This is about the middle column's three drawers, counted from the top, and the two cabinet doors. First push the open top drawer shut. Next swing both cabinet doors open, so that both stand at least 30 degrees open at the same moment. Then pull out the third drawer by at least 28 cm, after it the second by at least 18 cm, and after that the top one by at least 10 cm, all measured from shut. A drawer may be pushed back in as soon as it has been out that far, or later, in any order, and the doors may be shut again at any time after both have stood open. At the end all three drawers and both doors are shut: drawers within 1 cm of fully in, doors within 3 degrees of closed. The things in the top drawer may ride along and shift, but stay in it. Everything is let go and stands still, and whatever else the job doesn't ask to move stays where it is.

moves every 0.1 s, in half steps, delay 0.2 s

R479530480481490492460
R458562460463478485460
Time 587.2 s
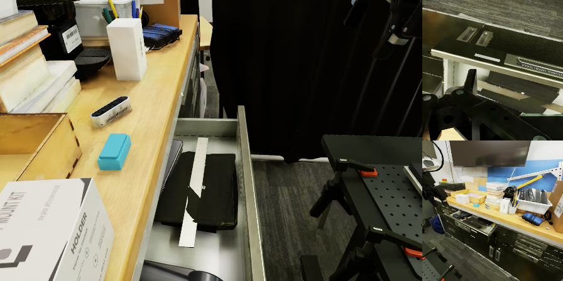C536 R554534358482597518511520403088e685466355

R432594449443472484460
R415618447432470483460
R404632468432478487460
R397638489436484493467
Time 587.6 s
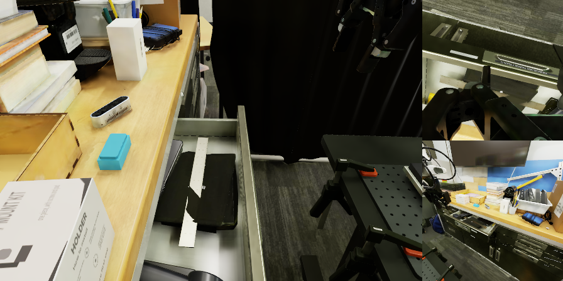C536 R549541353485599500520503402060e677461359

R403638521446496499477
R408636547457504505487
R424634568471512508500
R437632582480516508500
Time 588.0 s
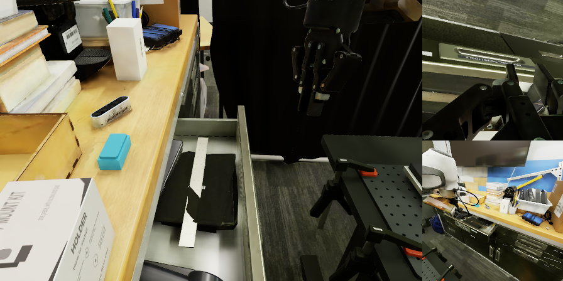C536 R536561352488593466526470408022e653450368

R456624588490516506500
R469618590496516507500
R481604585502514505500
R488594579507514504500
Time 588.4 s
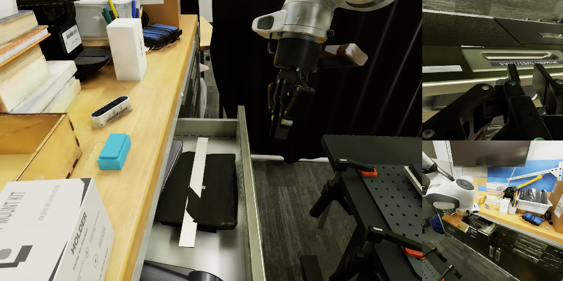C536 R530580362481588455519459411021e630447370

R485578567508512502500
R479564557508510502500
R467548546508506502500
R458536537505502503500
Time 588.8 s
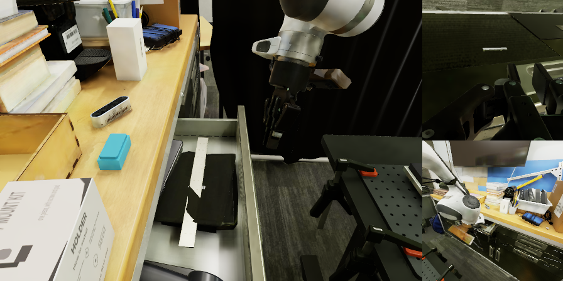C536 R529594373476587458511459409021e612448366

R451522524
R445512514
R443506509503498504500
R441502505
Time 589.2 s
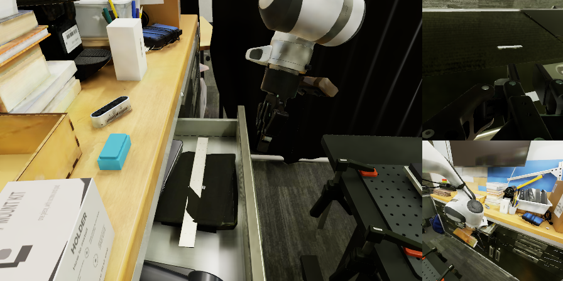C536 R525598378476588460510461408021e603451362

R430502504503500511500
R416500506504500518500
R388496507510502532500
R368494510517502545500
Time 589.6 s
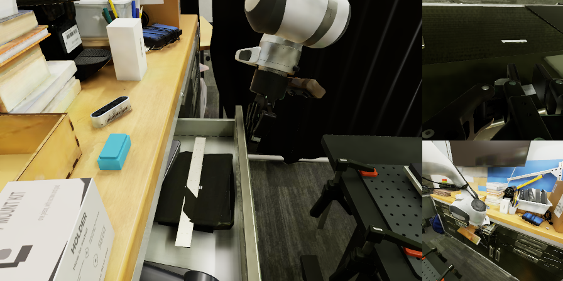C536 R518599378474588461510462408021e597453359

R358492512521502551500
R356490512522502552500
R368488515521502550500
R382488517521502547500
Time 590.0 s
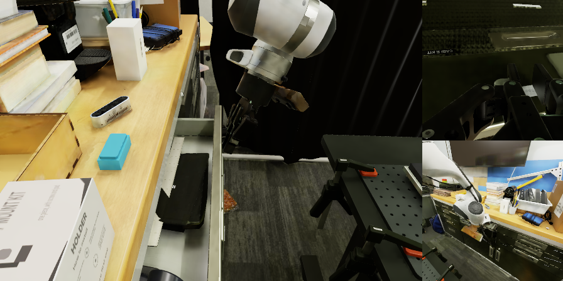C536 R505600378457584467514470406021e591456356

R402488519517502536500
R418490518515500528500
R432490518511500522500
R438490515509500518500
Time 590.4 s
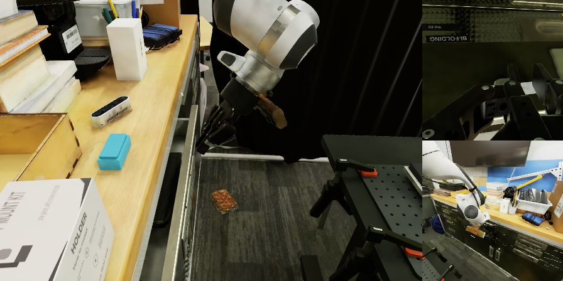C536 R491599378440576474518481403021e585459353

R445490514506500514500
R450490514505500512500
R452490513504500509500
R452490513504500509500
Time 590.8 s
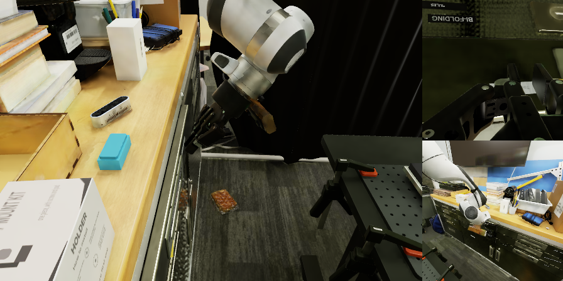C536 R485599379436573477518485403021e582462352

R460490513503500508500
R467490512503500508500
R473490513501500507500
R478490511501502507500
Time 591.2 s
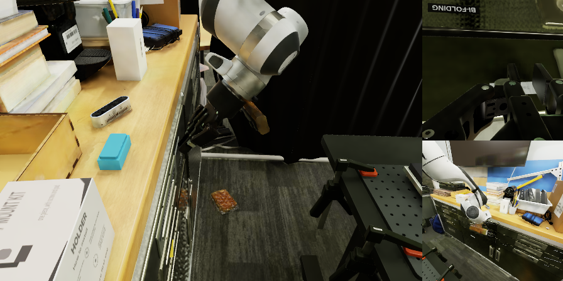C536 R481599379435573477519487403021e580463351

R478490511501500507500
R478490511501500507500
R478490511501500507500
R478490511501500507500
R518518516501500507500
R556546523501500507500
R574584536502500505500
R583614548503498504500
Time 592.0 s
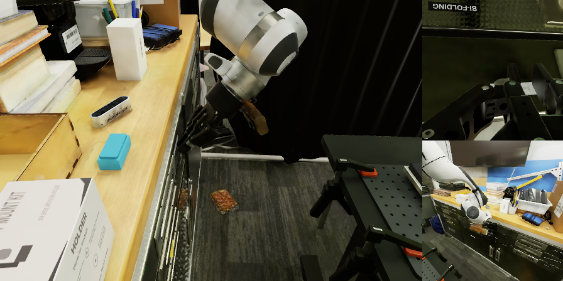C536 R482601379434572477519487403021e579464352

R559632560504496505500
R534642570506494505500
R515650575508494506500
R500656577508494506500
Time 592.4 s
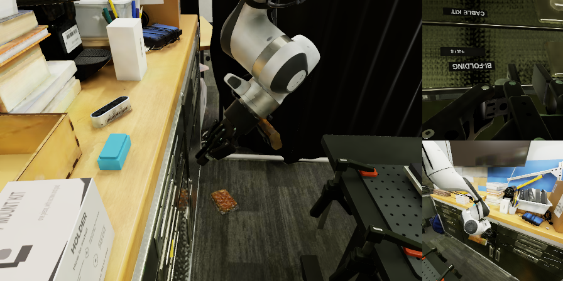C536 R492615385434571477520486403021e573470353

R493660578508494506500
R490664576509492505500
R491664577509492505500
R490664576508492506500
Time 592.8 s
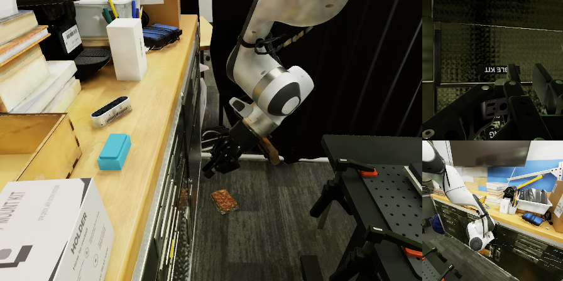C536 R495635395433570476522489403021e560487357

R490662576508494506500e453674543
R491662577508494506500e466676543
R491654572508494506500
R492646568508492506500
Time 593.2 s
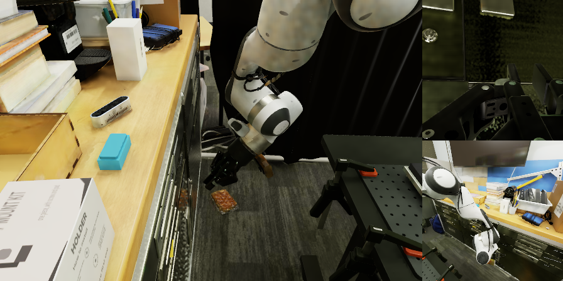C536 R495660406432570476526492404021e551511364

R484628561506494505500
R477612556505494507500
R467596546503496506500
R460588538502498505500
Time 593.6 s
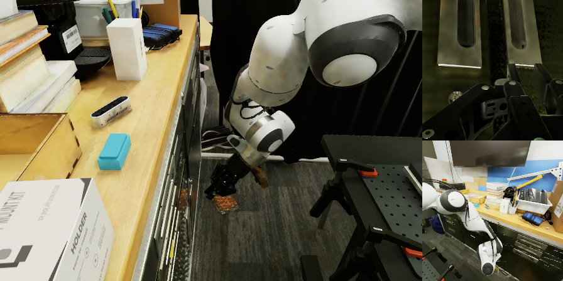C536 R496677413433570476528494404021e550529368

R454584532
R452584531
R464564526
R476546519e519548528
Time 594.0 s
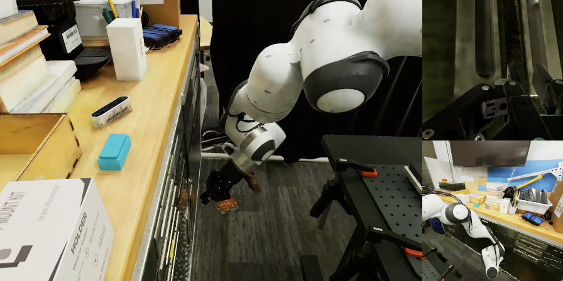C536 R491688417432568474531495405021e552542373

R489528517e513526523
R494516515
R499510515
R501508512
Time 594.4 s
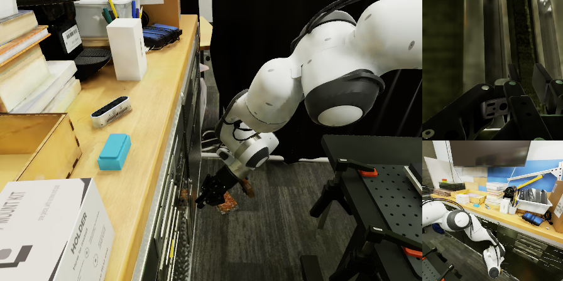C536 R487693419431568474531495405021e554549375

R503508508
R504506502
R504506500
R504504497
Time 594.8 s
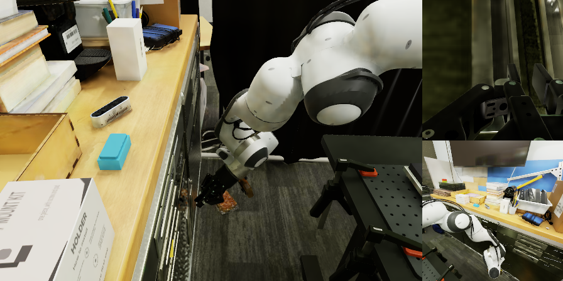C536 R487694420431568476529496404021e554550376

hold
hold
hold
hold
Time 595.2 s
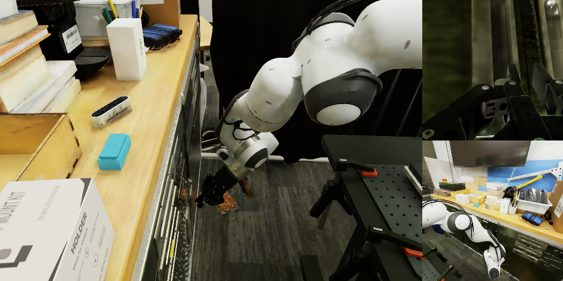C536 R487695420431568476529495404021e555550377

hold
R492498498
R483496498
R475496496
R470498493
R470500493e505502516
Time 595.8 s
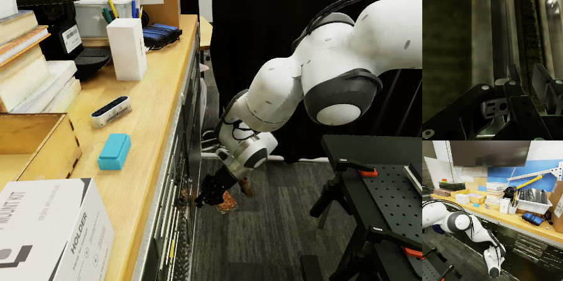C536 R485694420431568476530496405021e555550377

R469504495e507504522
R470502498
R470498505
R481498506
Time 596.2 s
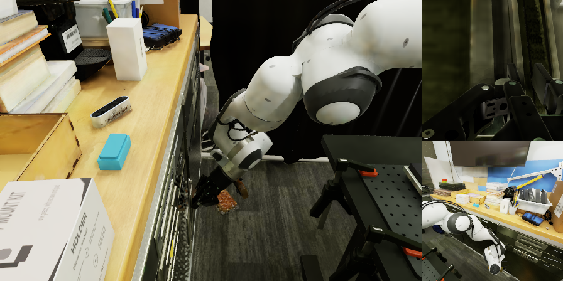C536 R482694419432569476531496405021e555551378

R482498504
R482496504
R482496504
R482496504
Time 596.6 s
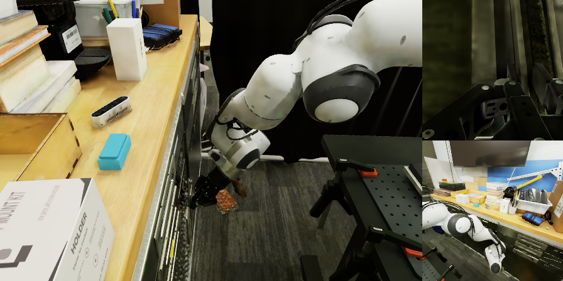C536 R481695419432569475531496405021e556551379

R482496504
R482496504
R482496504
R493496505
R503496506
R503494506498502504493
R504494505498502504493
R503494504499500502491e503490520
R502494501e503488520
R502494501499500502495
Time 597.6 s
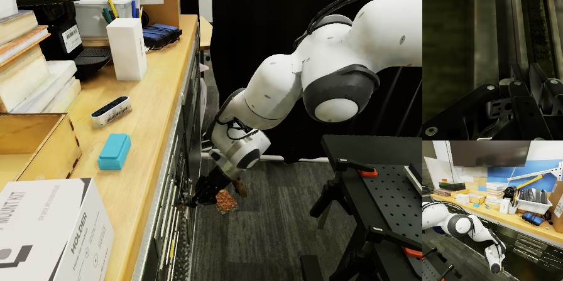C536 R481695420432569475530496405014e556551380

R501490503
R501490503501500503495
R501490503
R523490503500498500492
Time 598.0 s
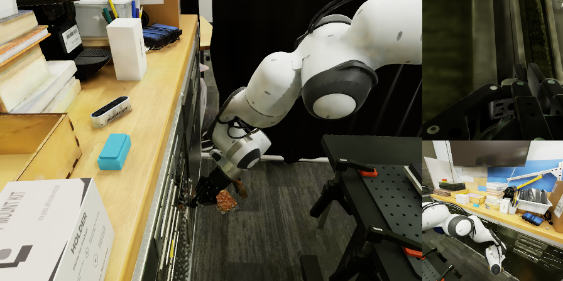C536 R482695419432569475530495405010e556551382

R548490503498496499492
R583490505497492496492
R613490508494488495490
R637490511492488494490e504454540
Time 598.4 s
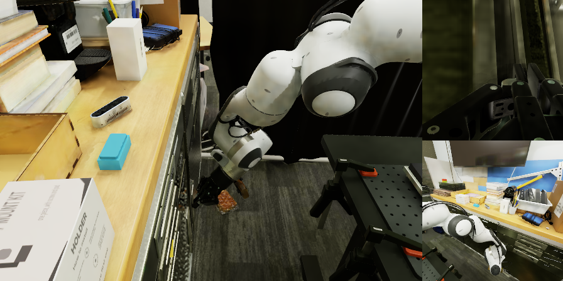C536 R484695419432569474532496405010e556550383

R650490515490488493490e506458544
R660490523489488490491
R663490529489488490491
R664490536490488488491
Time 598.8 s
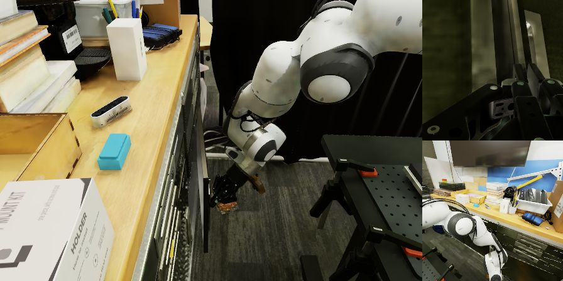C536 R501695420437570467539493408010e557545387

R663490542490488488491
R657490549491488486491
R652490555491488486491
R639490557492488489491
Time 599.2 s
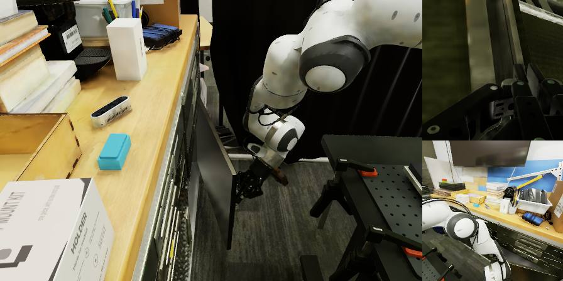C536 R524695425443572460547488412010e559543394

R628490558491488491491e536510553
R610490553491490491491e537510553
R596490550490490493491
R579490544490492493491
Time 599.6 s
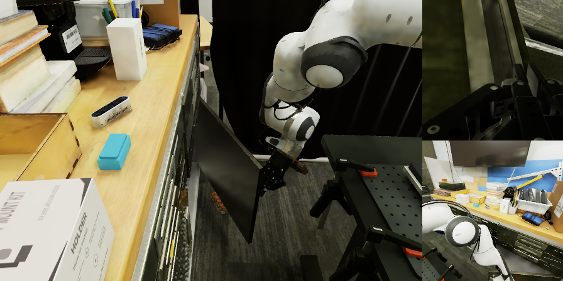C536 R545695433451575455552484416010e563544401

R567490540489492494491
R543490525489496494491e523510525
R523490512490498497491e516506517
R507490504490500497491
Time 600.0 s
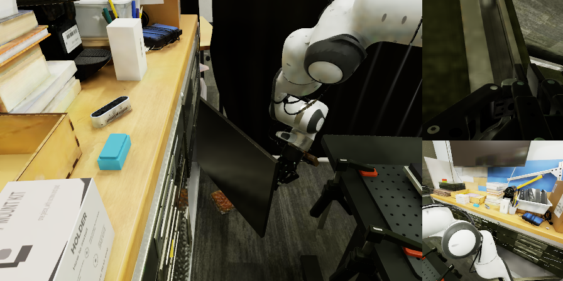C536 R559695441456576453556482419010e569545407

R499490497490500497491
R497490496490500497491
R496490495490500497491
R497490496492502498491
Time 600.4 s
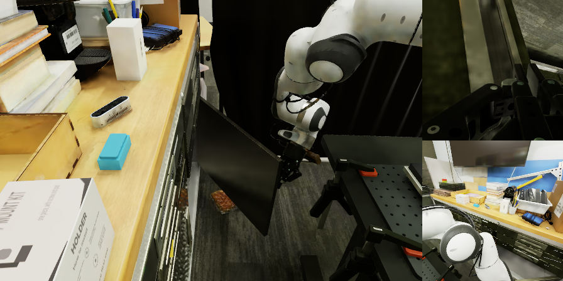C536 R560695441456576452556482419010e570545409

R497490496491502500490
R499490497493502501490
R498492504496502500517
R496494507497500501517
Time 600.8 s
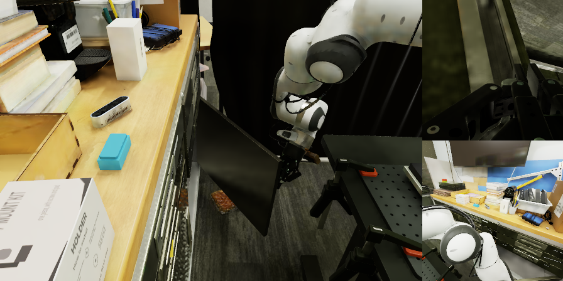C536 R560695441457575451556479420010e570545409

R513494523497500501522
R533504544504500500513e533498536
R546500551507500499500e537488542
R546490554509502500500
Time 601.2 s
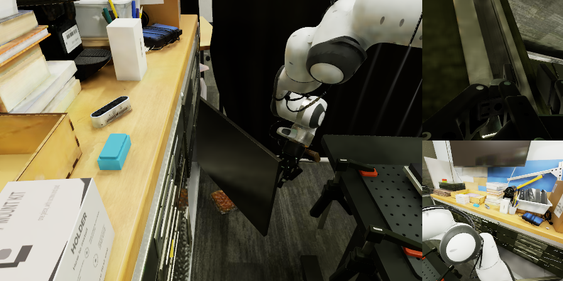C536 R560692442457573447556475421030e571545410

R525448534509506500500
R501408512508506497500
R486374488507504495500e465354484
R480352474509504491500e460330468
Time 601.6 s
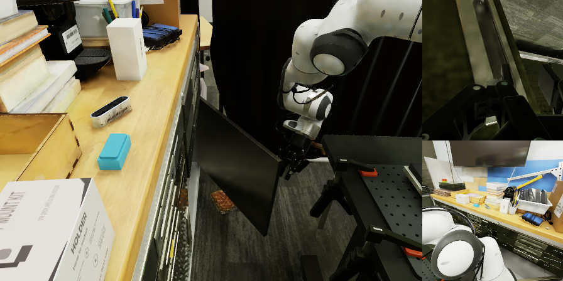C536 R567687448456572447555474420032e575541415

R478342464509504491500
R485340460510504489500
R476352451510504489500
R463362445511506488500
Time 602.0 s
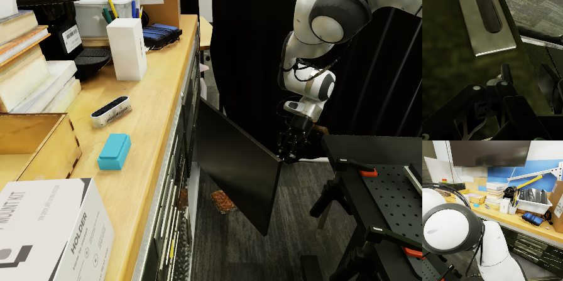C536 R564663447457572446553471420032e571520412

R428406435514504494540e485364420
R399446429518500496540e484394419
R378490427522498498540
R370518430522498498540
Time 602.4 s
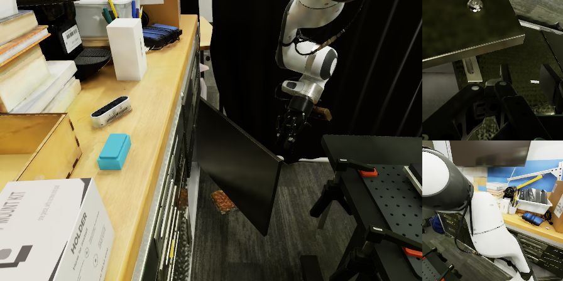C536 R554644439457572446551470419044e568502403

R364534436523500499533
R363542442525502500523
R364544449524502501514
R360546456524502501500e470514450
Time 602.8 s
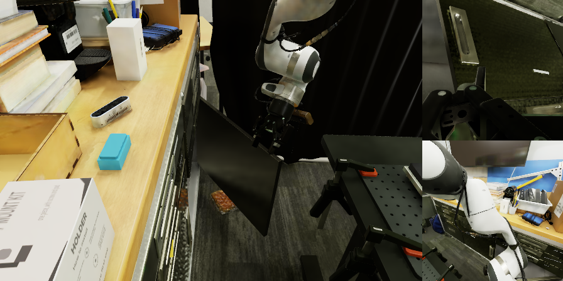C536 R536643428458573447553472420078e565496395

R362560462522502505500e470534466
R364576467522504509500
R384610475517506520500
R406644485511506526500
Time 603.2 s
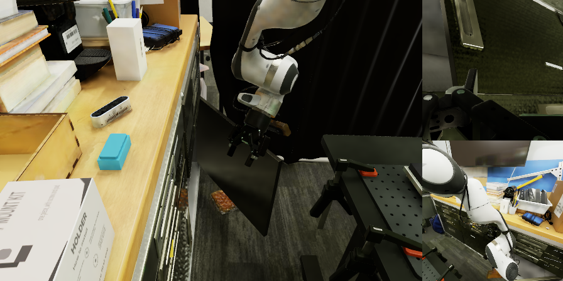C536 R516646418456574449555477420087e561498389

R427664493510506528500
R439670500508504531500
R431646502508502527500
R419622500509500523500
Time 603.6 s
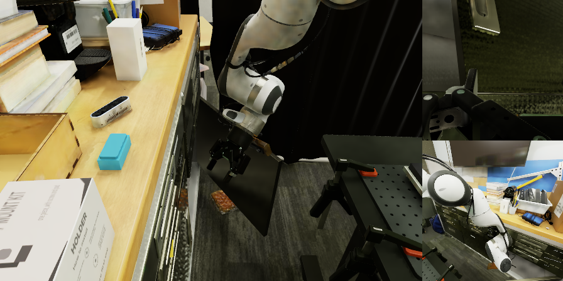C536 R501658411447568450556483419087e558509389

R404598497510498519500
R394584492511498517500
R394578487510498515500
R396580486509500514500
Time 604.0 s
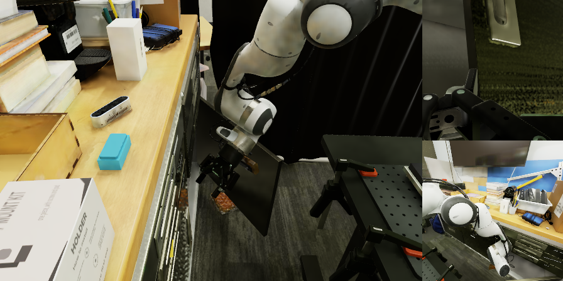C536 R490670410441561448558488420087e557525393

R429576492508502506500
R459570497510504503500
R478556500509504500500
R488548501509506500500
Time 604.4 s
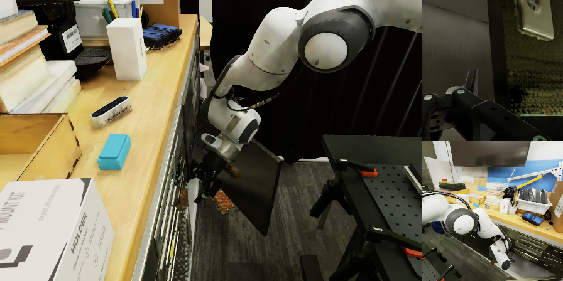C536 R477674408438557446562492422087e557535393

R495544502510506498500
R500544500510506498500
R502542501508506497500
R503534499508504497500
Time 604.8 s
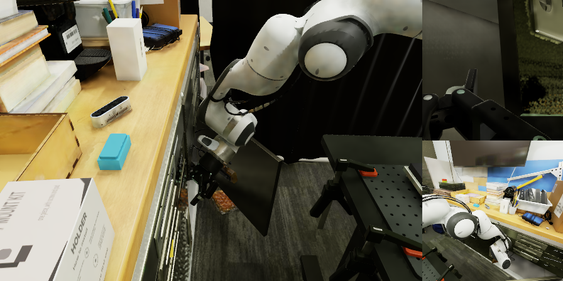C536 R475675408438556446562493422087e558539392

R501520498507502499500
R499508502
R498496504
R498492504
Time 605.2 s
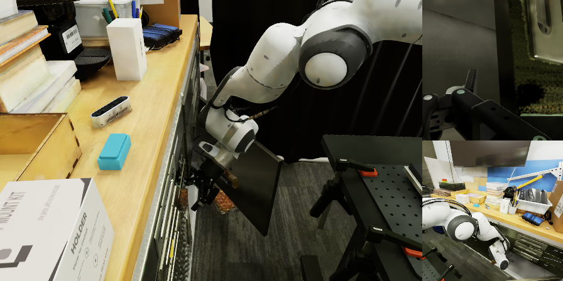C536 R476681408437559449560494420087e558542391

R501492503
R504494502
R504494502
R504494502
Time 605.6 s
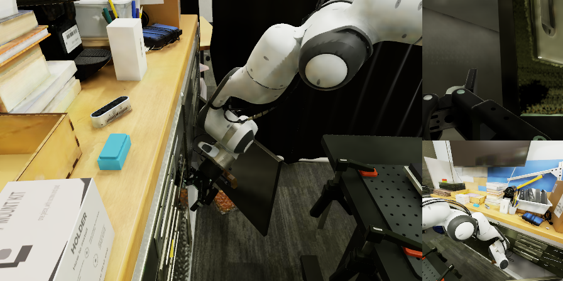C536 R475681408437559450560496420087e558543391

R504494502
R504494502
R504494502
R504494500
R504496500
R505496498
R504498497
R502498496
R502498496
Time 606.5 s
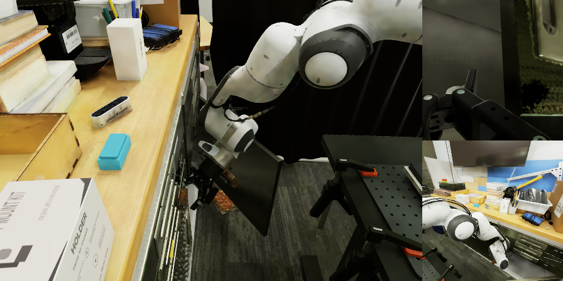C536 R475680409437559450560495420087e558542391

hold
R495500475
R492500455
R494500447
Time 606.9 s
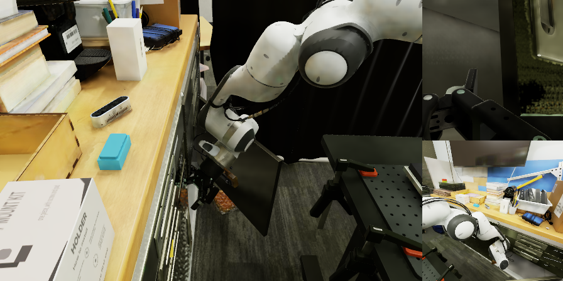C536 R475680408437559450560495420087e558541391

R500502448
R519502460503496499500
R534502470504494497500
R554490483502488492495
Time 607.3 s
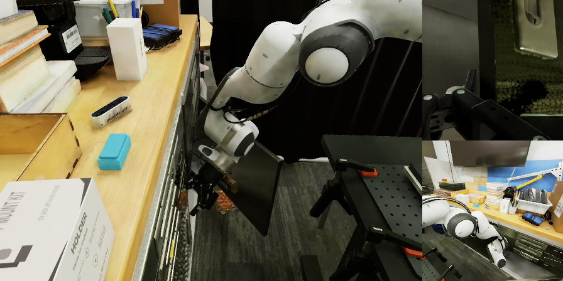C536 R475680401437558448561495421088e557540390

R567478483499484484495
R579466483497478480500
R585456479494476477500
R602448481498480465500
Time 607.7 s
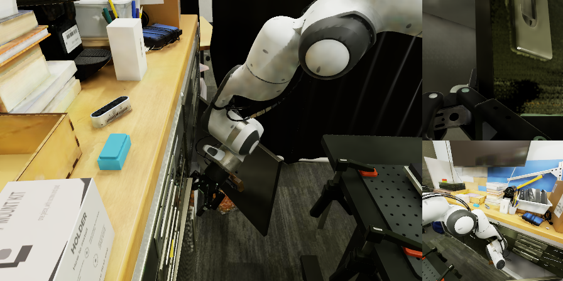C536 R482680401440560447563494423082e556536390

R618440483502482454500
R631438478505484446480
R637434475507486443480
R638440464515490442472
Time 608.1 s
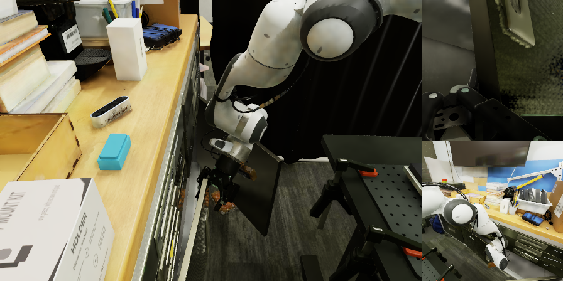C536 R496674400455568442569485429081e555526388

R638448448519492442483
R635460435525492443492
R633466432529492445500
R619474432530496450493
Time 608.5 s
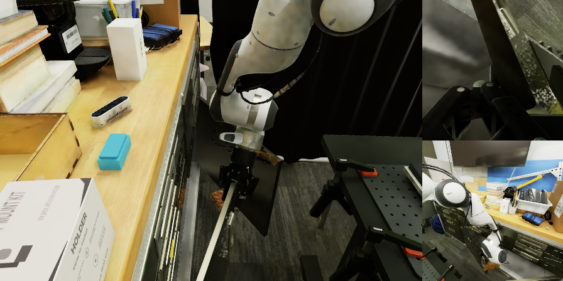C536 R516667396477579443568471432052e553512378

R604478435532498456493
R583482444531500462494
R568486452530502468500e513460419
R552488462527502478500e515466438
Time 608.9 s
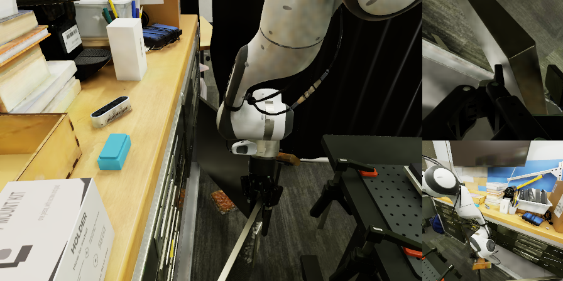C536 R535665383499588453562464431045e553503362

R540490467524502485500
R517488484517502493500
R496490500513504498500
R477492510509506500500
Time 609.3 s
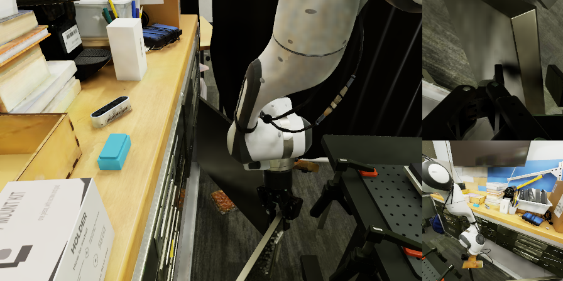C536 R548665374512592463560464428045e554499351

R467494516508508502500
R464496517507508504500
R465496515507508504500
R467498512505506503500
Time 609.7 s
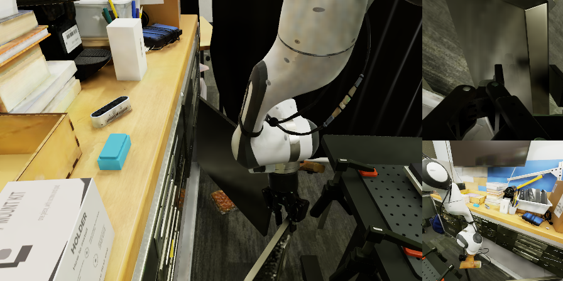C536 R550664373513593465559465428045e555497349

R471500508
R479502505
R491504504
R500506504
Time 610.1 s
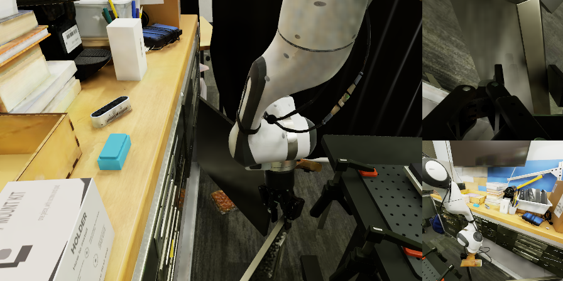C536 R546663374511594467558467425045e555496350

R505506503
R505506503
R505506503
R505506503
R505506503
R504504502
hold
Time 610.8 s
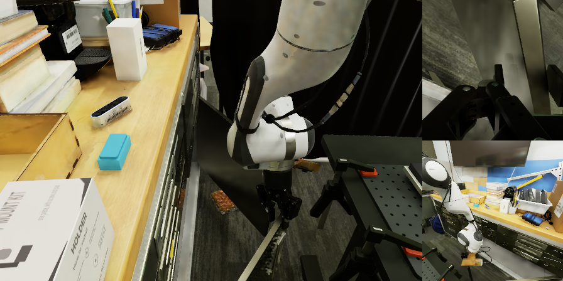C536 R546663375511594468557468425045e555496350

hold
hold
hold
hold
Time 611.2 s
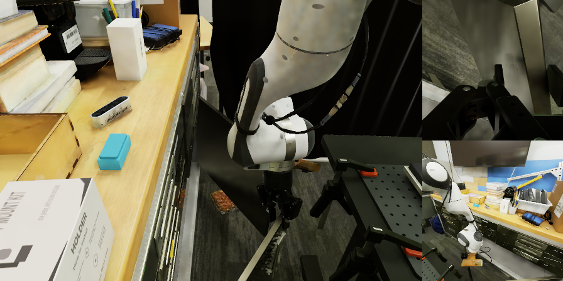C536 R546663375511594468557467425045e555497349

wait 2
R492504511497500501507
R480508526496502503507
R470512536496502503506
R463514544494504503500
R443516556487506511500
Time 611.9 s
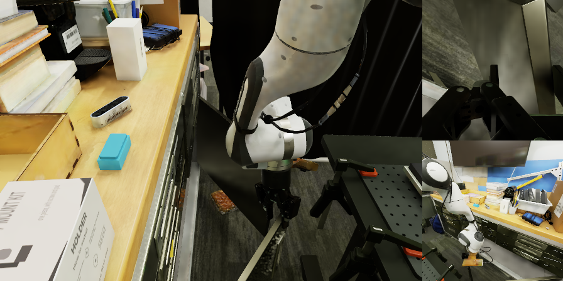C536 R544664377511594468558468425052e555498351

R425518565481508519500
R405518574474508527513
R392518581470508532513
R384518584474516536511
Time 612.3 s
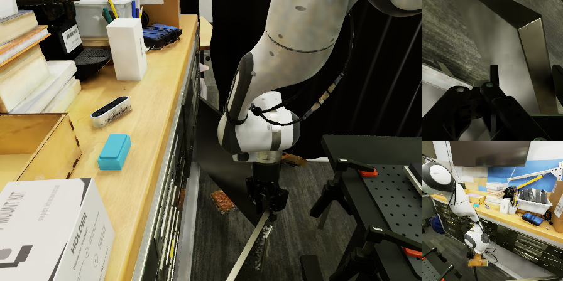C536 R536665384505593462558466425053e553501357

R379520581480524542500e505548620
R372520575486532544510e510546609
R369520565488536545510
R374520551488540541508
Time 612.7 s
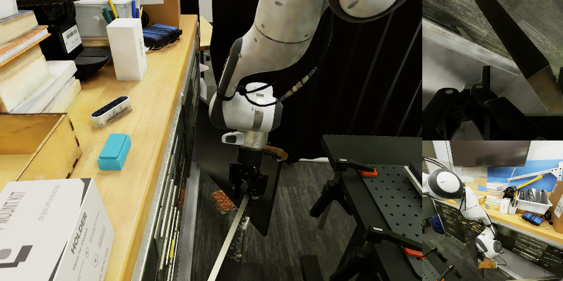C536 R521666397487587453556468424066e553506372

R378520544490542536500
R380522534492546532500
R384522527494550529500
R395522524496550525500
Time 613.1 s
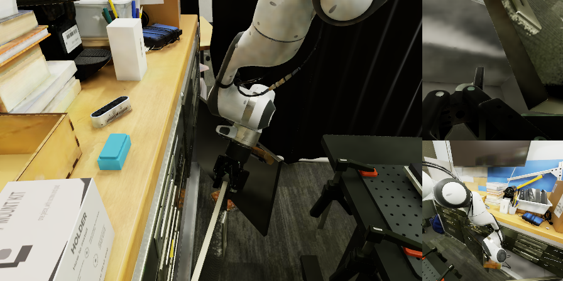C536 R502667407459579454544473414075e555512384

R407522523498550521500
R422520520498544517500
R433518519500540513500
R447516515500532509500
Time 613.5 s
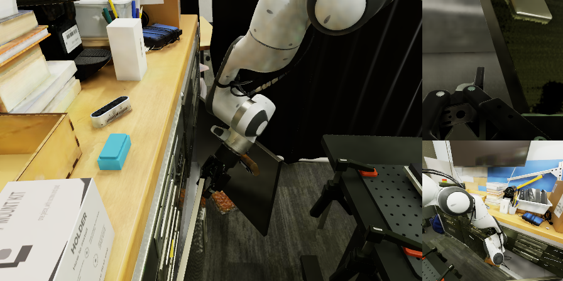C536 R487668409440572464525474407075e555517386

R455514513501528507500
R463512510502522505500
R467510507503516504500
R472510506502512501500
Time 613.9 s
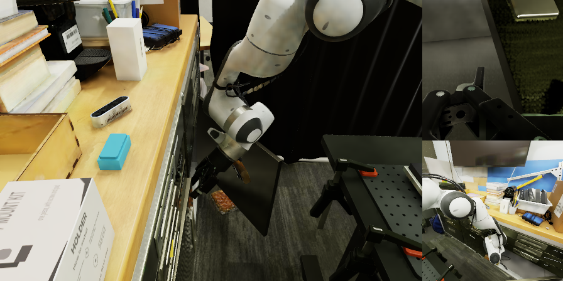C536 R480669411433569471514474405075e555520387

R472510506502512501500
R479512505502510501500
R480508503502510501500
R478506502501510503500
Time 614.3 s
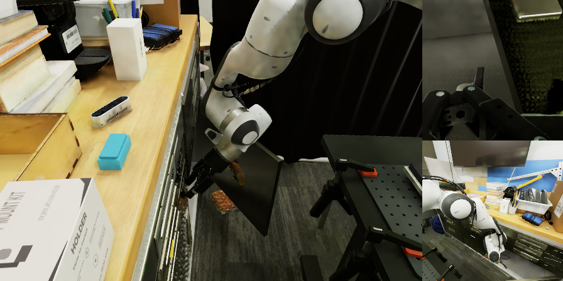C536 R478670411432569473512474404075e555521386

R478504502499510502500
R478504502501510503500
R478504502501508503500
R478504502501508503500
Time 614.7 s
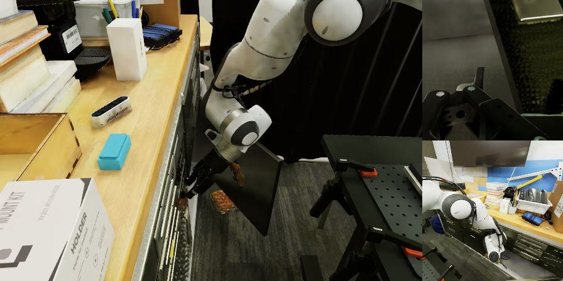C536 R478670412432569474511474404075e554522386

R478502502501508503500
R504496505500508500500
R528488508498506499500
R551478511
R575470512496502498500
R600434516493502487460
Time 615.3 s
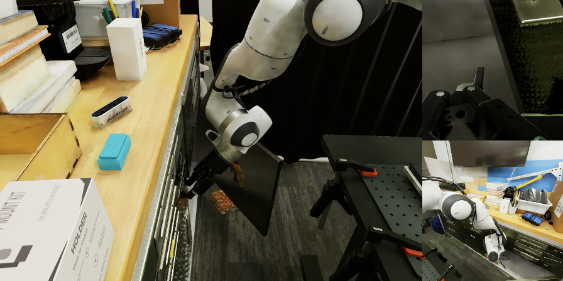C536 R479671413432569476508474404075e555521387

R617398518488500480460
R628368522484500471460
R635352526482502466460
R649368535482504466470
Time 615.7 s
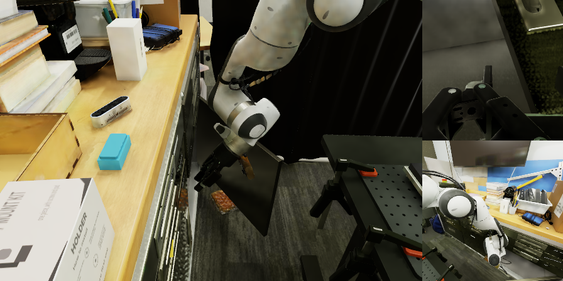C536 R489664419437573475505472404052e557513390

R659392541483506468480
R668428550484508471490
R671456558484508474500
R667470560483506477500
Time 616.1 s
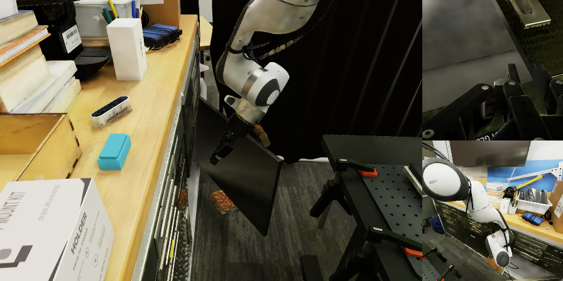C536 R505649431447581473498467406021e563498392

R662476562482506479500
R654476563483506480500
R649476565483508480500
R646480563483508480500
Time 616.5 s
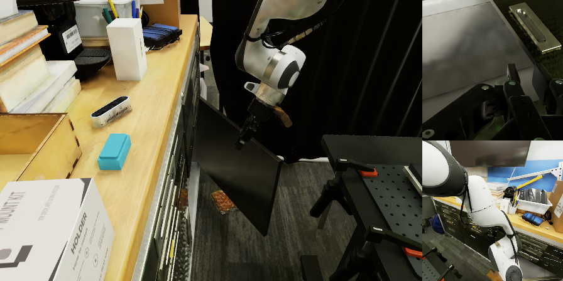C536 R526647445455585472491464407021e568494397

R646486563483508480500
R638504556485506481500e533508549
R629520552488506480500e529524552
R595556530487504486500
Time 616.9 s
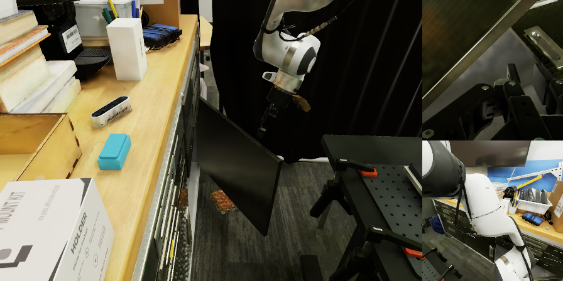C536 R544645457460587471484462409021e571494403

R567582510486504493500
R532600490486500497500
R512608477487498500500
R485590468488500501500
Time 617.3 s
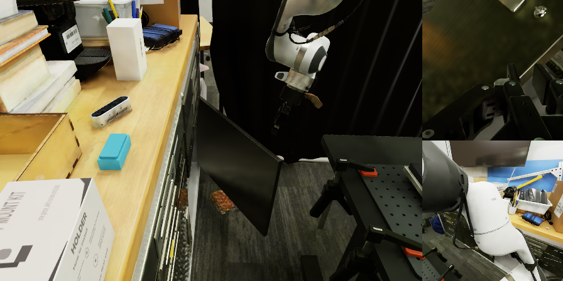C536 R556651465464588470479461410021e575500410

R469568464490502502500
R458538460492502503500
R452516459495504502500
R436502450494512503500
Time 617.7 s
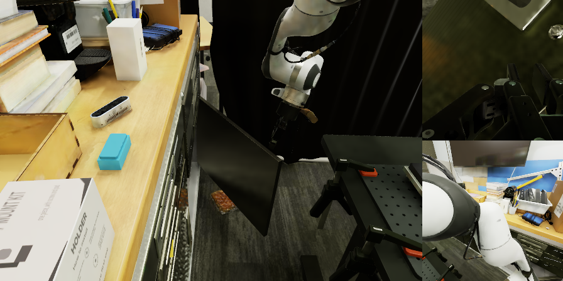C536 R553665460463586466481457412021e573510413

R421496440492518503500
R400496427490522506500
R390494422488526505500e483484476
R379492425487528507500
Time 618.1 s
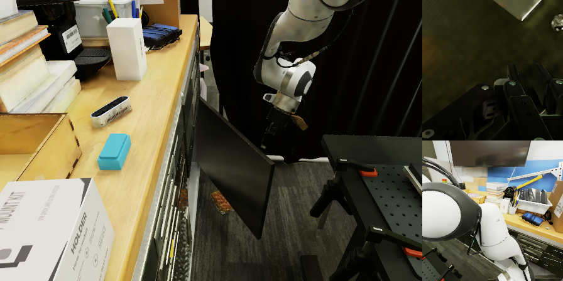C536 R542666456458584466478454414021e572512412

R376488431487528507500
R378488440488528510500
R378488448489528508500
R387494457489528508500
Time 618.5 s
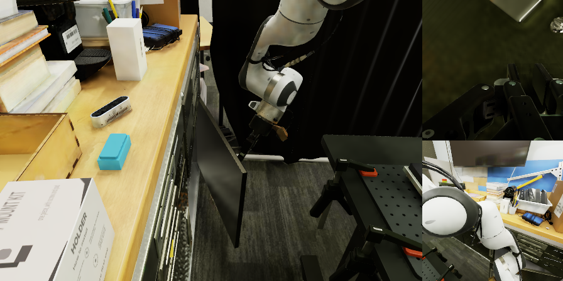C536 R521666446449580468471449419021e569513409

R392500464490526506500
R406506473493524505500
R419514478494520503500
R437516483495518502500
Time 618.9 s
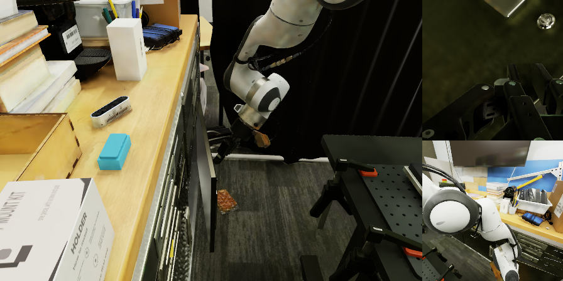C536 R501664440440574472465443426021e566514406

R448518487495514502500
R460518490496512500500
R466518491496510500500
R475516491496508498500
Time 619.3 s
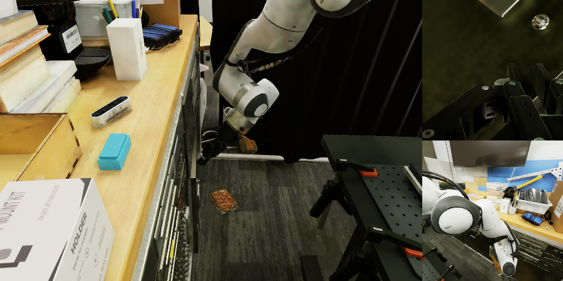C536 R489663439434571475461440430021e564517404

R480516492497506496500
R485516490497506496500
R481514490496506498500
R481510490496506498500
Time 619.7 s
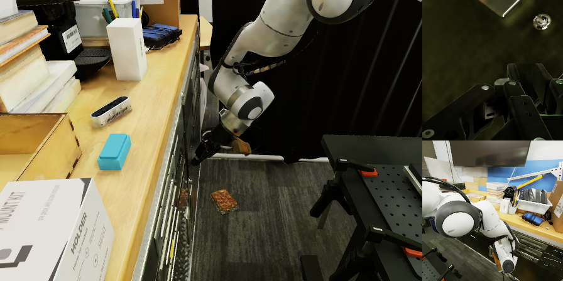C536 R484664439432570477460439432021e564520404

R481506488
R481504488
R480502487
R480502487
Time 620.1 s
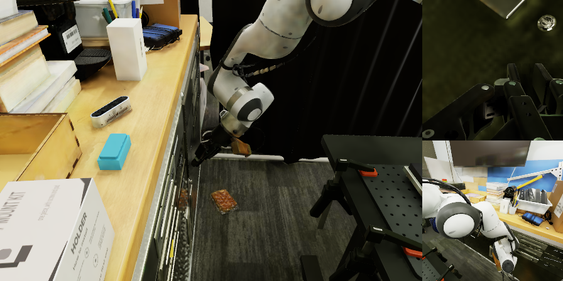C536 R484665439432570478458439433021e564521404

R480502487
R480502487
R480502487
R511482454487502502500
R541464422478502504500
R559450379465502506500
R576438350456500506500
R571436334452500506500
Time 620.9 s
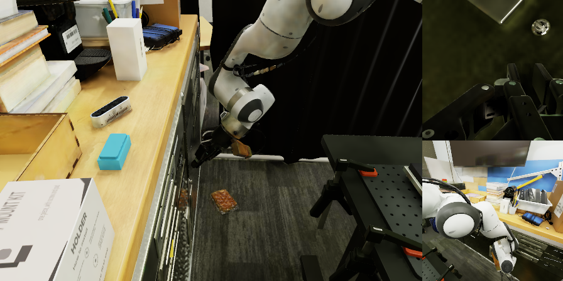C536 R484665436431568476458435436021e564520404

R561440324450502505500
R548444318451502504500
R539450313449502503500
R537454314449502503500
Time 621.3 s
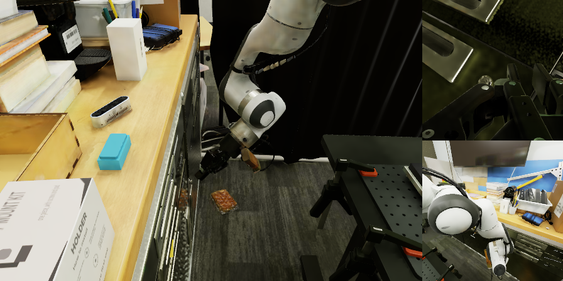C536 R489659412428557461462420454021e566513405

R534456319449502503500
R536456324449504503500
R535458329449504503500
R532464336450504501500
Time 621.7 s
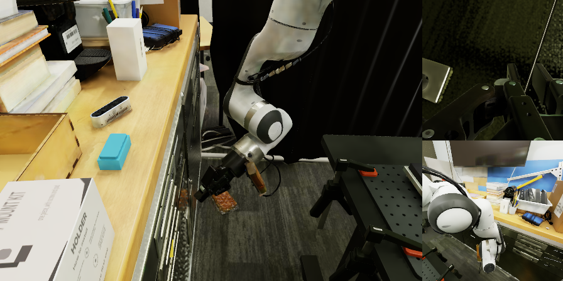C536 R489656389426546450464411471021e566512404

R531470342452504502500
R521478357462502500500
R511486370471502499500
R500490392481502497500
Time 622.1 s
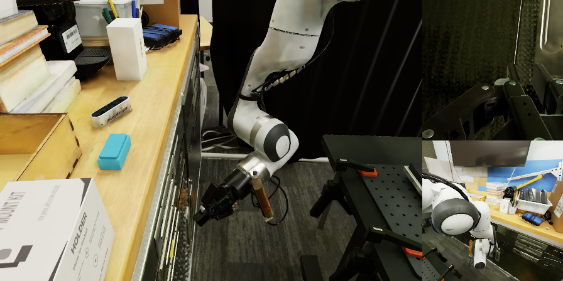C536 R489651363425531442467406493021e565514404

R490494407488500496500
R481496433
R469500456
R482506475
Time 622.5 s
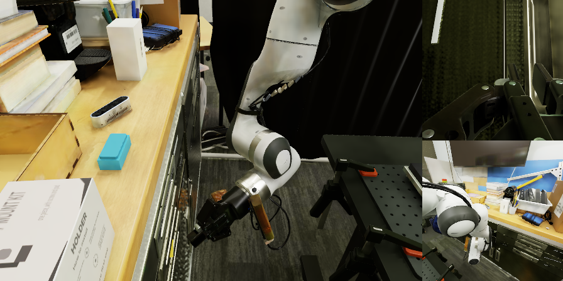C536 R485649350423525441467406502021e563517402

R495508484
R512512486499498493500
R521514486499498493500
R523514483497498492500
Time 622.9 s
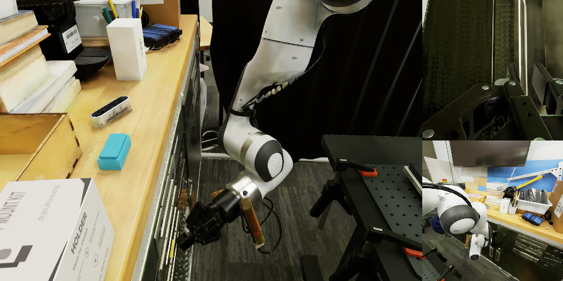C536 R480648349423525441469405501021e561517400

R523512483498498495500
R520510483498498495500
R517504489
R513500493
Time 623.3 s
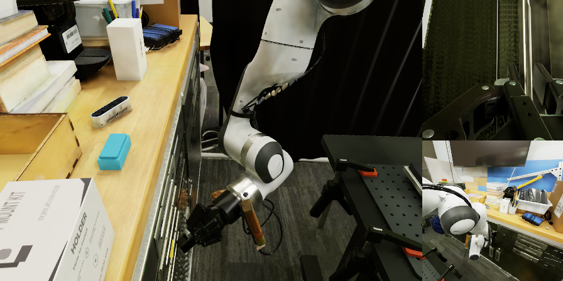C536 R481650348423526441467405501021e561518400

R508496497
R504492502
R503490504
R501490503
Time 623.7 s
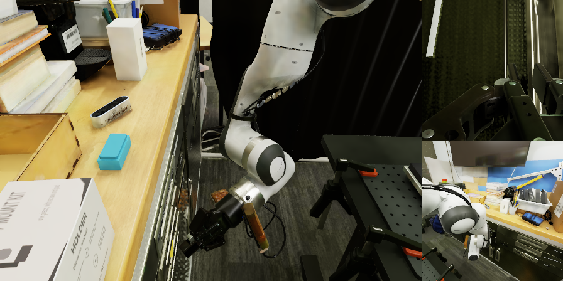C536 R483651346424527441466406501021e561518399

R501490503
R500492500
R500494500
hold
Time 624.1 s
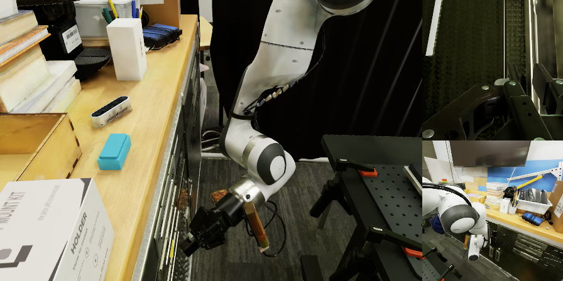C536 R483651347424527441466406501021e561518399

hold
hold
hold
R488502501
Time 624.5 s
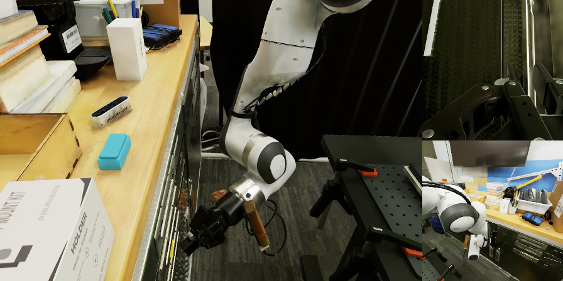C536 R483650347424527441466406501021e561517398

R477504501
R465506502500502500500
R456508502500504500500
R454508501
R459512501
R463512501
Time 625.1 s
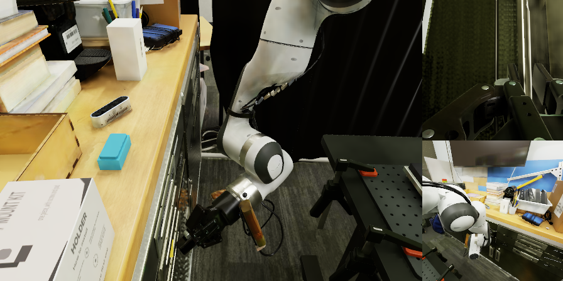C536 R480649347424527441466406502021e560517398

R460510504
R457508505
R454504505
R457504505
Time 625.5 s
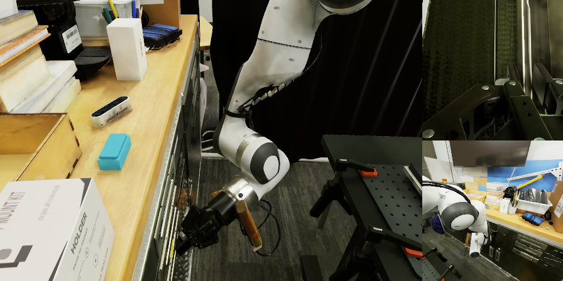C536 R478650347424528441464407501021e559517396

R461504506
R463502506
R463502506
R463502506
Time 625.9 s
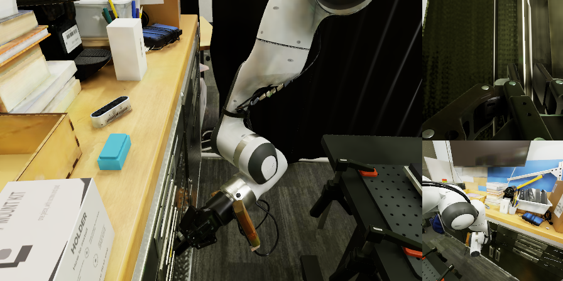C536 R477650347424528441464407501021e559517396

R463502506
R463502506
R463502506
R468512506
R472522506
R472522506
R472522506
R472520506
R472518506
R472518506
R472514506
R472514506
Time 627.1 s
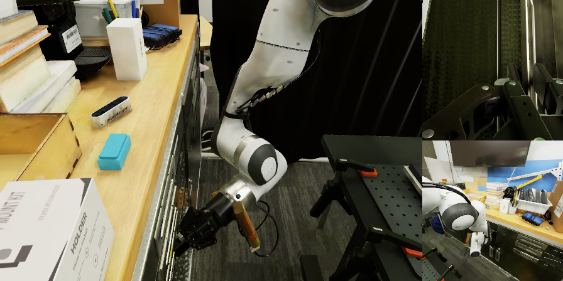C536 R477651347424528441464407502021e559518396

R472514506
R472514506
R487500504501500503500
R503486504501498503500
R503486504501498503493
R503486504501498503493
R503486504501498503491
R504488505
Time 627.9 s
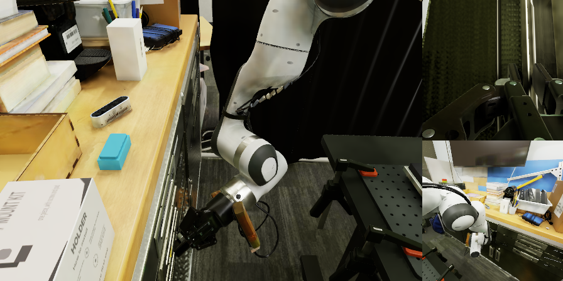C536 R477650347424527441464407502017e559518396

R504488505503498504495
R506490505
R506490505504498502494
R506492505
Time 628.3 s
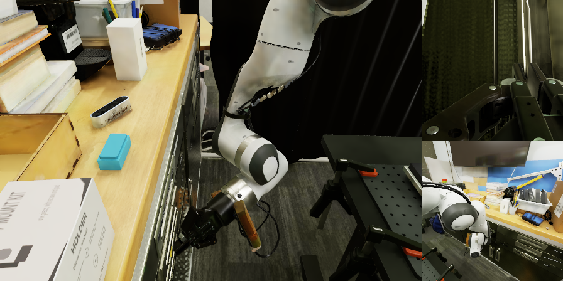C536 R478650346424527441465406503010e559518396

R525494504503496499493
R543496504502494496493
R568496504499490493493
R593496504499486488491
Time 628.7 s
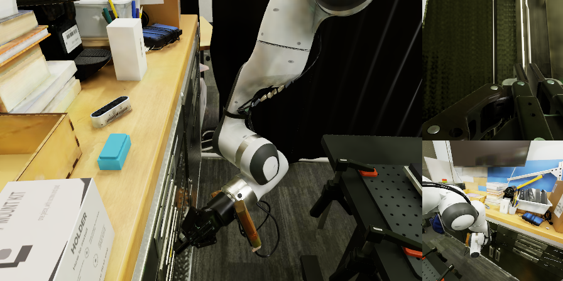C536 R478649346424527441465406503009e559517396

R614496503498484483491
R625496502495482479491
R625496502495484479491
R622496503496486482491
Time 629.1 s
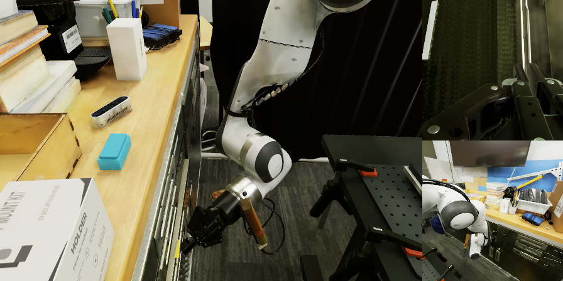C536 R485649346427528437462408502009e560515397

R597496504498490486491
R575496503499492488491
R554496504500494491491
R542496506499496493491
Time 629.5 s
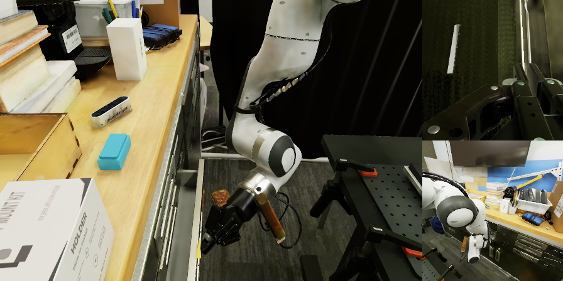C536 R494649346431530434458409502009e561512398

R536496505499496493491
R536496505499496493491
R533496506500496496491
R527496505
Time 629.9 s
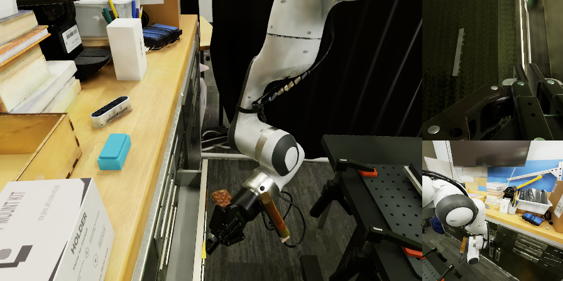C536 R496649346432531433456410502009e562512398

R518496505
R511496506
R503496506
R497496505
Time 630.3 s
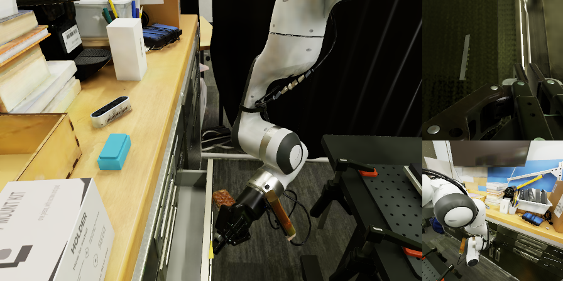C536 R500649346434532432455411502009e562511399

R493496505
R492496507
R499498506502502501514
R506500505502502501512
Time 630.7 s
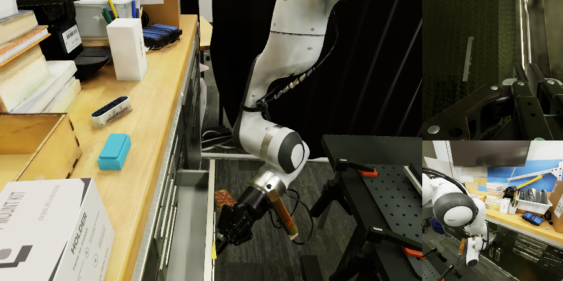C536 R501649346434533432454411502009e563510400

R525498509499498502512
R536492505496496503500
R543486500495494506500
R545482496492492507500
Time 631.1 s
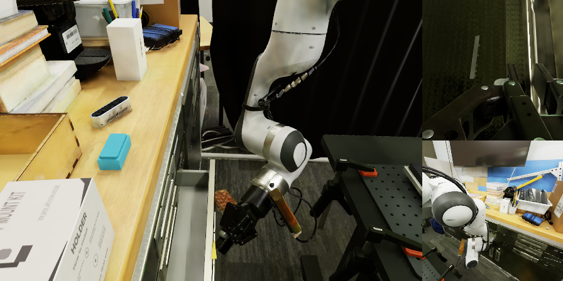C536 R505650348436535432452412501022e563510400

R518440491496500498540
R492400489500510487540
R473370483509520473540
R463354481518528462540
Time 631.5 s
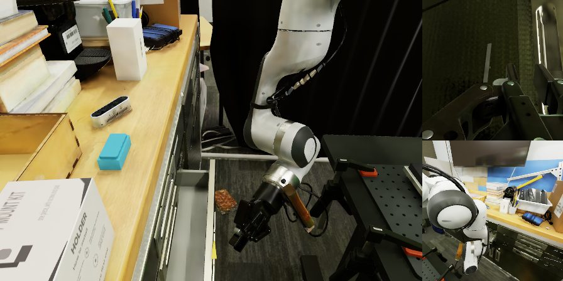C536 R513648349438536431448414501033e567503401

R444390477518522462540
R429432476513514466531
R409474480509510471522
R393506480504510475512
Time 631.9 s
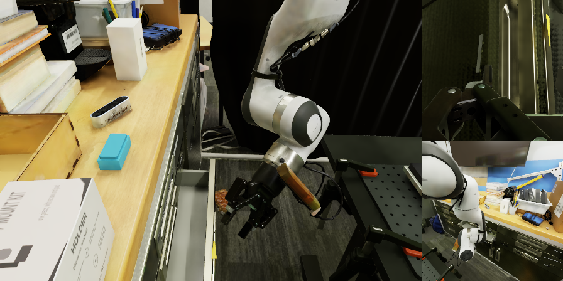C536 R509635350439552441434425501067e570487394

R408516481501510485500
R428518478498506495500
R454550476497504492500
R469582477498504487500
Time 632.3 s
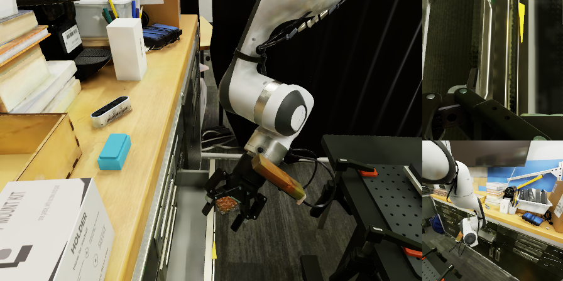C536 R500632350445564446424435500085e569482386

R473598474499504484500
R470604471499504484500e439590479
R476586469498502486500
R482566470498502486500
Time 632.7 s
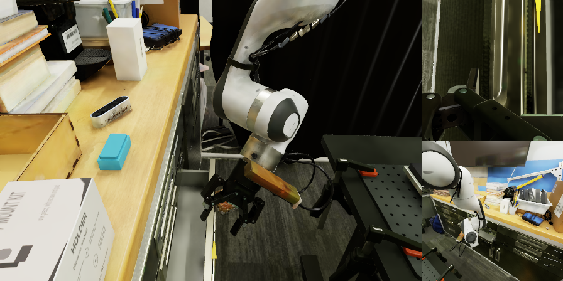C536 R501639351449569449419441502085e566485385

R492542473499502484500
R509530475500500482500
R525522475504498479500
R540516476505496478500
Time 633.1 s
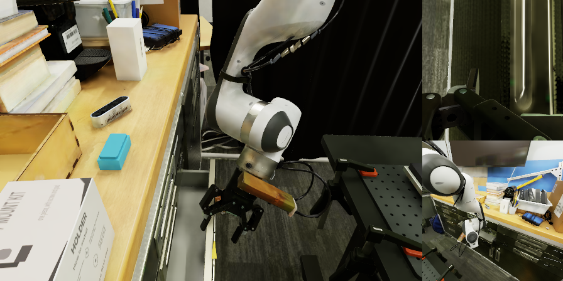C536 R501645351453573450415447503085e563490384

R560508480509494473486
R579498483513492471486
R604494482517492468487
R629500477518492466500
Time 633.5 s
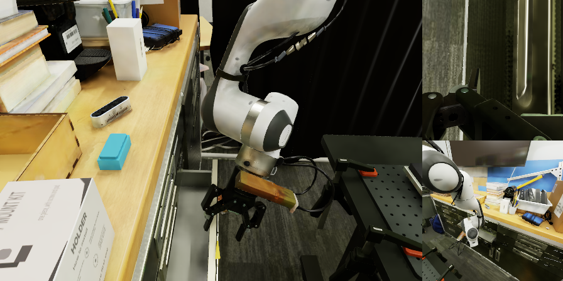C536 R505644352460579453411455501078e564487381

R642500475518490469488
R646498475518490471488
R649498474517490473489
R653500472517490473500e510470442
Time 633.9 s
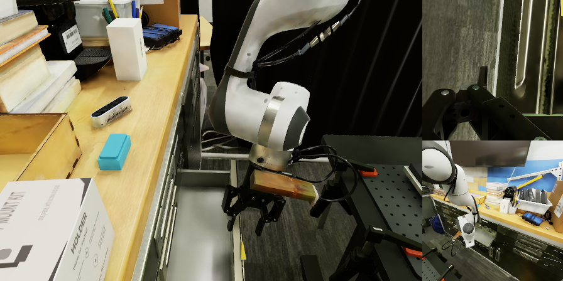C536 R519643353473588461405469495065e566481377

R642500470516492474500e506476440
R633500470515494476500
R613496469512494481490
R597494470507496486490
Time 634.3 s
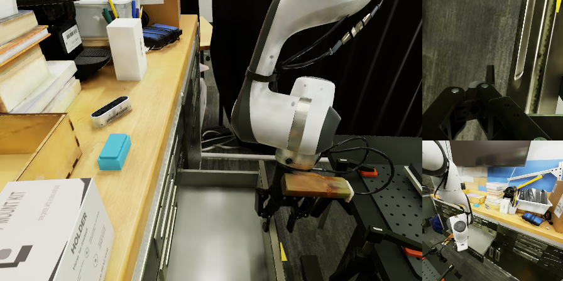C536 R540641354486594470402482489059e569476372

R561496469502496492491
R535500471499494497500
R507502470496494503500
R489502469495496504500
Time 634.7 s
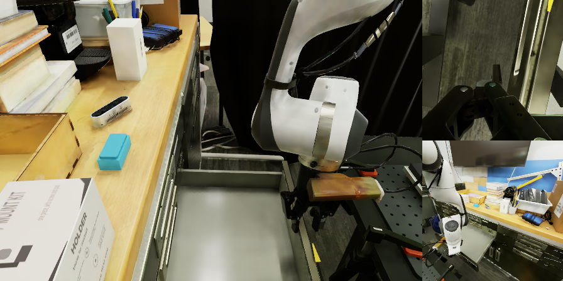C536 R554640354495597476401492488048e570473367

R482502470495496506500
R482502470495496506500
R482502470495496506500
R483502473495496506500
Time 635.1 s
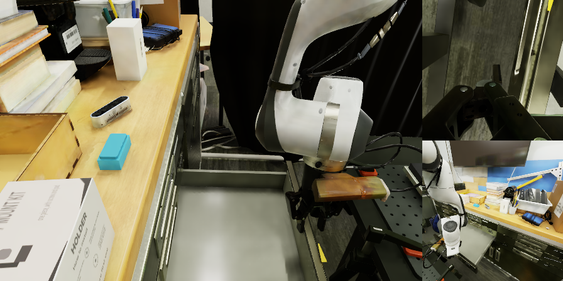C536 R556640354496597476401493488048e570473366

R483504477495498504500
R483504484
R485504494
R489504499
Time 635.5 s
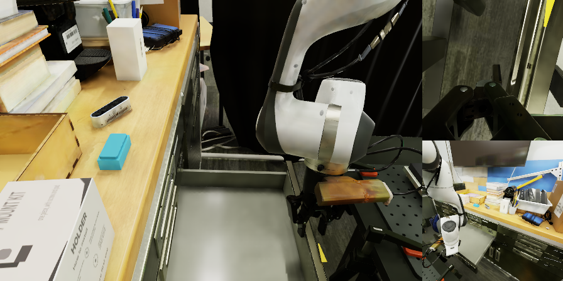C536 R556640350495597475401491486048e570473365

R495504502
R499504502
R502504501
R504504500
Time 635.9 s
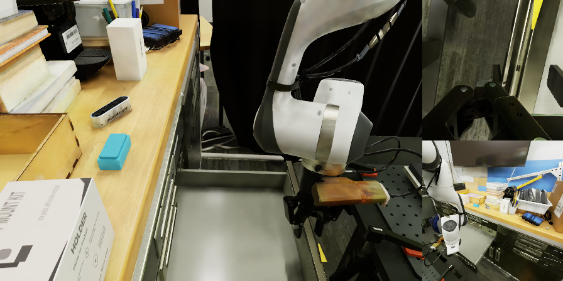C536 R554640350494596474401490486048e570473365

R504504500
R504504500
R503504499
hold
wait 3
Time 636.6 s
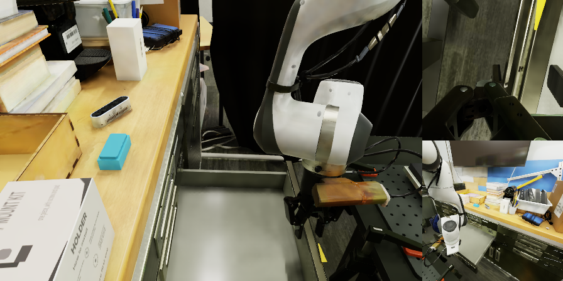C536 R554641350494596474401491486048e570473365

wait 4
R487498500499500502508
R475496496499500502508
R463496494498500504507
R456496493
R455498495499500502500
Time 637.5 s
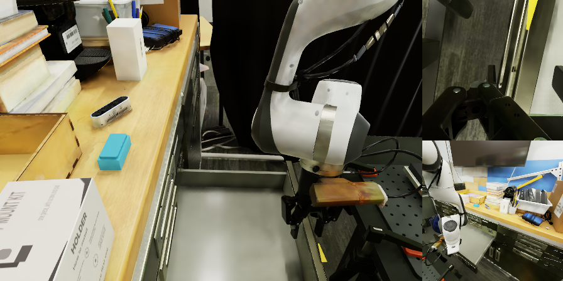C536 R552640349493596474401489487057e570473365

R452498493499500502500
R432496492497498510500
R417494490494498515500
R399492490491494525500
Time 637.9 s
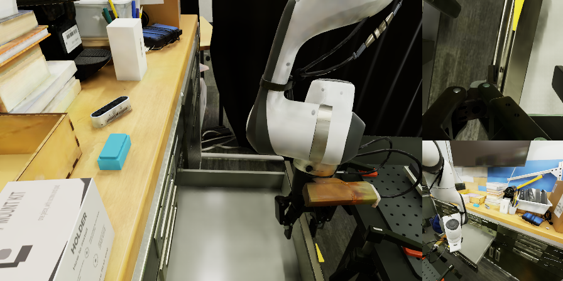C536 R548640349493596473402489486057e569474367

R384492489490490533500
R367488487488484545506
R355486487486480556506
R348484488488476562505
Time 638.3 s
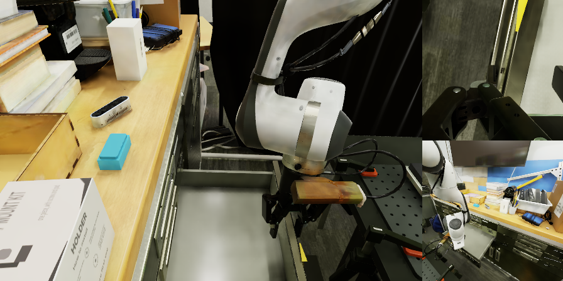C536 R537640349483594469404477484057e569474368

R347482490490476562500e487512482
R359482489494470563500e484516483
R370482489499466563500
R385484487505462564500
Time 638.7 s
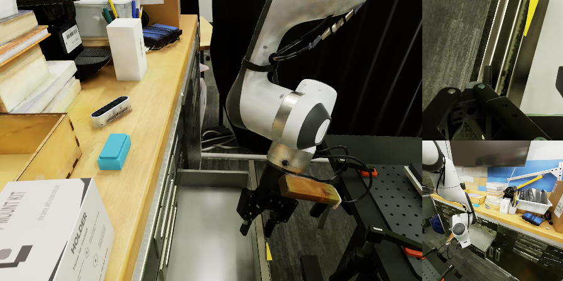C536 R521638348463585462415453477063e568475367

R395486485507460565500
R404486486510458564500
R408488486511458565500
R413488486514458564500
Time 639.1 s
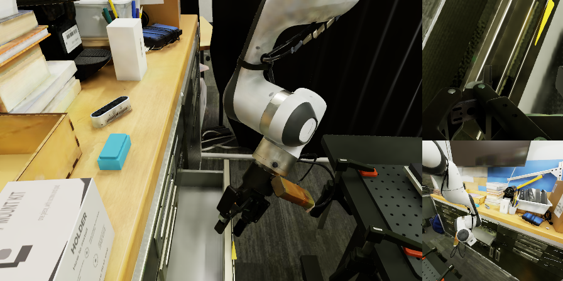C536 R504636348445569453443428462063e565479368

R415490485517458563500
R422490486519458562500
R427490484520458560500
R433492485517464550500
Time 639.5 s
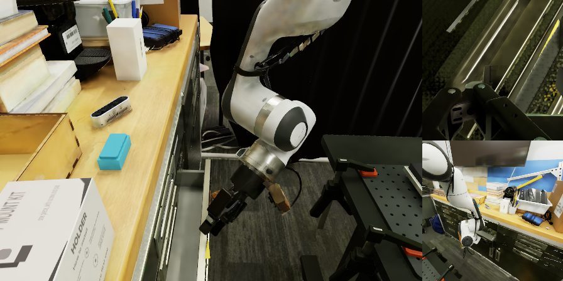C536 R495635347436556447471419449063e562484369

R439492486514470539500
R447494486510476528500
R454492485507480522500
R460492486505484516500
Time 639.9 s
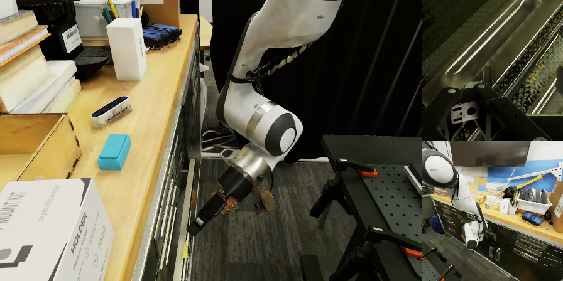C536 R486634347432546443498421439063e559490371

R467494485503488511500
R473494486503488508500
R479496484503490506500
R480496483502490505500
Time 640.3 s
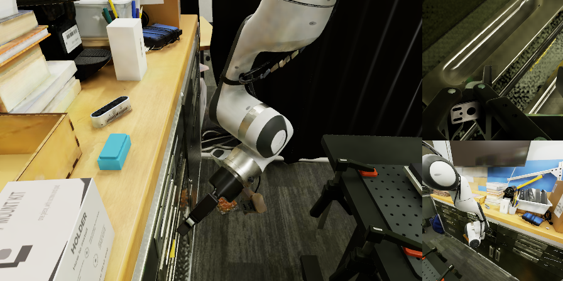C536 R481634347431543441506423437063e558492371

R482496484502490505500
R480496483502490505500
R480496483502490505500
R480494483500492504500
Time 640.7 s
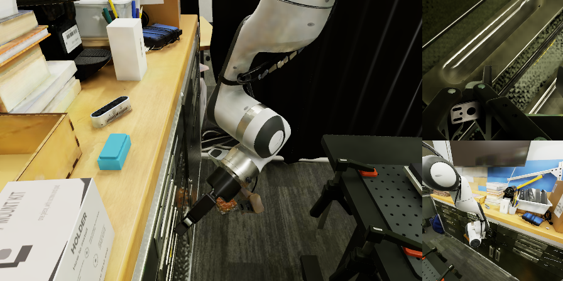C536 R480634347431542441508424436063e558493371

R479494484500492504500
R479494484500492504500
R479494484500492504500
R479494484500492504500
R479494484500492504500
R512494495492498498500
R545492508485506494500
R562488512474512489500
R577486513466520482500
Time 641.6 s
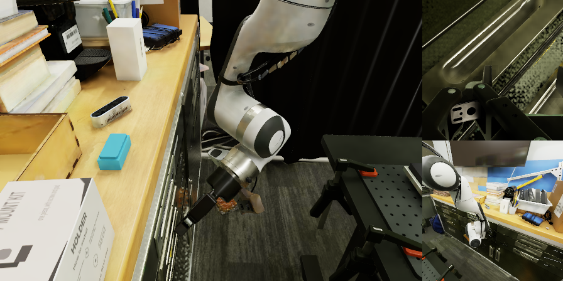C536 R480634347431542441508423436063e558493371

R566480503456524477460
R549472492447528472460
R533466479441530471461
R523464474439530470472
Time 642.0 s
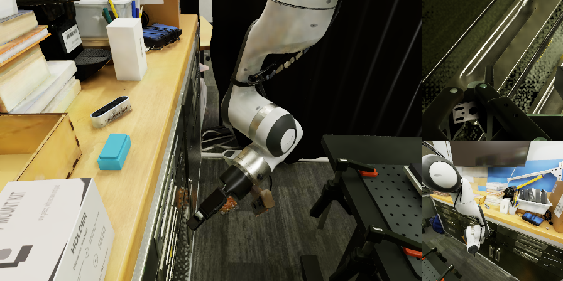C536 R487635351428538442496415448055e559493375

R518464474439530470482
R517466475437530469492
R508466477444526473500
R499468479453522478500
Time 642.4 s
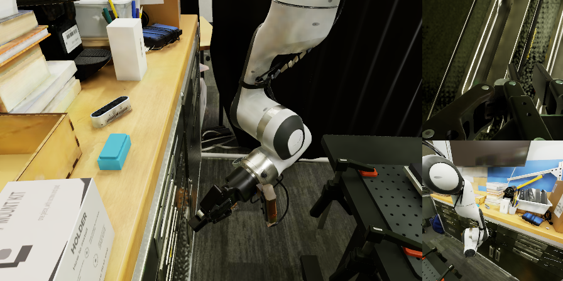C536 R488632350423532444478406475021e560493379

R482472482468514483500
R470476484479508489500
R474480484486502493500
R484486487492500494500
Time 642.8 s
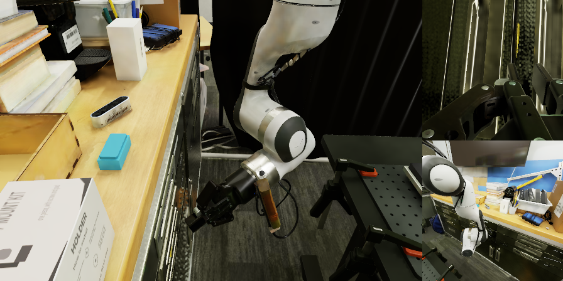C536 R486630349420528447469405496021e560493381

R498492487495498493500
R506496488496498491500
R507498486496498491500
R507498486496498491500
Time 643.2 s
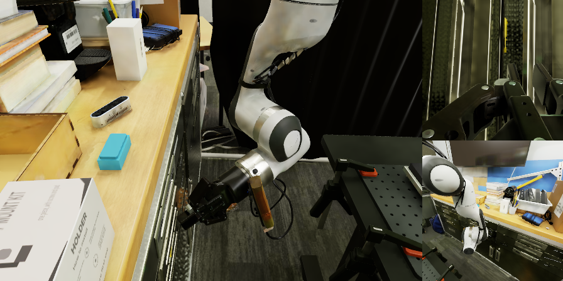C536 R482628349419526448469405500021e560493381

R507496486497498494500
R506494488
R507494490
R508496493
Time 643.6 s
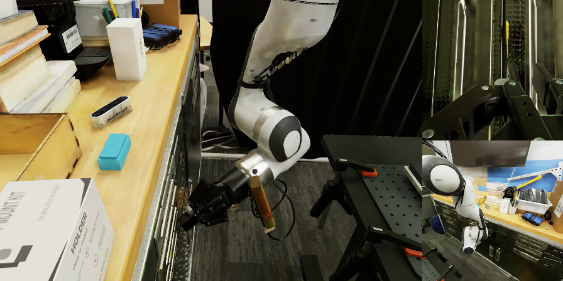C536 R483628348420528447467406501021e560493381

R508496497
R507498499
R505500503
R503500504
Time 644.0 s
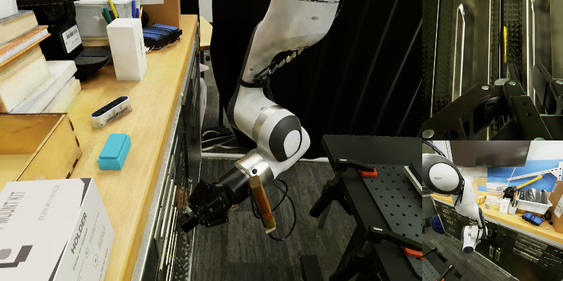C536 R483627347420528447466406502021e561492380

hold
hold
hold
R486500497
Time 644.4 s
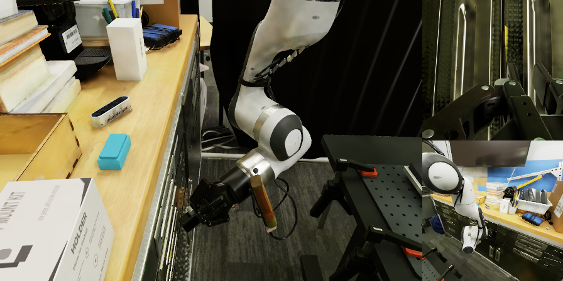C536 R484627347420529447465406501021e561491380

R471502499
R464502499
R461504502
R465508502
R467510503
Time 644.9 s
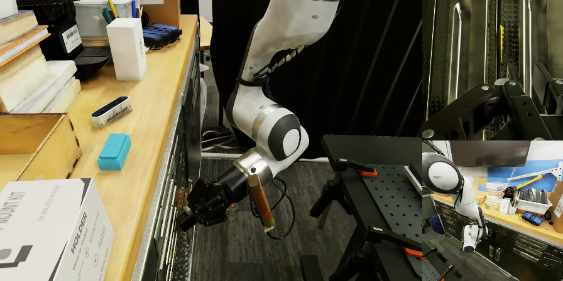C536 R481626347420528446466406501021e561491379

R467510503
R464508504
R464506504
R466506505
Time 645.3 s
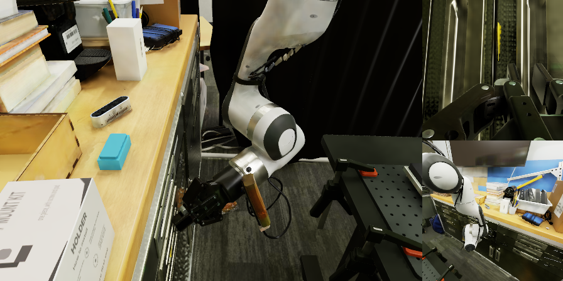C536 R480627347421529446465406501021e560491379

R469504504
R469504504
R469504504
R469504504
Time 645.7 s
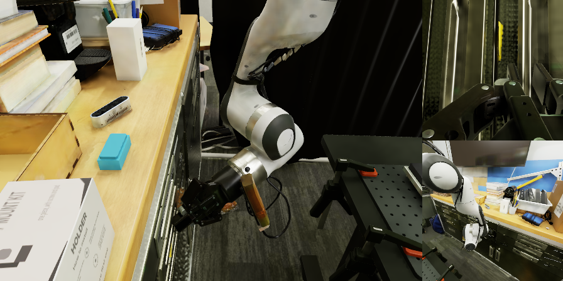C536 R479627347421530446465407500021e560491379

R469502504
R476500503
R484496501
R484496501
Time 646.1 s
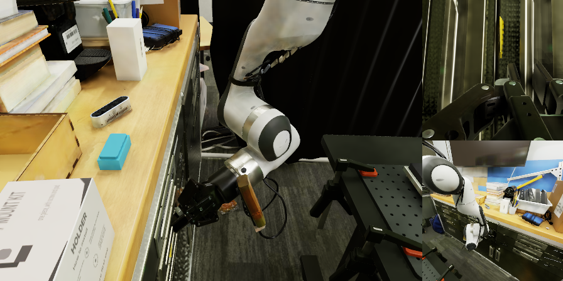C536 R477628347421530446464407500021e560493379

R496492500
R506488501
R506488501498500504493
R507488499498500504493
R506488501498502504491
R506488501
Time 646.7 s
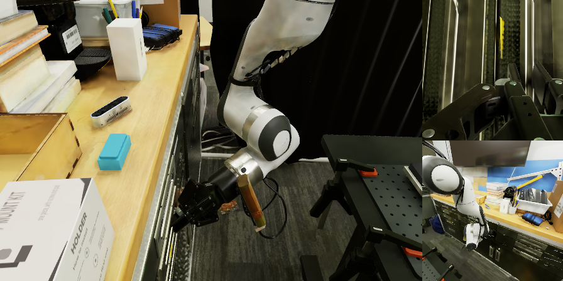C536 R477628347421530446464407500017e560493379

R506488501498502504495
R506490501
R508490502500502504494
R508490502
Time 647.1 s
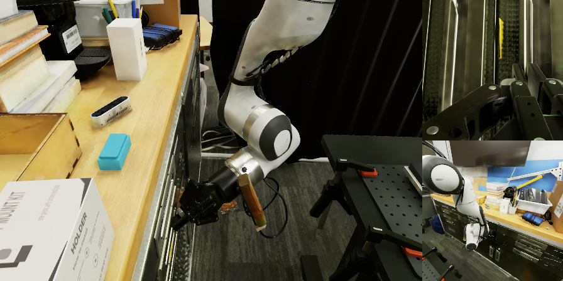C536 R478627347421529446465406501010e560492379

R530492500500500500493
R550494499496496498493
R581496500495492493491
R614496499492486489491
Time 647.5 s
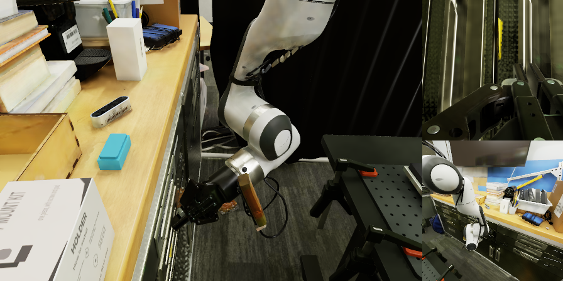C536 R478627347421529446465406501010e560492379

R637494497492484485491
R650494497491484482491
R650494497492486480491
R643494498493490483491
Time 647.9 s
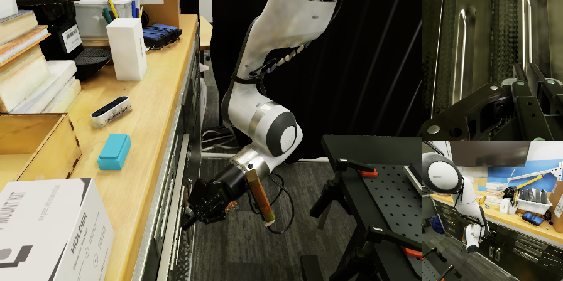C536 R485627347426530440462407501010e561491380

R614494499496494487491
R586494500497498489491
R564496499497500492491
R549496501
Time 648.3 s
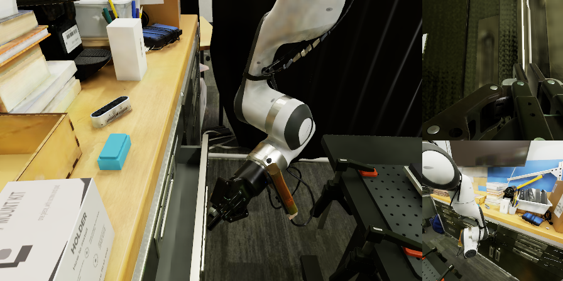C536 R497627347431532435457410501010e563488381

R545496501
R545496501
R545496501
R538496502
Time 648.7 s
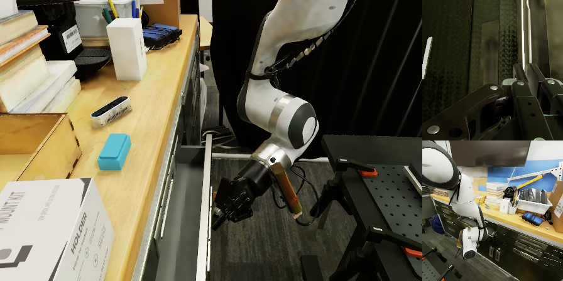C536 R499627346431533435456410501010e564487381

R529496501
R520496501
R510496503
R501496503
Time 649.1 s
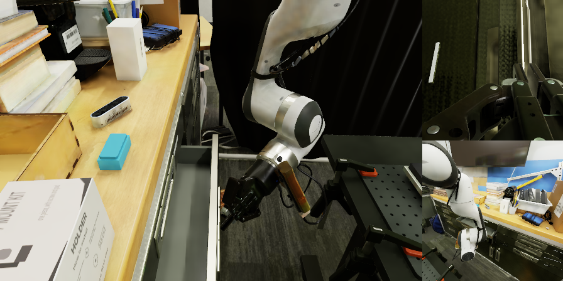C536 R504627346432534435454411502010e565486382

R494496503
R492496503
R499496502500500504514
R508498502500500504512
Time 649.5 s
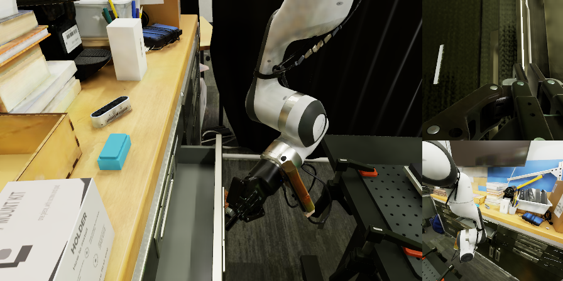C536 R505627346432534435453412502010e565485382

R527496505498496504512
R543494504495490504500
R549492501495486506500
R553492498495484506500
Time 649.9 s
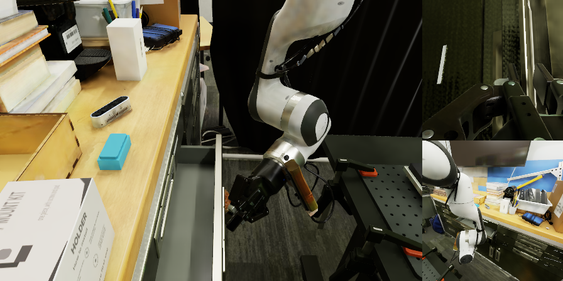C536 R508627347433534434453412503022e566485383

R531454493500496491540
R506416489508506477540
R487388482514516460540
R477370479522524446540
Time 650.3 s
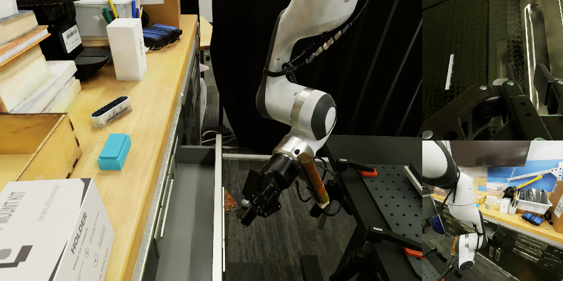C536 R516624349436534431450413504034e570480384

R455400474521520448540
R438436472516516452531
R423476478511512458521
R414514484507510461512
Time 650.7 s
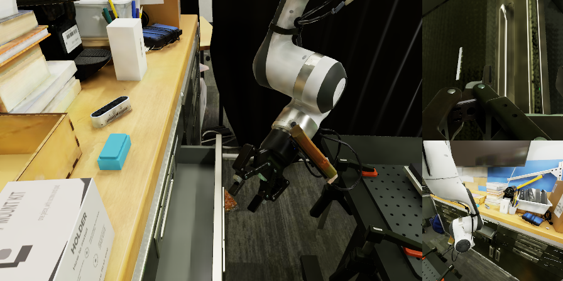C536 R513611350440553440432426502068e581465374

R430530488504506471500
R446532487503502481500
R465564484502502483500
R481594481504502479500
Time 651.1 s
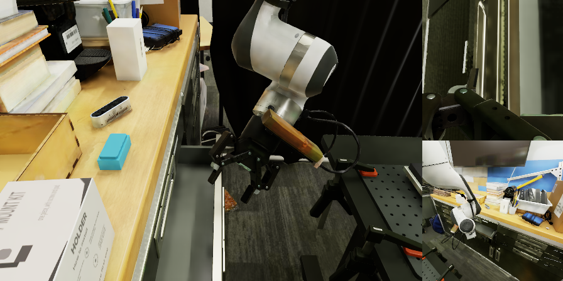C536 R504607350448565446421439503084e584461368

R484610478503500477500
R483614476504500475500
R486598475503500477500
R491578475505500478500
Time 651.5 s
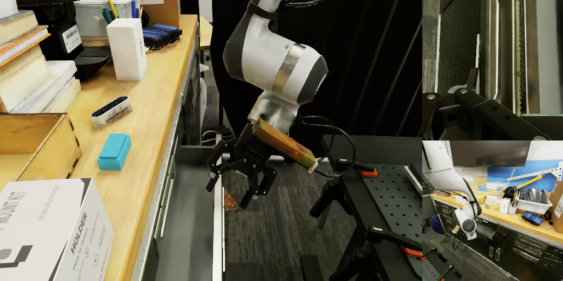C536 R505617351452571447416446504084e579465368

R501552476507498479500
R509532478506498480500
R525520477508498481500
R538514479507496483500
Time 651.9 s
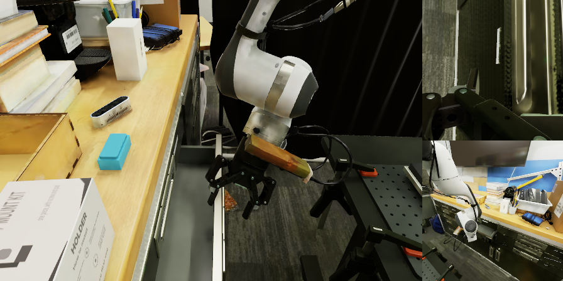C536 R506623351458575449412454504085e575469368

R561504482514494482486
R582494486518492478486
R603490489521488477487
R622496487519482476500
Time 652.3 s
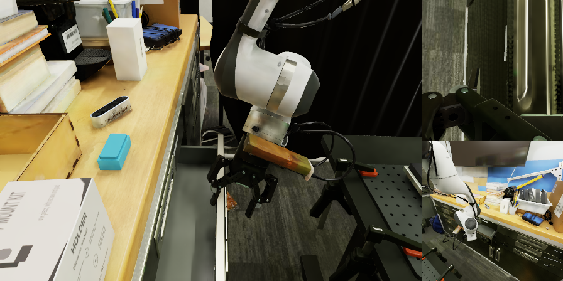C536 R508622351461578451410457503078e576467367

R618494485514484482484
R609492485509486487484
R579494483506490492486
R555502481504492493500
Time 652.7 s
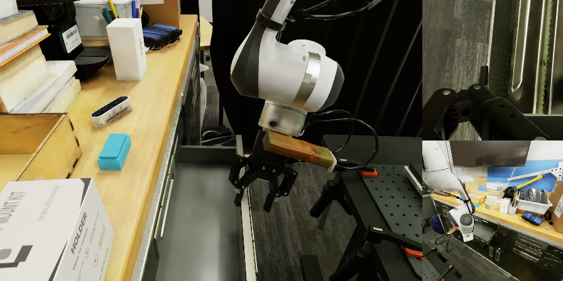C536 R522620352471585456407465495063e582462364

R528506481503494495500
R509506482504494497500
R500506482503494499500
R498506483503494499500
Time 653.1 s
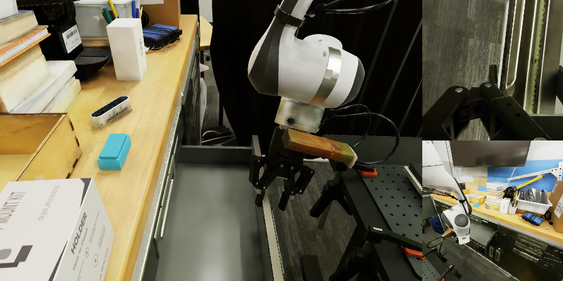C536 R530619353474586456406468493054e586459364

R498506483501494498500
R498506483
R498506486
R497506492
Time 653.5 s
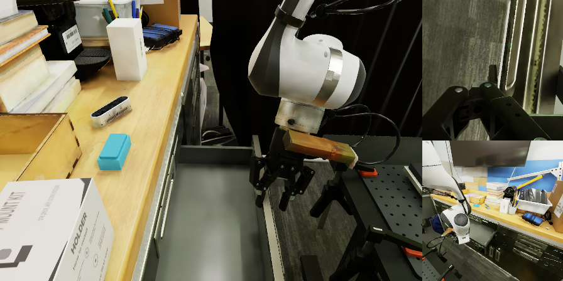C536 R530619351475587457406468490054e586459363

R497506496
R498506499
R498506499
R498506499
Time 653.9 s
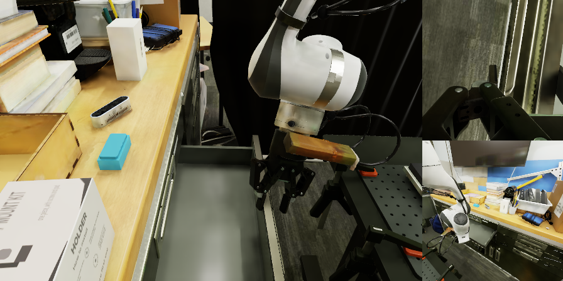C536 R530619350475587457406468490054e586459362

R486498497499500502506
R473490495500498504506
R463482494500496509505
R449474494499496511500
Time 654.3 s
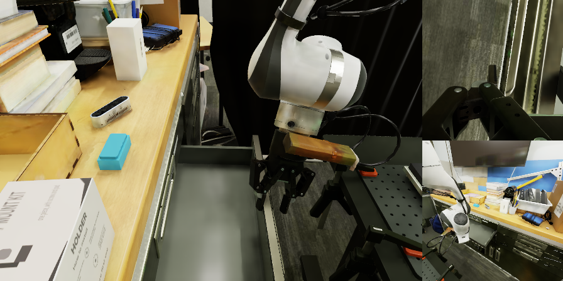C536 R530620350476587457406468489061e586459362

R445470494500496513500
R442466494499496515500
R436464493499490527500
R428464491500484538500
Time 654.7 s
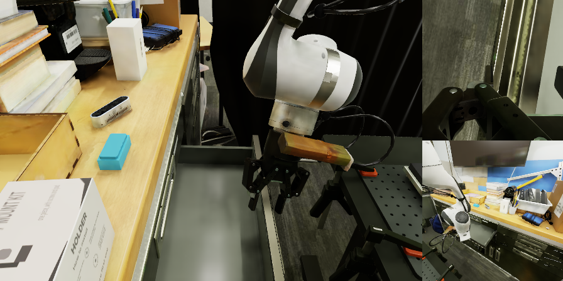C536 R525618349474586456407465487061e585459362

R412464492503476556500
R392464491503472567500
R375466493506468575500
R365470495508468579500
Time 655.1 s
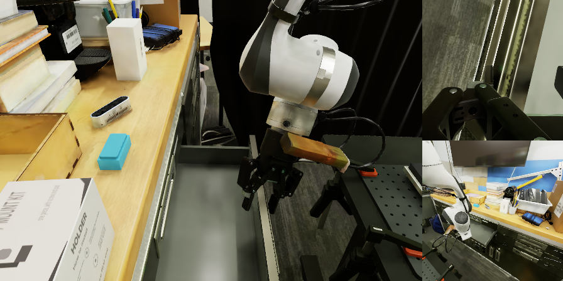C536 R522617348467583455414454478061e585459362

R361472497512466581500
R360474499515466580500
R368476503517466579500
R376478505519464576500
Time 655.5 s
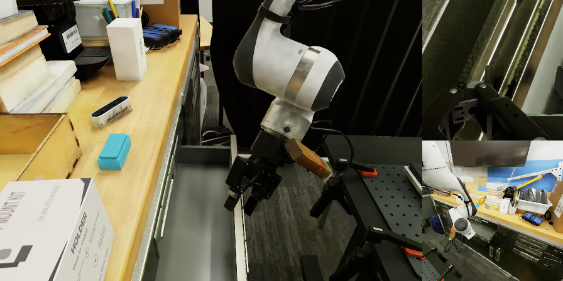C536 R508615345449569449442429461061e581463363

R386480506521464576500
R393480510524464576500
R402480514521472567500
R405482518519478558500
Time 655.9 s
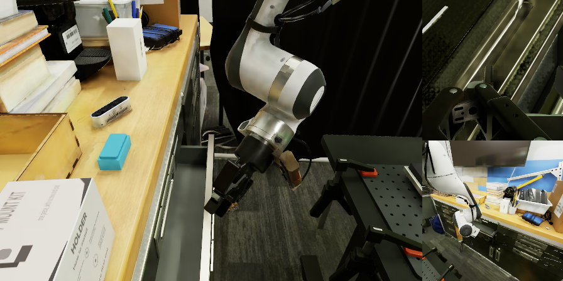C536 R497614343440555441478419446061e575468366

R411480519514486546500
R416478519514490539500
R423478518511494531500
R430476517509498525500
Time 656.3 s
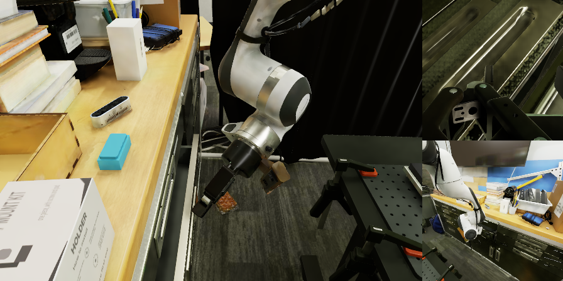C536 R489614343437546438500420440061e571473367

R438476519507500522500
R443476518506500519500
R447478520507502517500
R448478518507502517500
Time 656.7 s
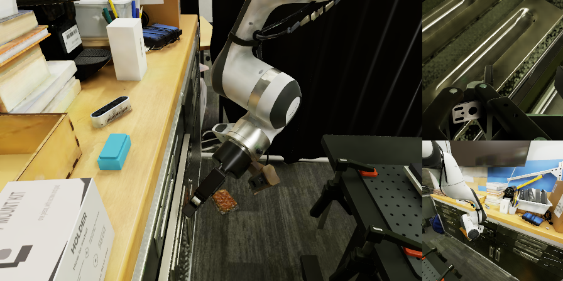C536 R485614343436544437506421438061e569475367

R452478518505502516500
R457478518506502514500
R459478517506502514500
R464478517504502513500
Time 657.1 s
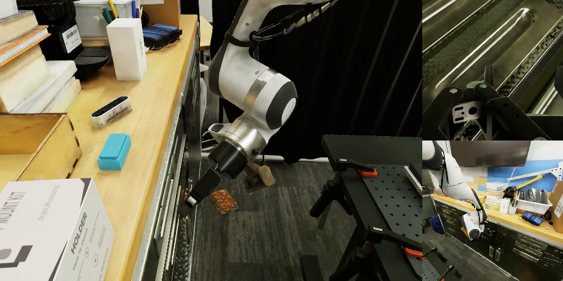C536 R483614343436544437507422438061e568476368

R464478517504502513500
R464478517504502513500
R467478516503504511500
R474482516502504510500
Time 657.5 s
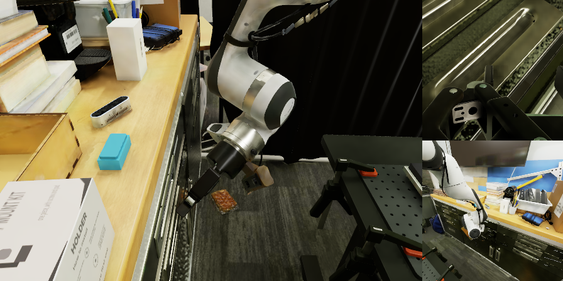C536 R482613343436543437509423437061e568476368

R481486515501504507500
R514486516493508501500
R548488521485512494500
R564484520474518489500
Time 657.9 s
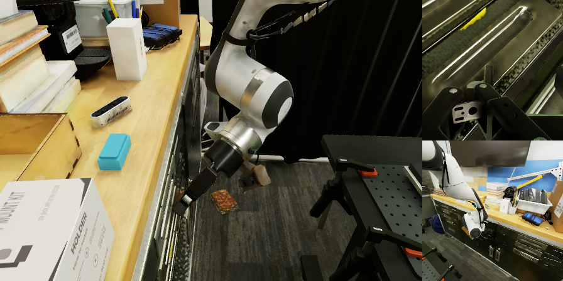C536 R480613343435543437511423437061e568476368

R576484519466524482500
R563476513457532478461
R545470508452538475461
R530464502449542473463
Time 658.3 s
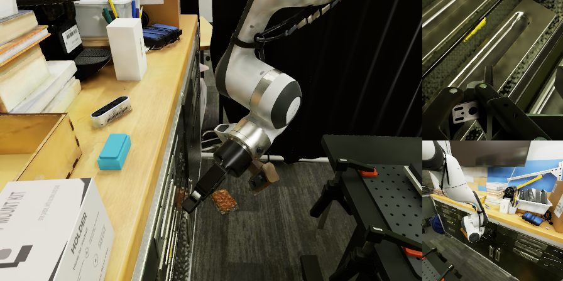C536 R486613346433539437503416445060e568476370

R522462500447542472474
R517462502445542471484
R515464506445544471494
R509464509451540472500
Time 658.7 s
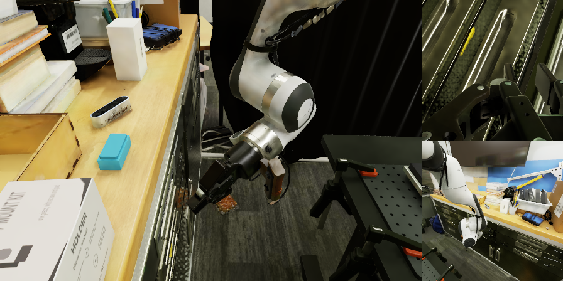C536 R489611346427533440484407468024e569475373

R503466508457536475500
R487468507468526483500
R474470507481516490500
R480476508490510493500
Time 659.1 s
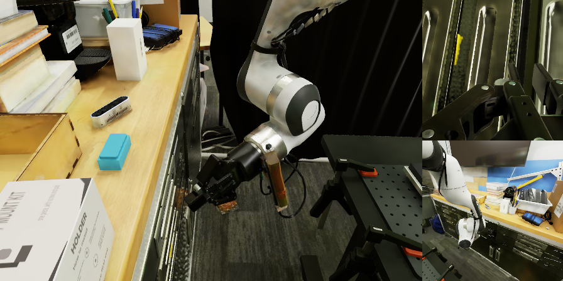C536 R487609346421529446470405493021e570475374

R488484510494508495500
R497490510497508494500
R504494509497508492500
R507496508497506492500
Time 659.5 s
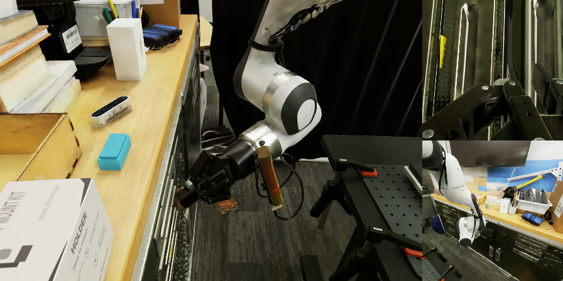C536 R484606346420527447469405499021e571474374

R507496508499506493500
R506494505498504495500
R506492505
R508494502
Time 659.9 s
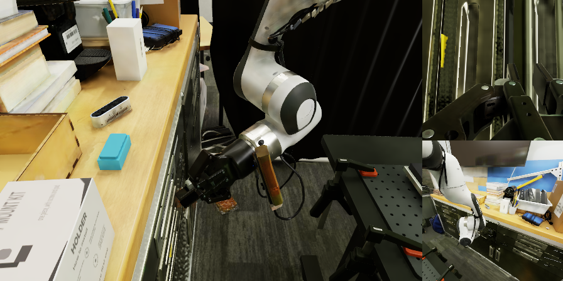C536 R483607347419528448467406501021e571474374

R509496500
R507498499
R505500498
hold
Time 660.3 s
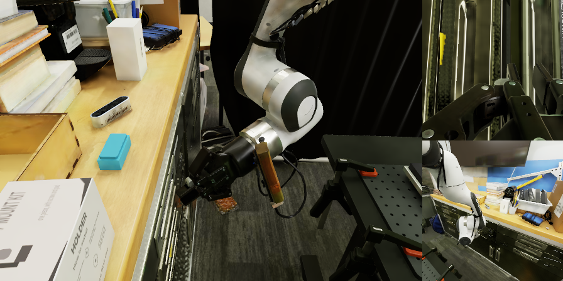C536 R484606347419529449465406502021e572473374

hold
R489502499
R479502498502500501500
R470504498
R463508497
R461510497
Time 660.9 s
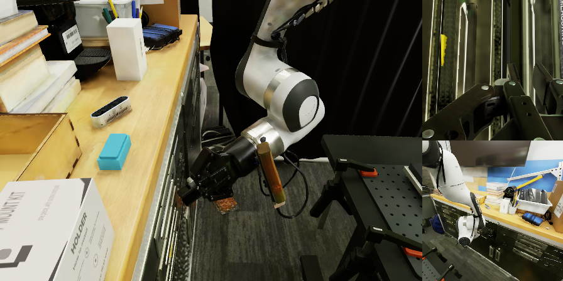C536 R484606347419529449465406502021e572473374

R461512497
R462514498
R463518497
R463520497
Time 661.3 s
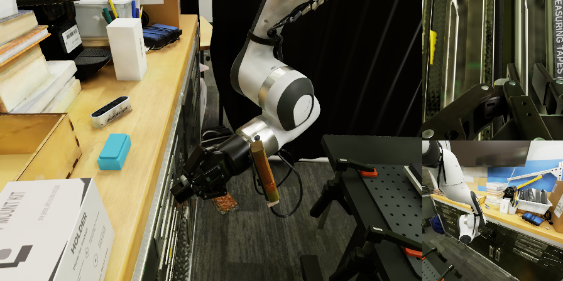C536 R481604347419529450466406501021e572473374

R460516495
R462514496
R464512495
R467510494
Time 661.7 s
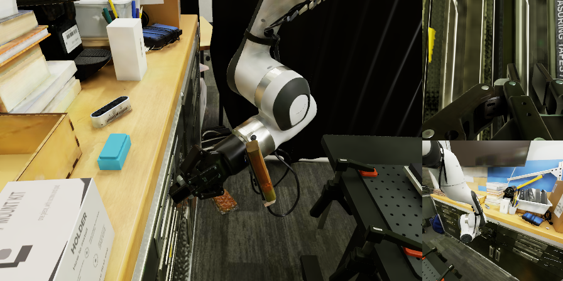C536 R479605347419530450465406501021e572473374

R469508495
R469508495
R473506495
R477504497
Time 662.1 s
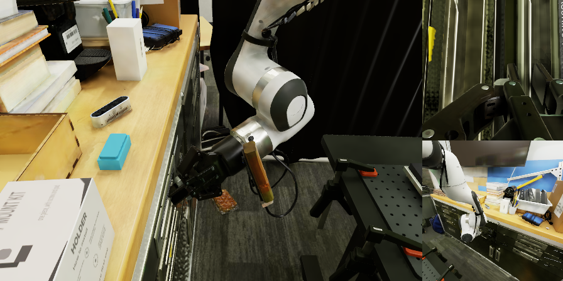C536 R478606347419530450465406501021e571474374

R478502500
R478502500
R489500499
R499496497
R501496498500500504493
R501496498500500504493
R501496498500500504491
R498494499
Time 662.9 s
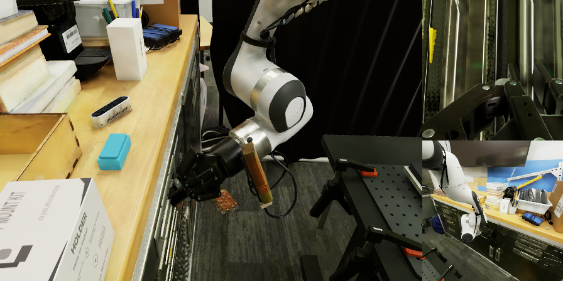C536 R478606347419530449464407501015e571474374

R500494500502500505494
R500494500
R500494500502500505494
R506494501
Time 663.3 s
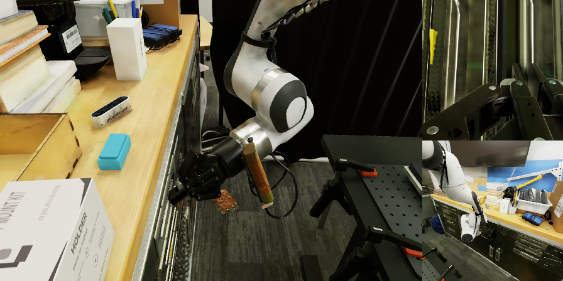C536 R478606347419530449464407501011e571474374

R525494500501498503493
R546496499501498503493
R577496500502498501493
R609496498500496500491
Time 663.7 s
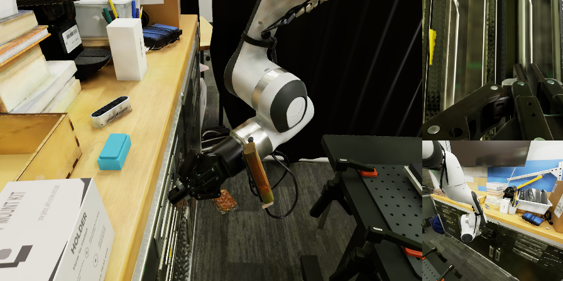C536 R478606347419530449464407502009e571474374

R637496497501496498491
R658496497500494496491
R660496496501494494491
R656496496501494494491
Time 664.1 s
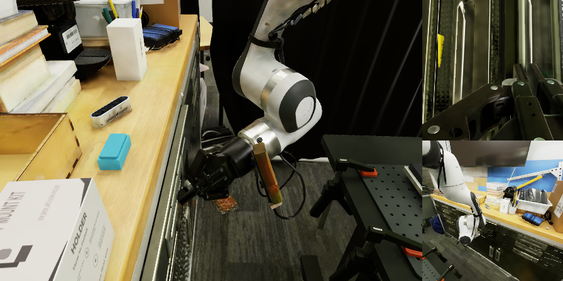C536 R484606347419529449465406502009e572472374

R644496496501494494491
R634496498501494494491
R607496498500494496491
R584496499502496496491
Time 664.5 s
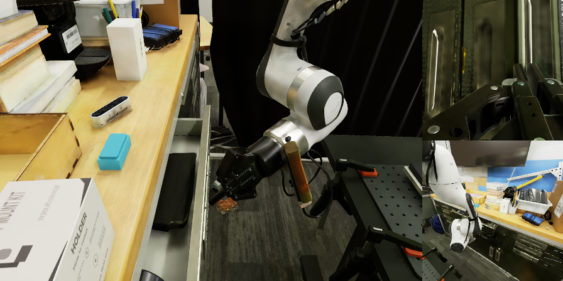C536 R500606346420531448463407502009e576469375

R564496499
R552496500
R545496501
R545496501
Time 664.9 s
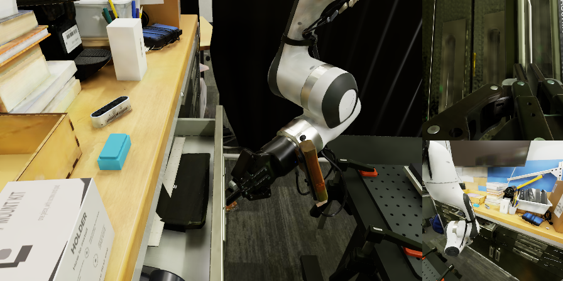C536 R505606346421532448462408502009e578467375

R543496500
R536496501
R527496501
R518496500
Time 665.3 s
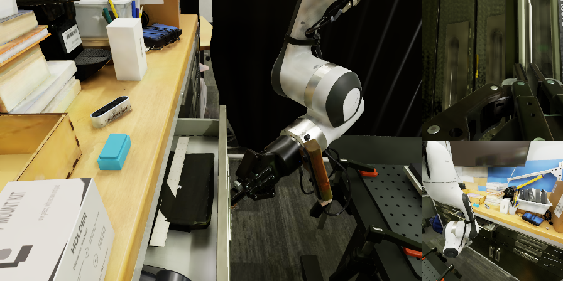C536 R508606346421532447461408502009e579466375

R508496502
R501496503
R495496502
R492496503
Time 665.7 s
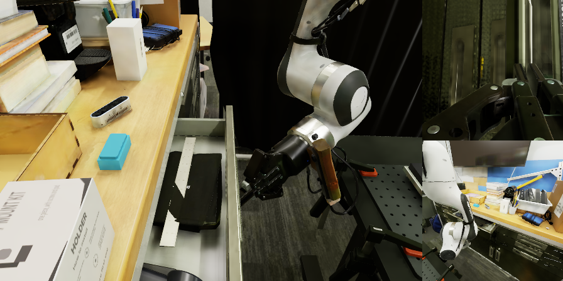C536 R511606346422533447461408501009e580465376

R462496503
R435496504
R396496504501502507491
R361496506502504510491
R343496506500506509491
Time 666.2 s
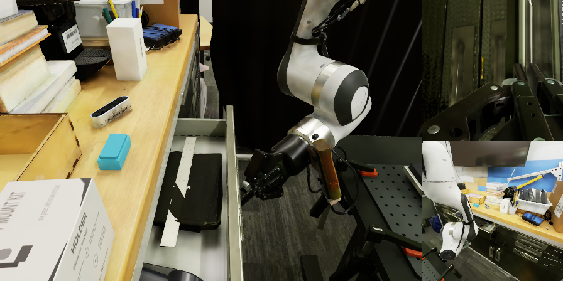C536 R510606346422533447461408500009e580466375

R336496507499508511491
R348496506498510508491
R364496505498510508491
R383496504497510505491
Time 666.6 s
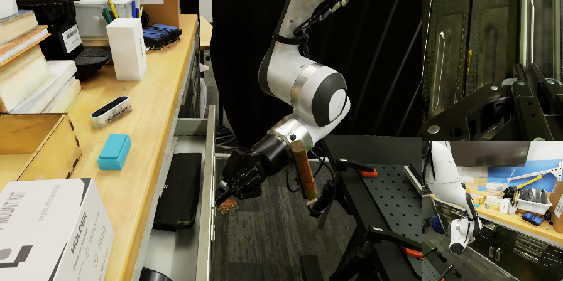C536 R498606346422532446464407498009e577468375

R396496504495510504491
R408496504495510502491
R415496503495508502491
R419496503495508502491
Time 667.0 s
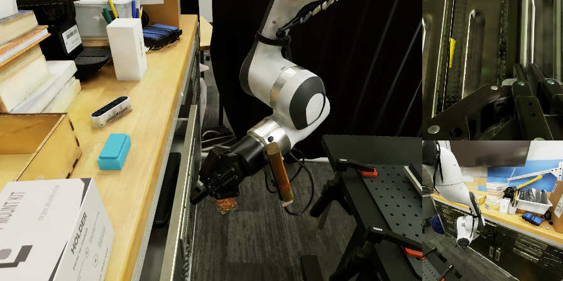C536 R488606346421531447466406497009e574471375

R422496502495508502491
R427496502495508502491
R429496501495508502491
R431496502495508502491
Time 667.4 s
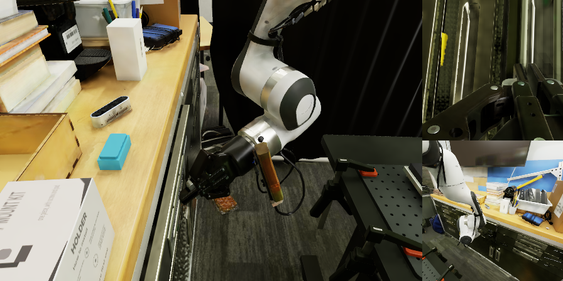C536 R483606347421530447466406497009e572473374

R434496501493508501491
R434496501494508499491
R434496501494508499491
R438496502494508499491
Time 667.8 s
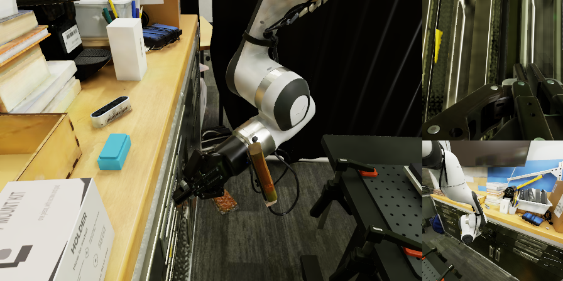C536 R480606347421530447466406497009e571474374

R444496503494508499491
R450496501494508499491
R452496502494508499491
R452496502494508499491
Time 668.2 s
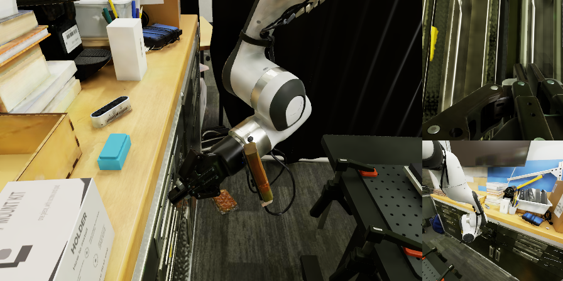C536 R479606347421530447466406497009e571474374

R452496502494508499491
R452496502494508499491
R452496502494508499491
R479496501494508499514
R504496500494508499500
R507498499494508499512
R511500497494508499500
R523498494493508501500
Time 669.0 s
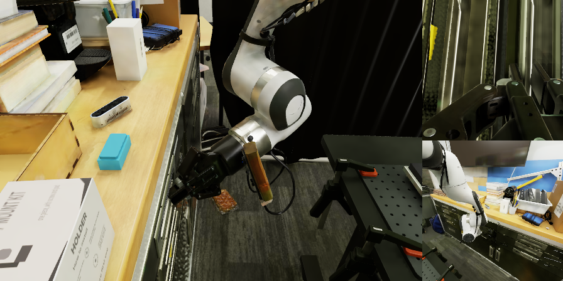C536 R479606347420530448466406497021e571474374

R535498494496506500500
R548498494496506500500
R556498496497506501500
R565474491495502484540
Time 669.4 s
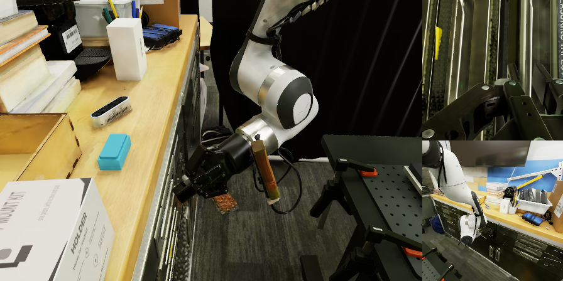C536 R484605348420530448466406499021e573472375

R574452489493498469540
R555452486493496469540
R532456487495498479540
R513472484496500487540
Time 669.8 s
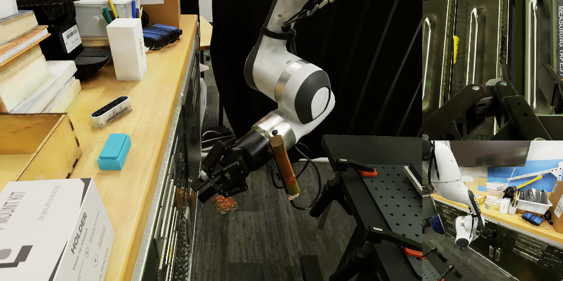C536 R493604349422534448460408499038e577468374

R506494480494500490536
R503510477494500490525
R500514478496500491516
R496512482497500494506
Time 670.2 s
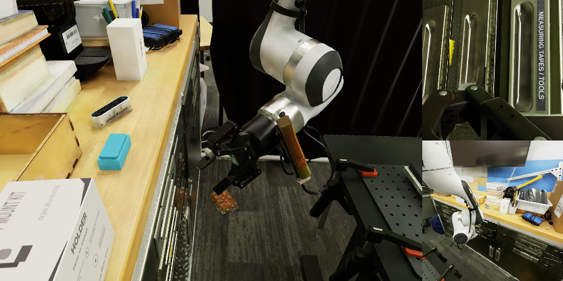C536 R496597350424537447456410499077e584461372

R493510487
R492508494
R491506500
R489506503
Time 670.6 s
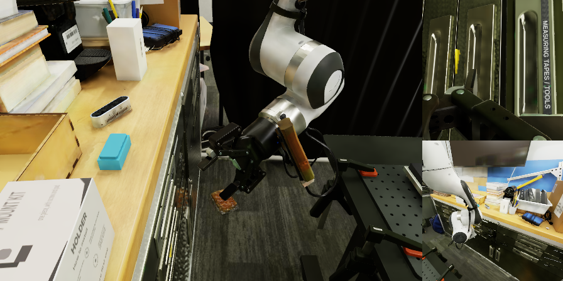C536 R497598347425539446454411501088e584461371

R488504505
R491504504
R494502503
hold
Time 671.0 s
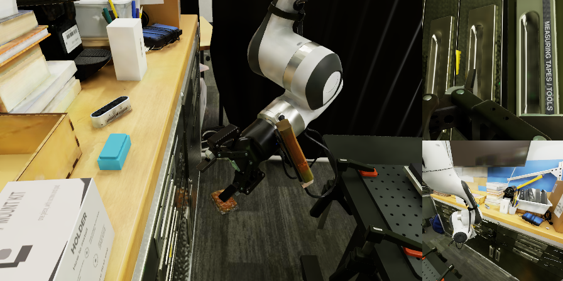C536 R496599347425539446453412501088e583462371

hold
hold
hold
hold
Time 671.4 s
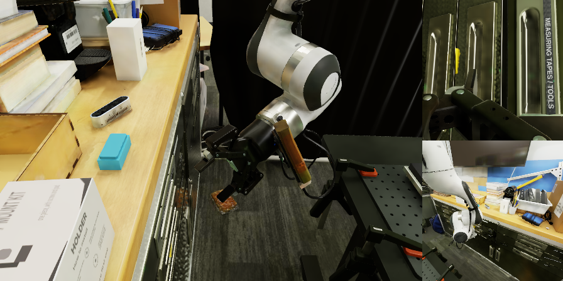C536 R495599347425539447453412501088e583462371

hold
hold
hold
hold
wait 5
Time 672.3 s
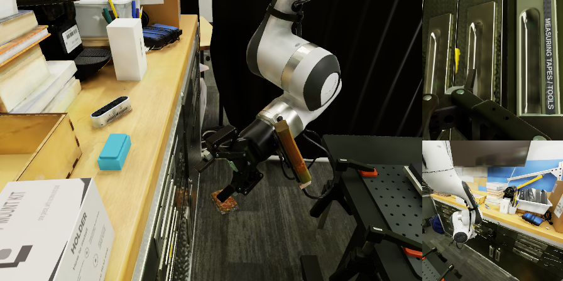C536 R495599347425539447454411501088e583462371

done
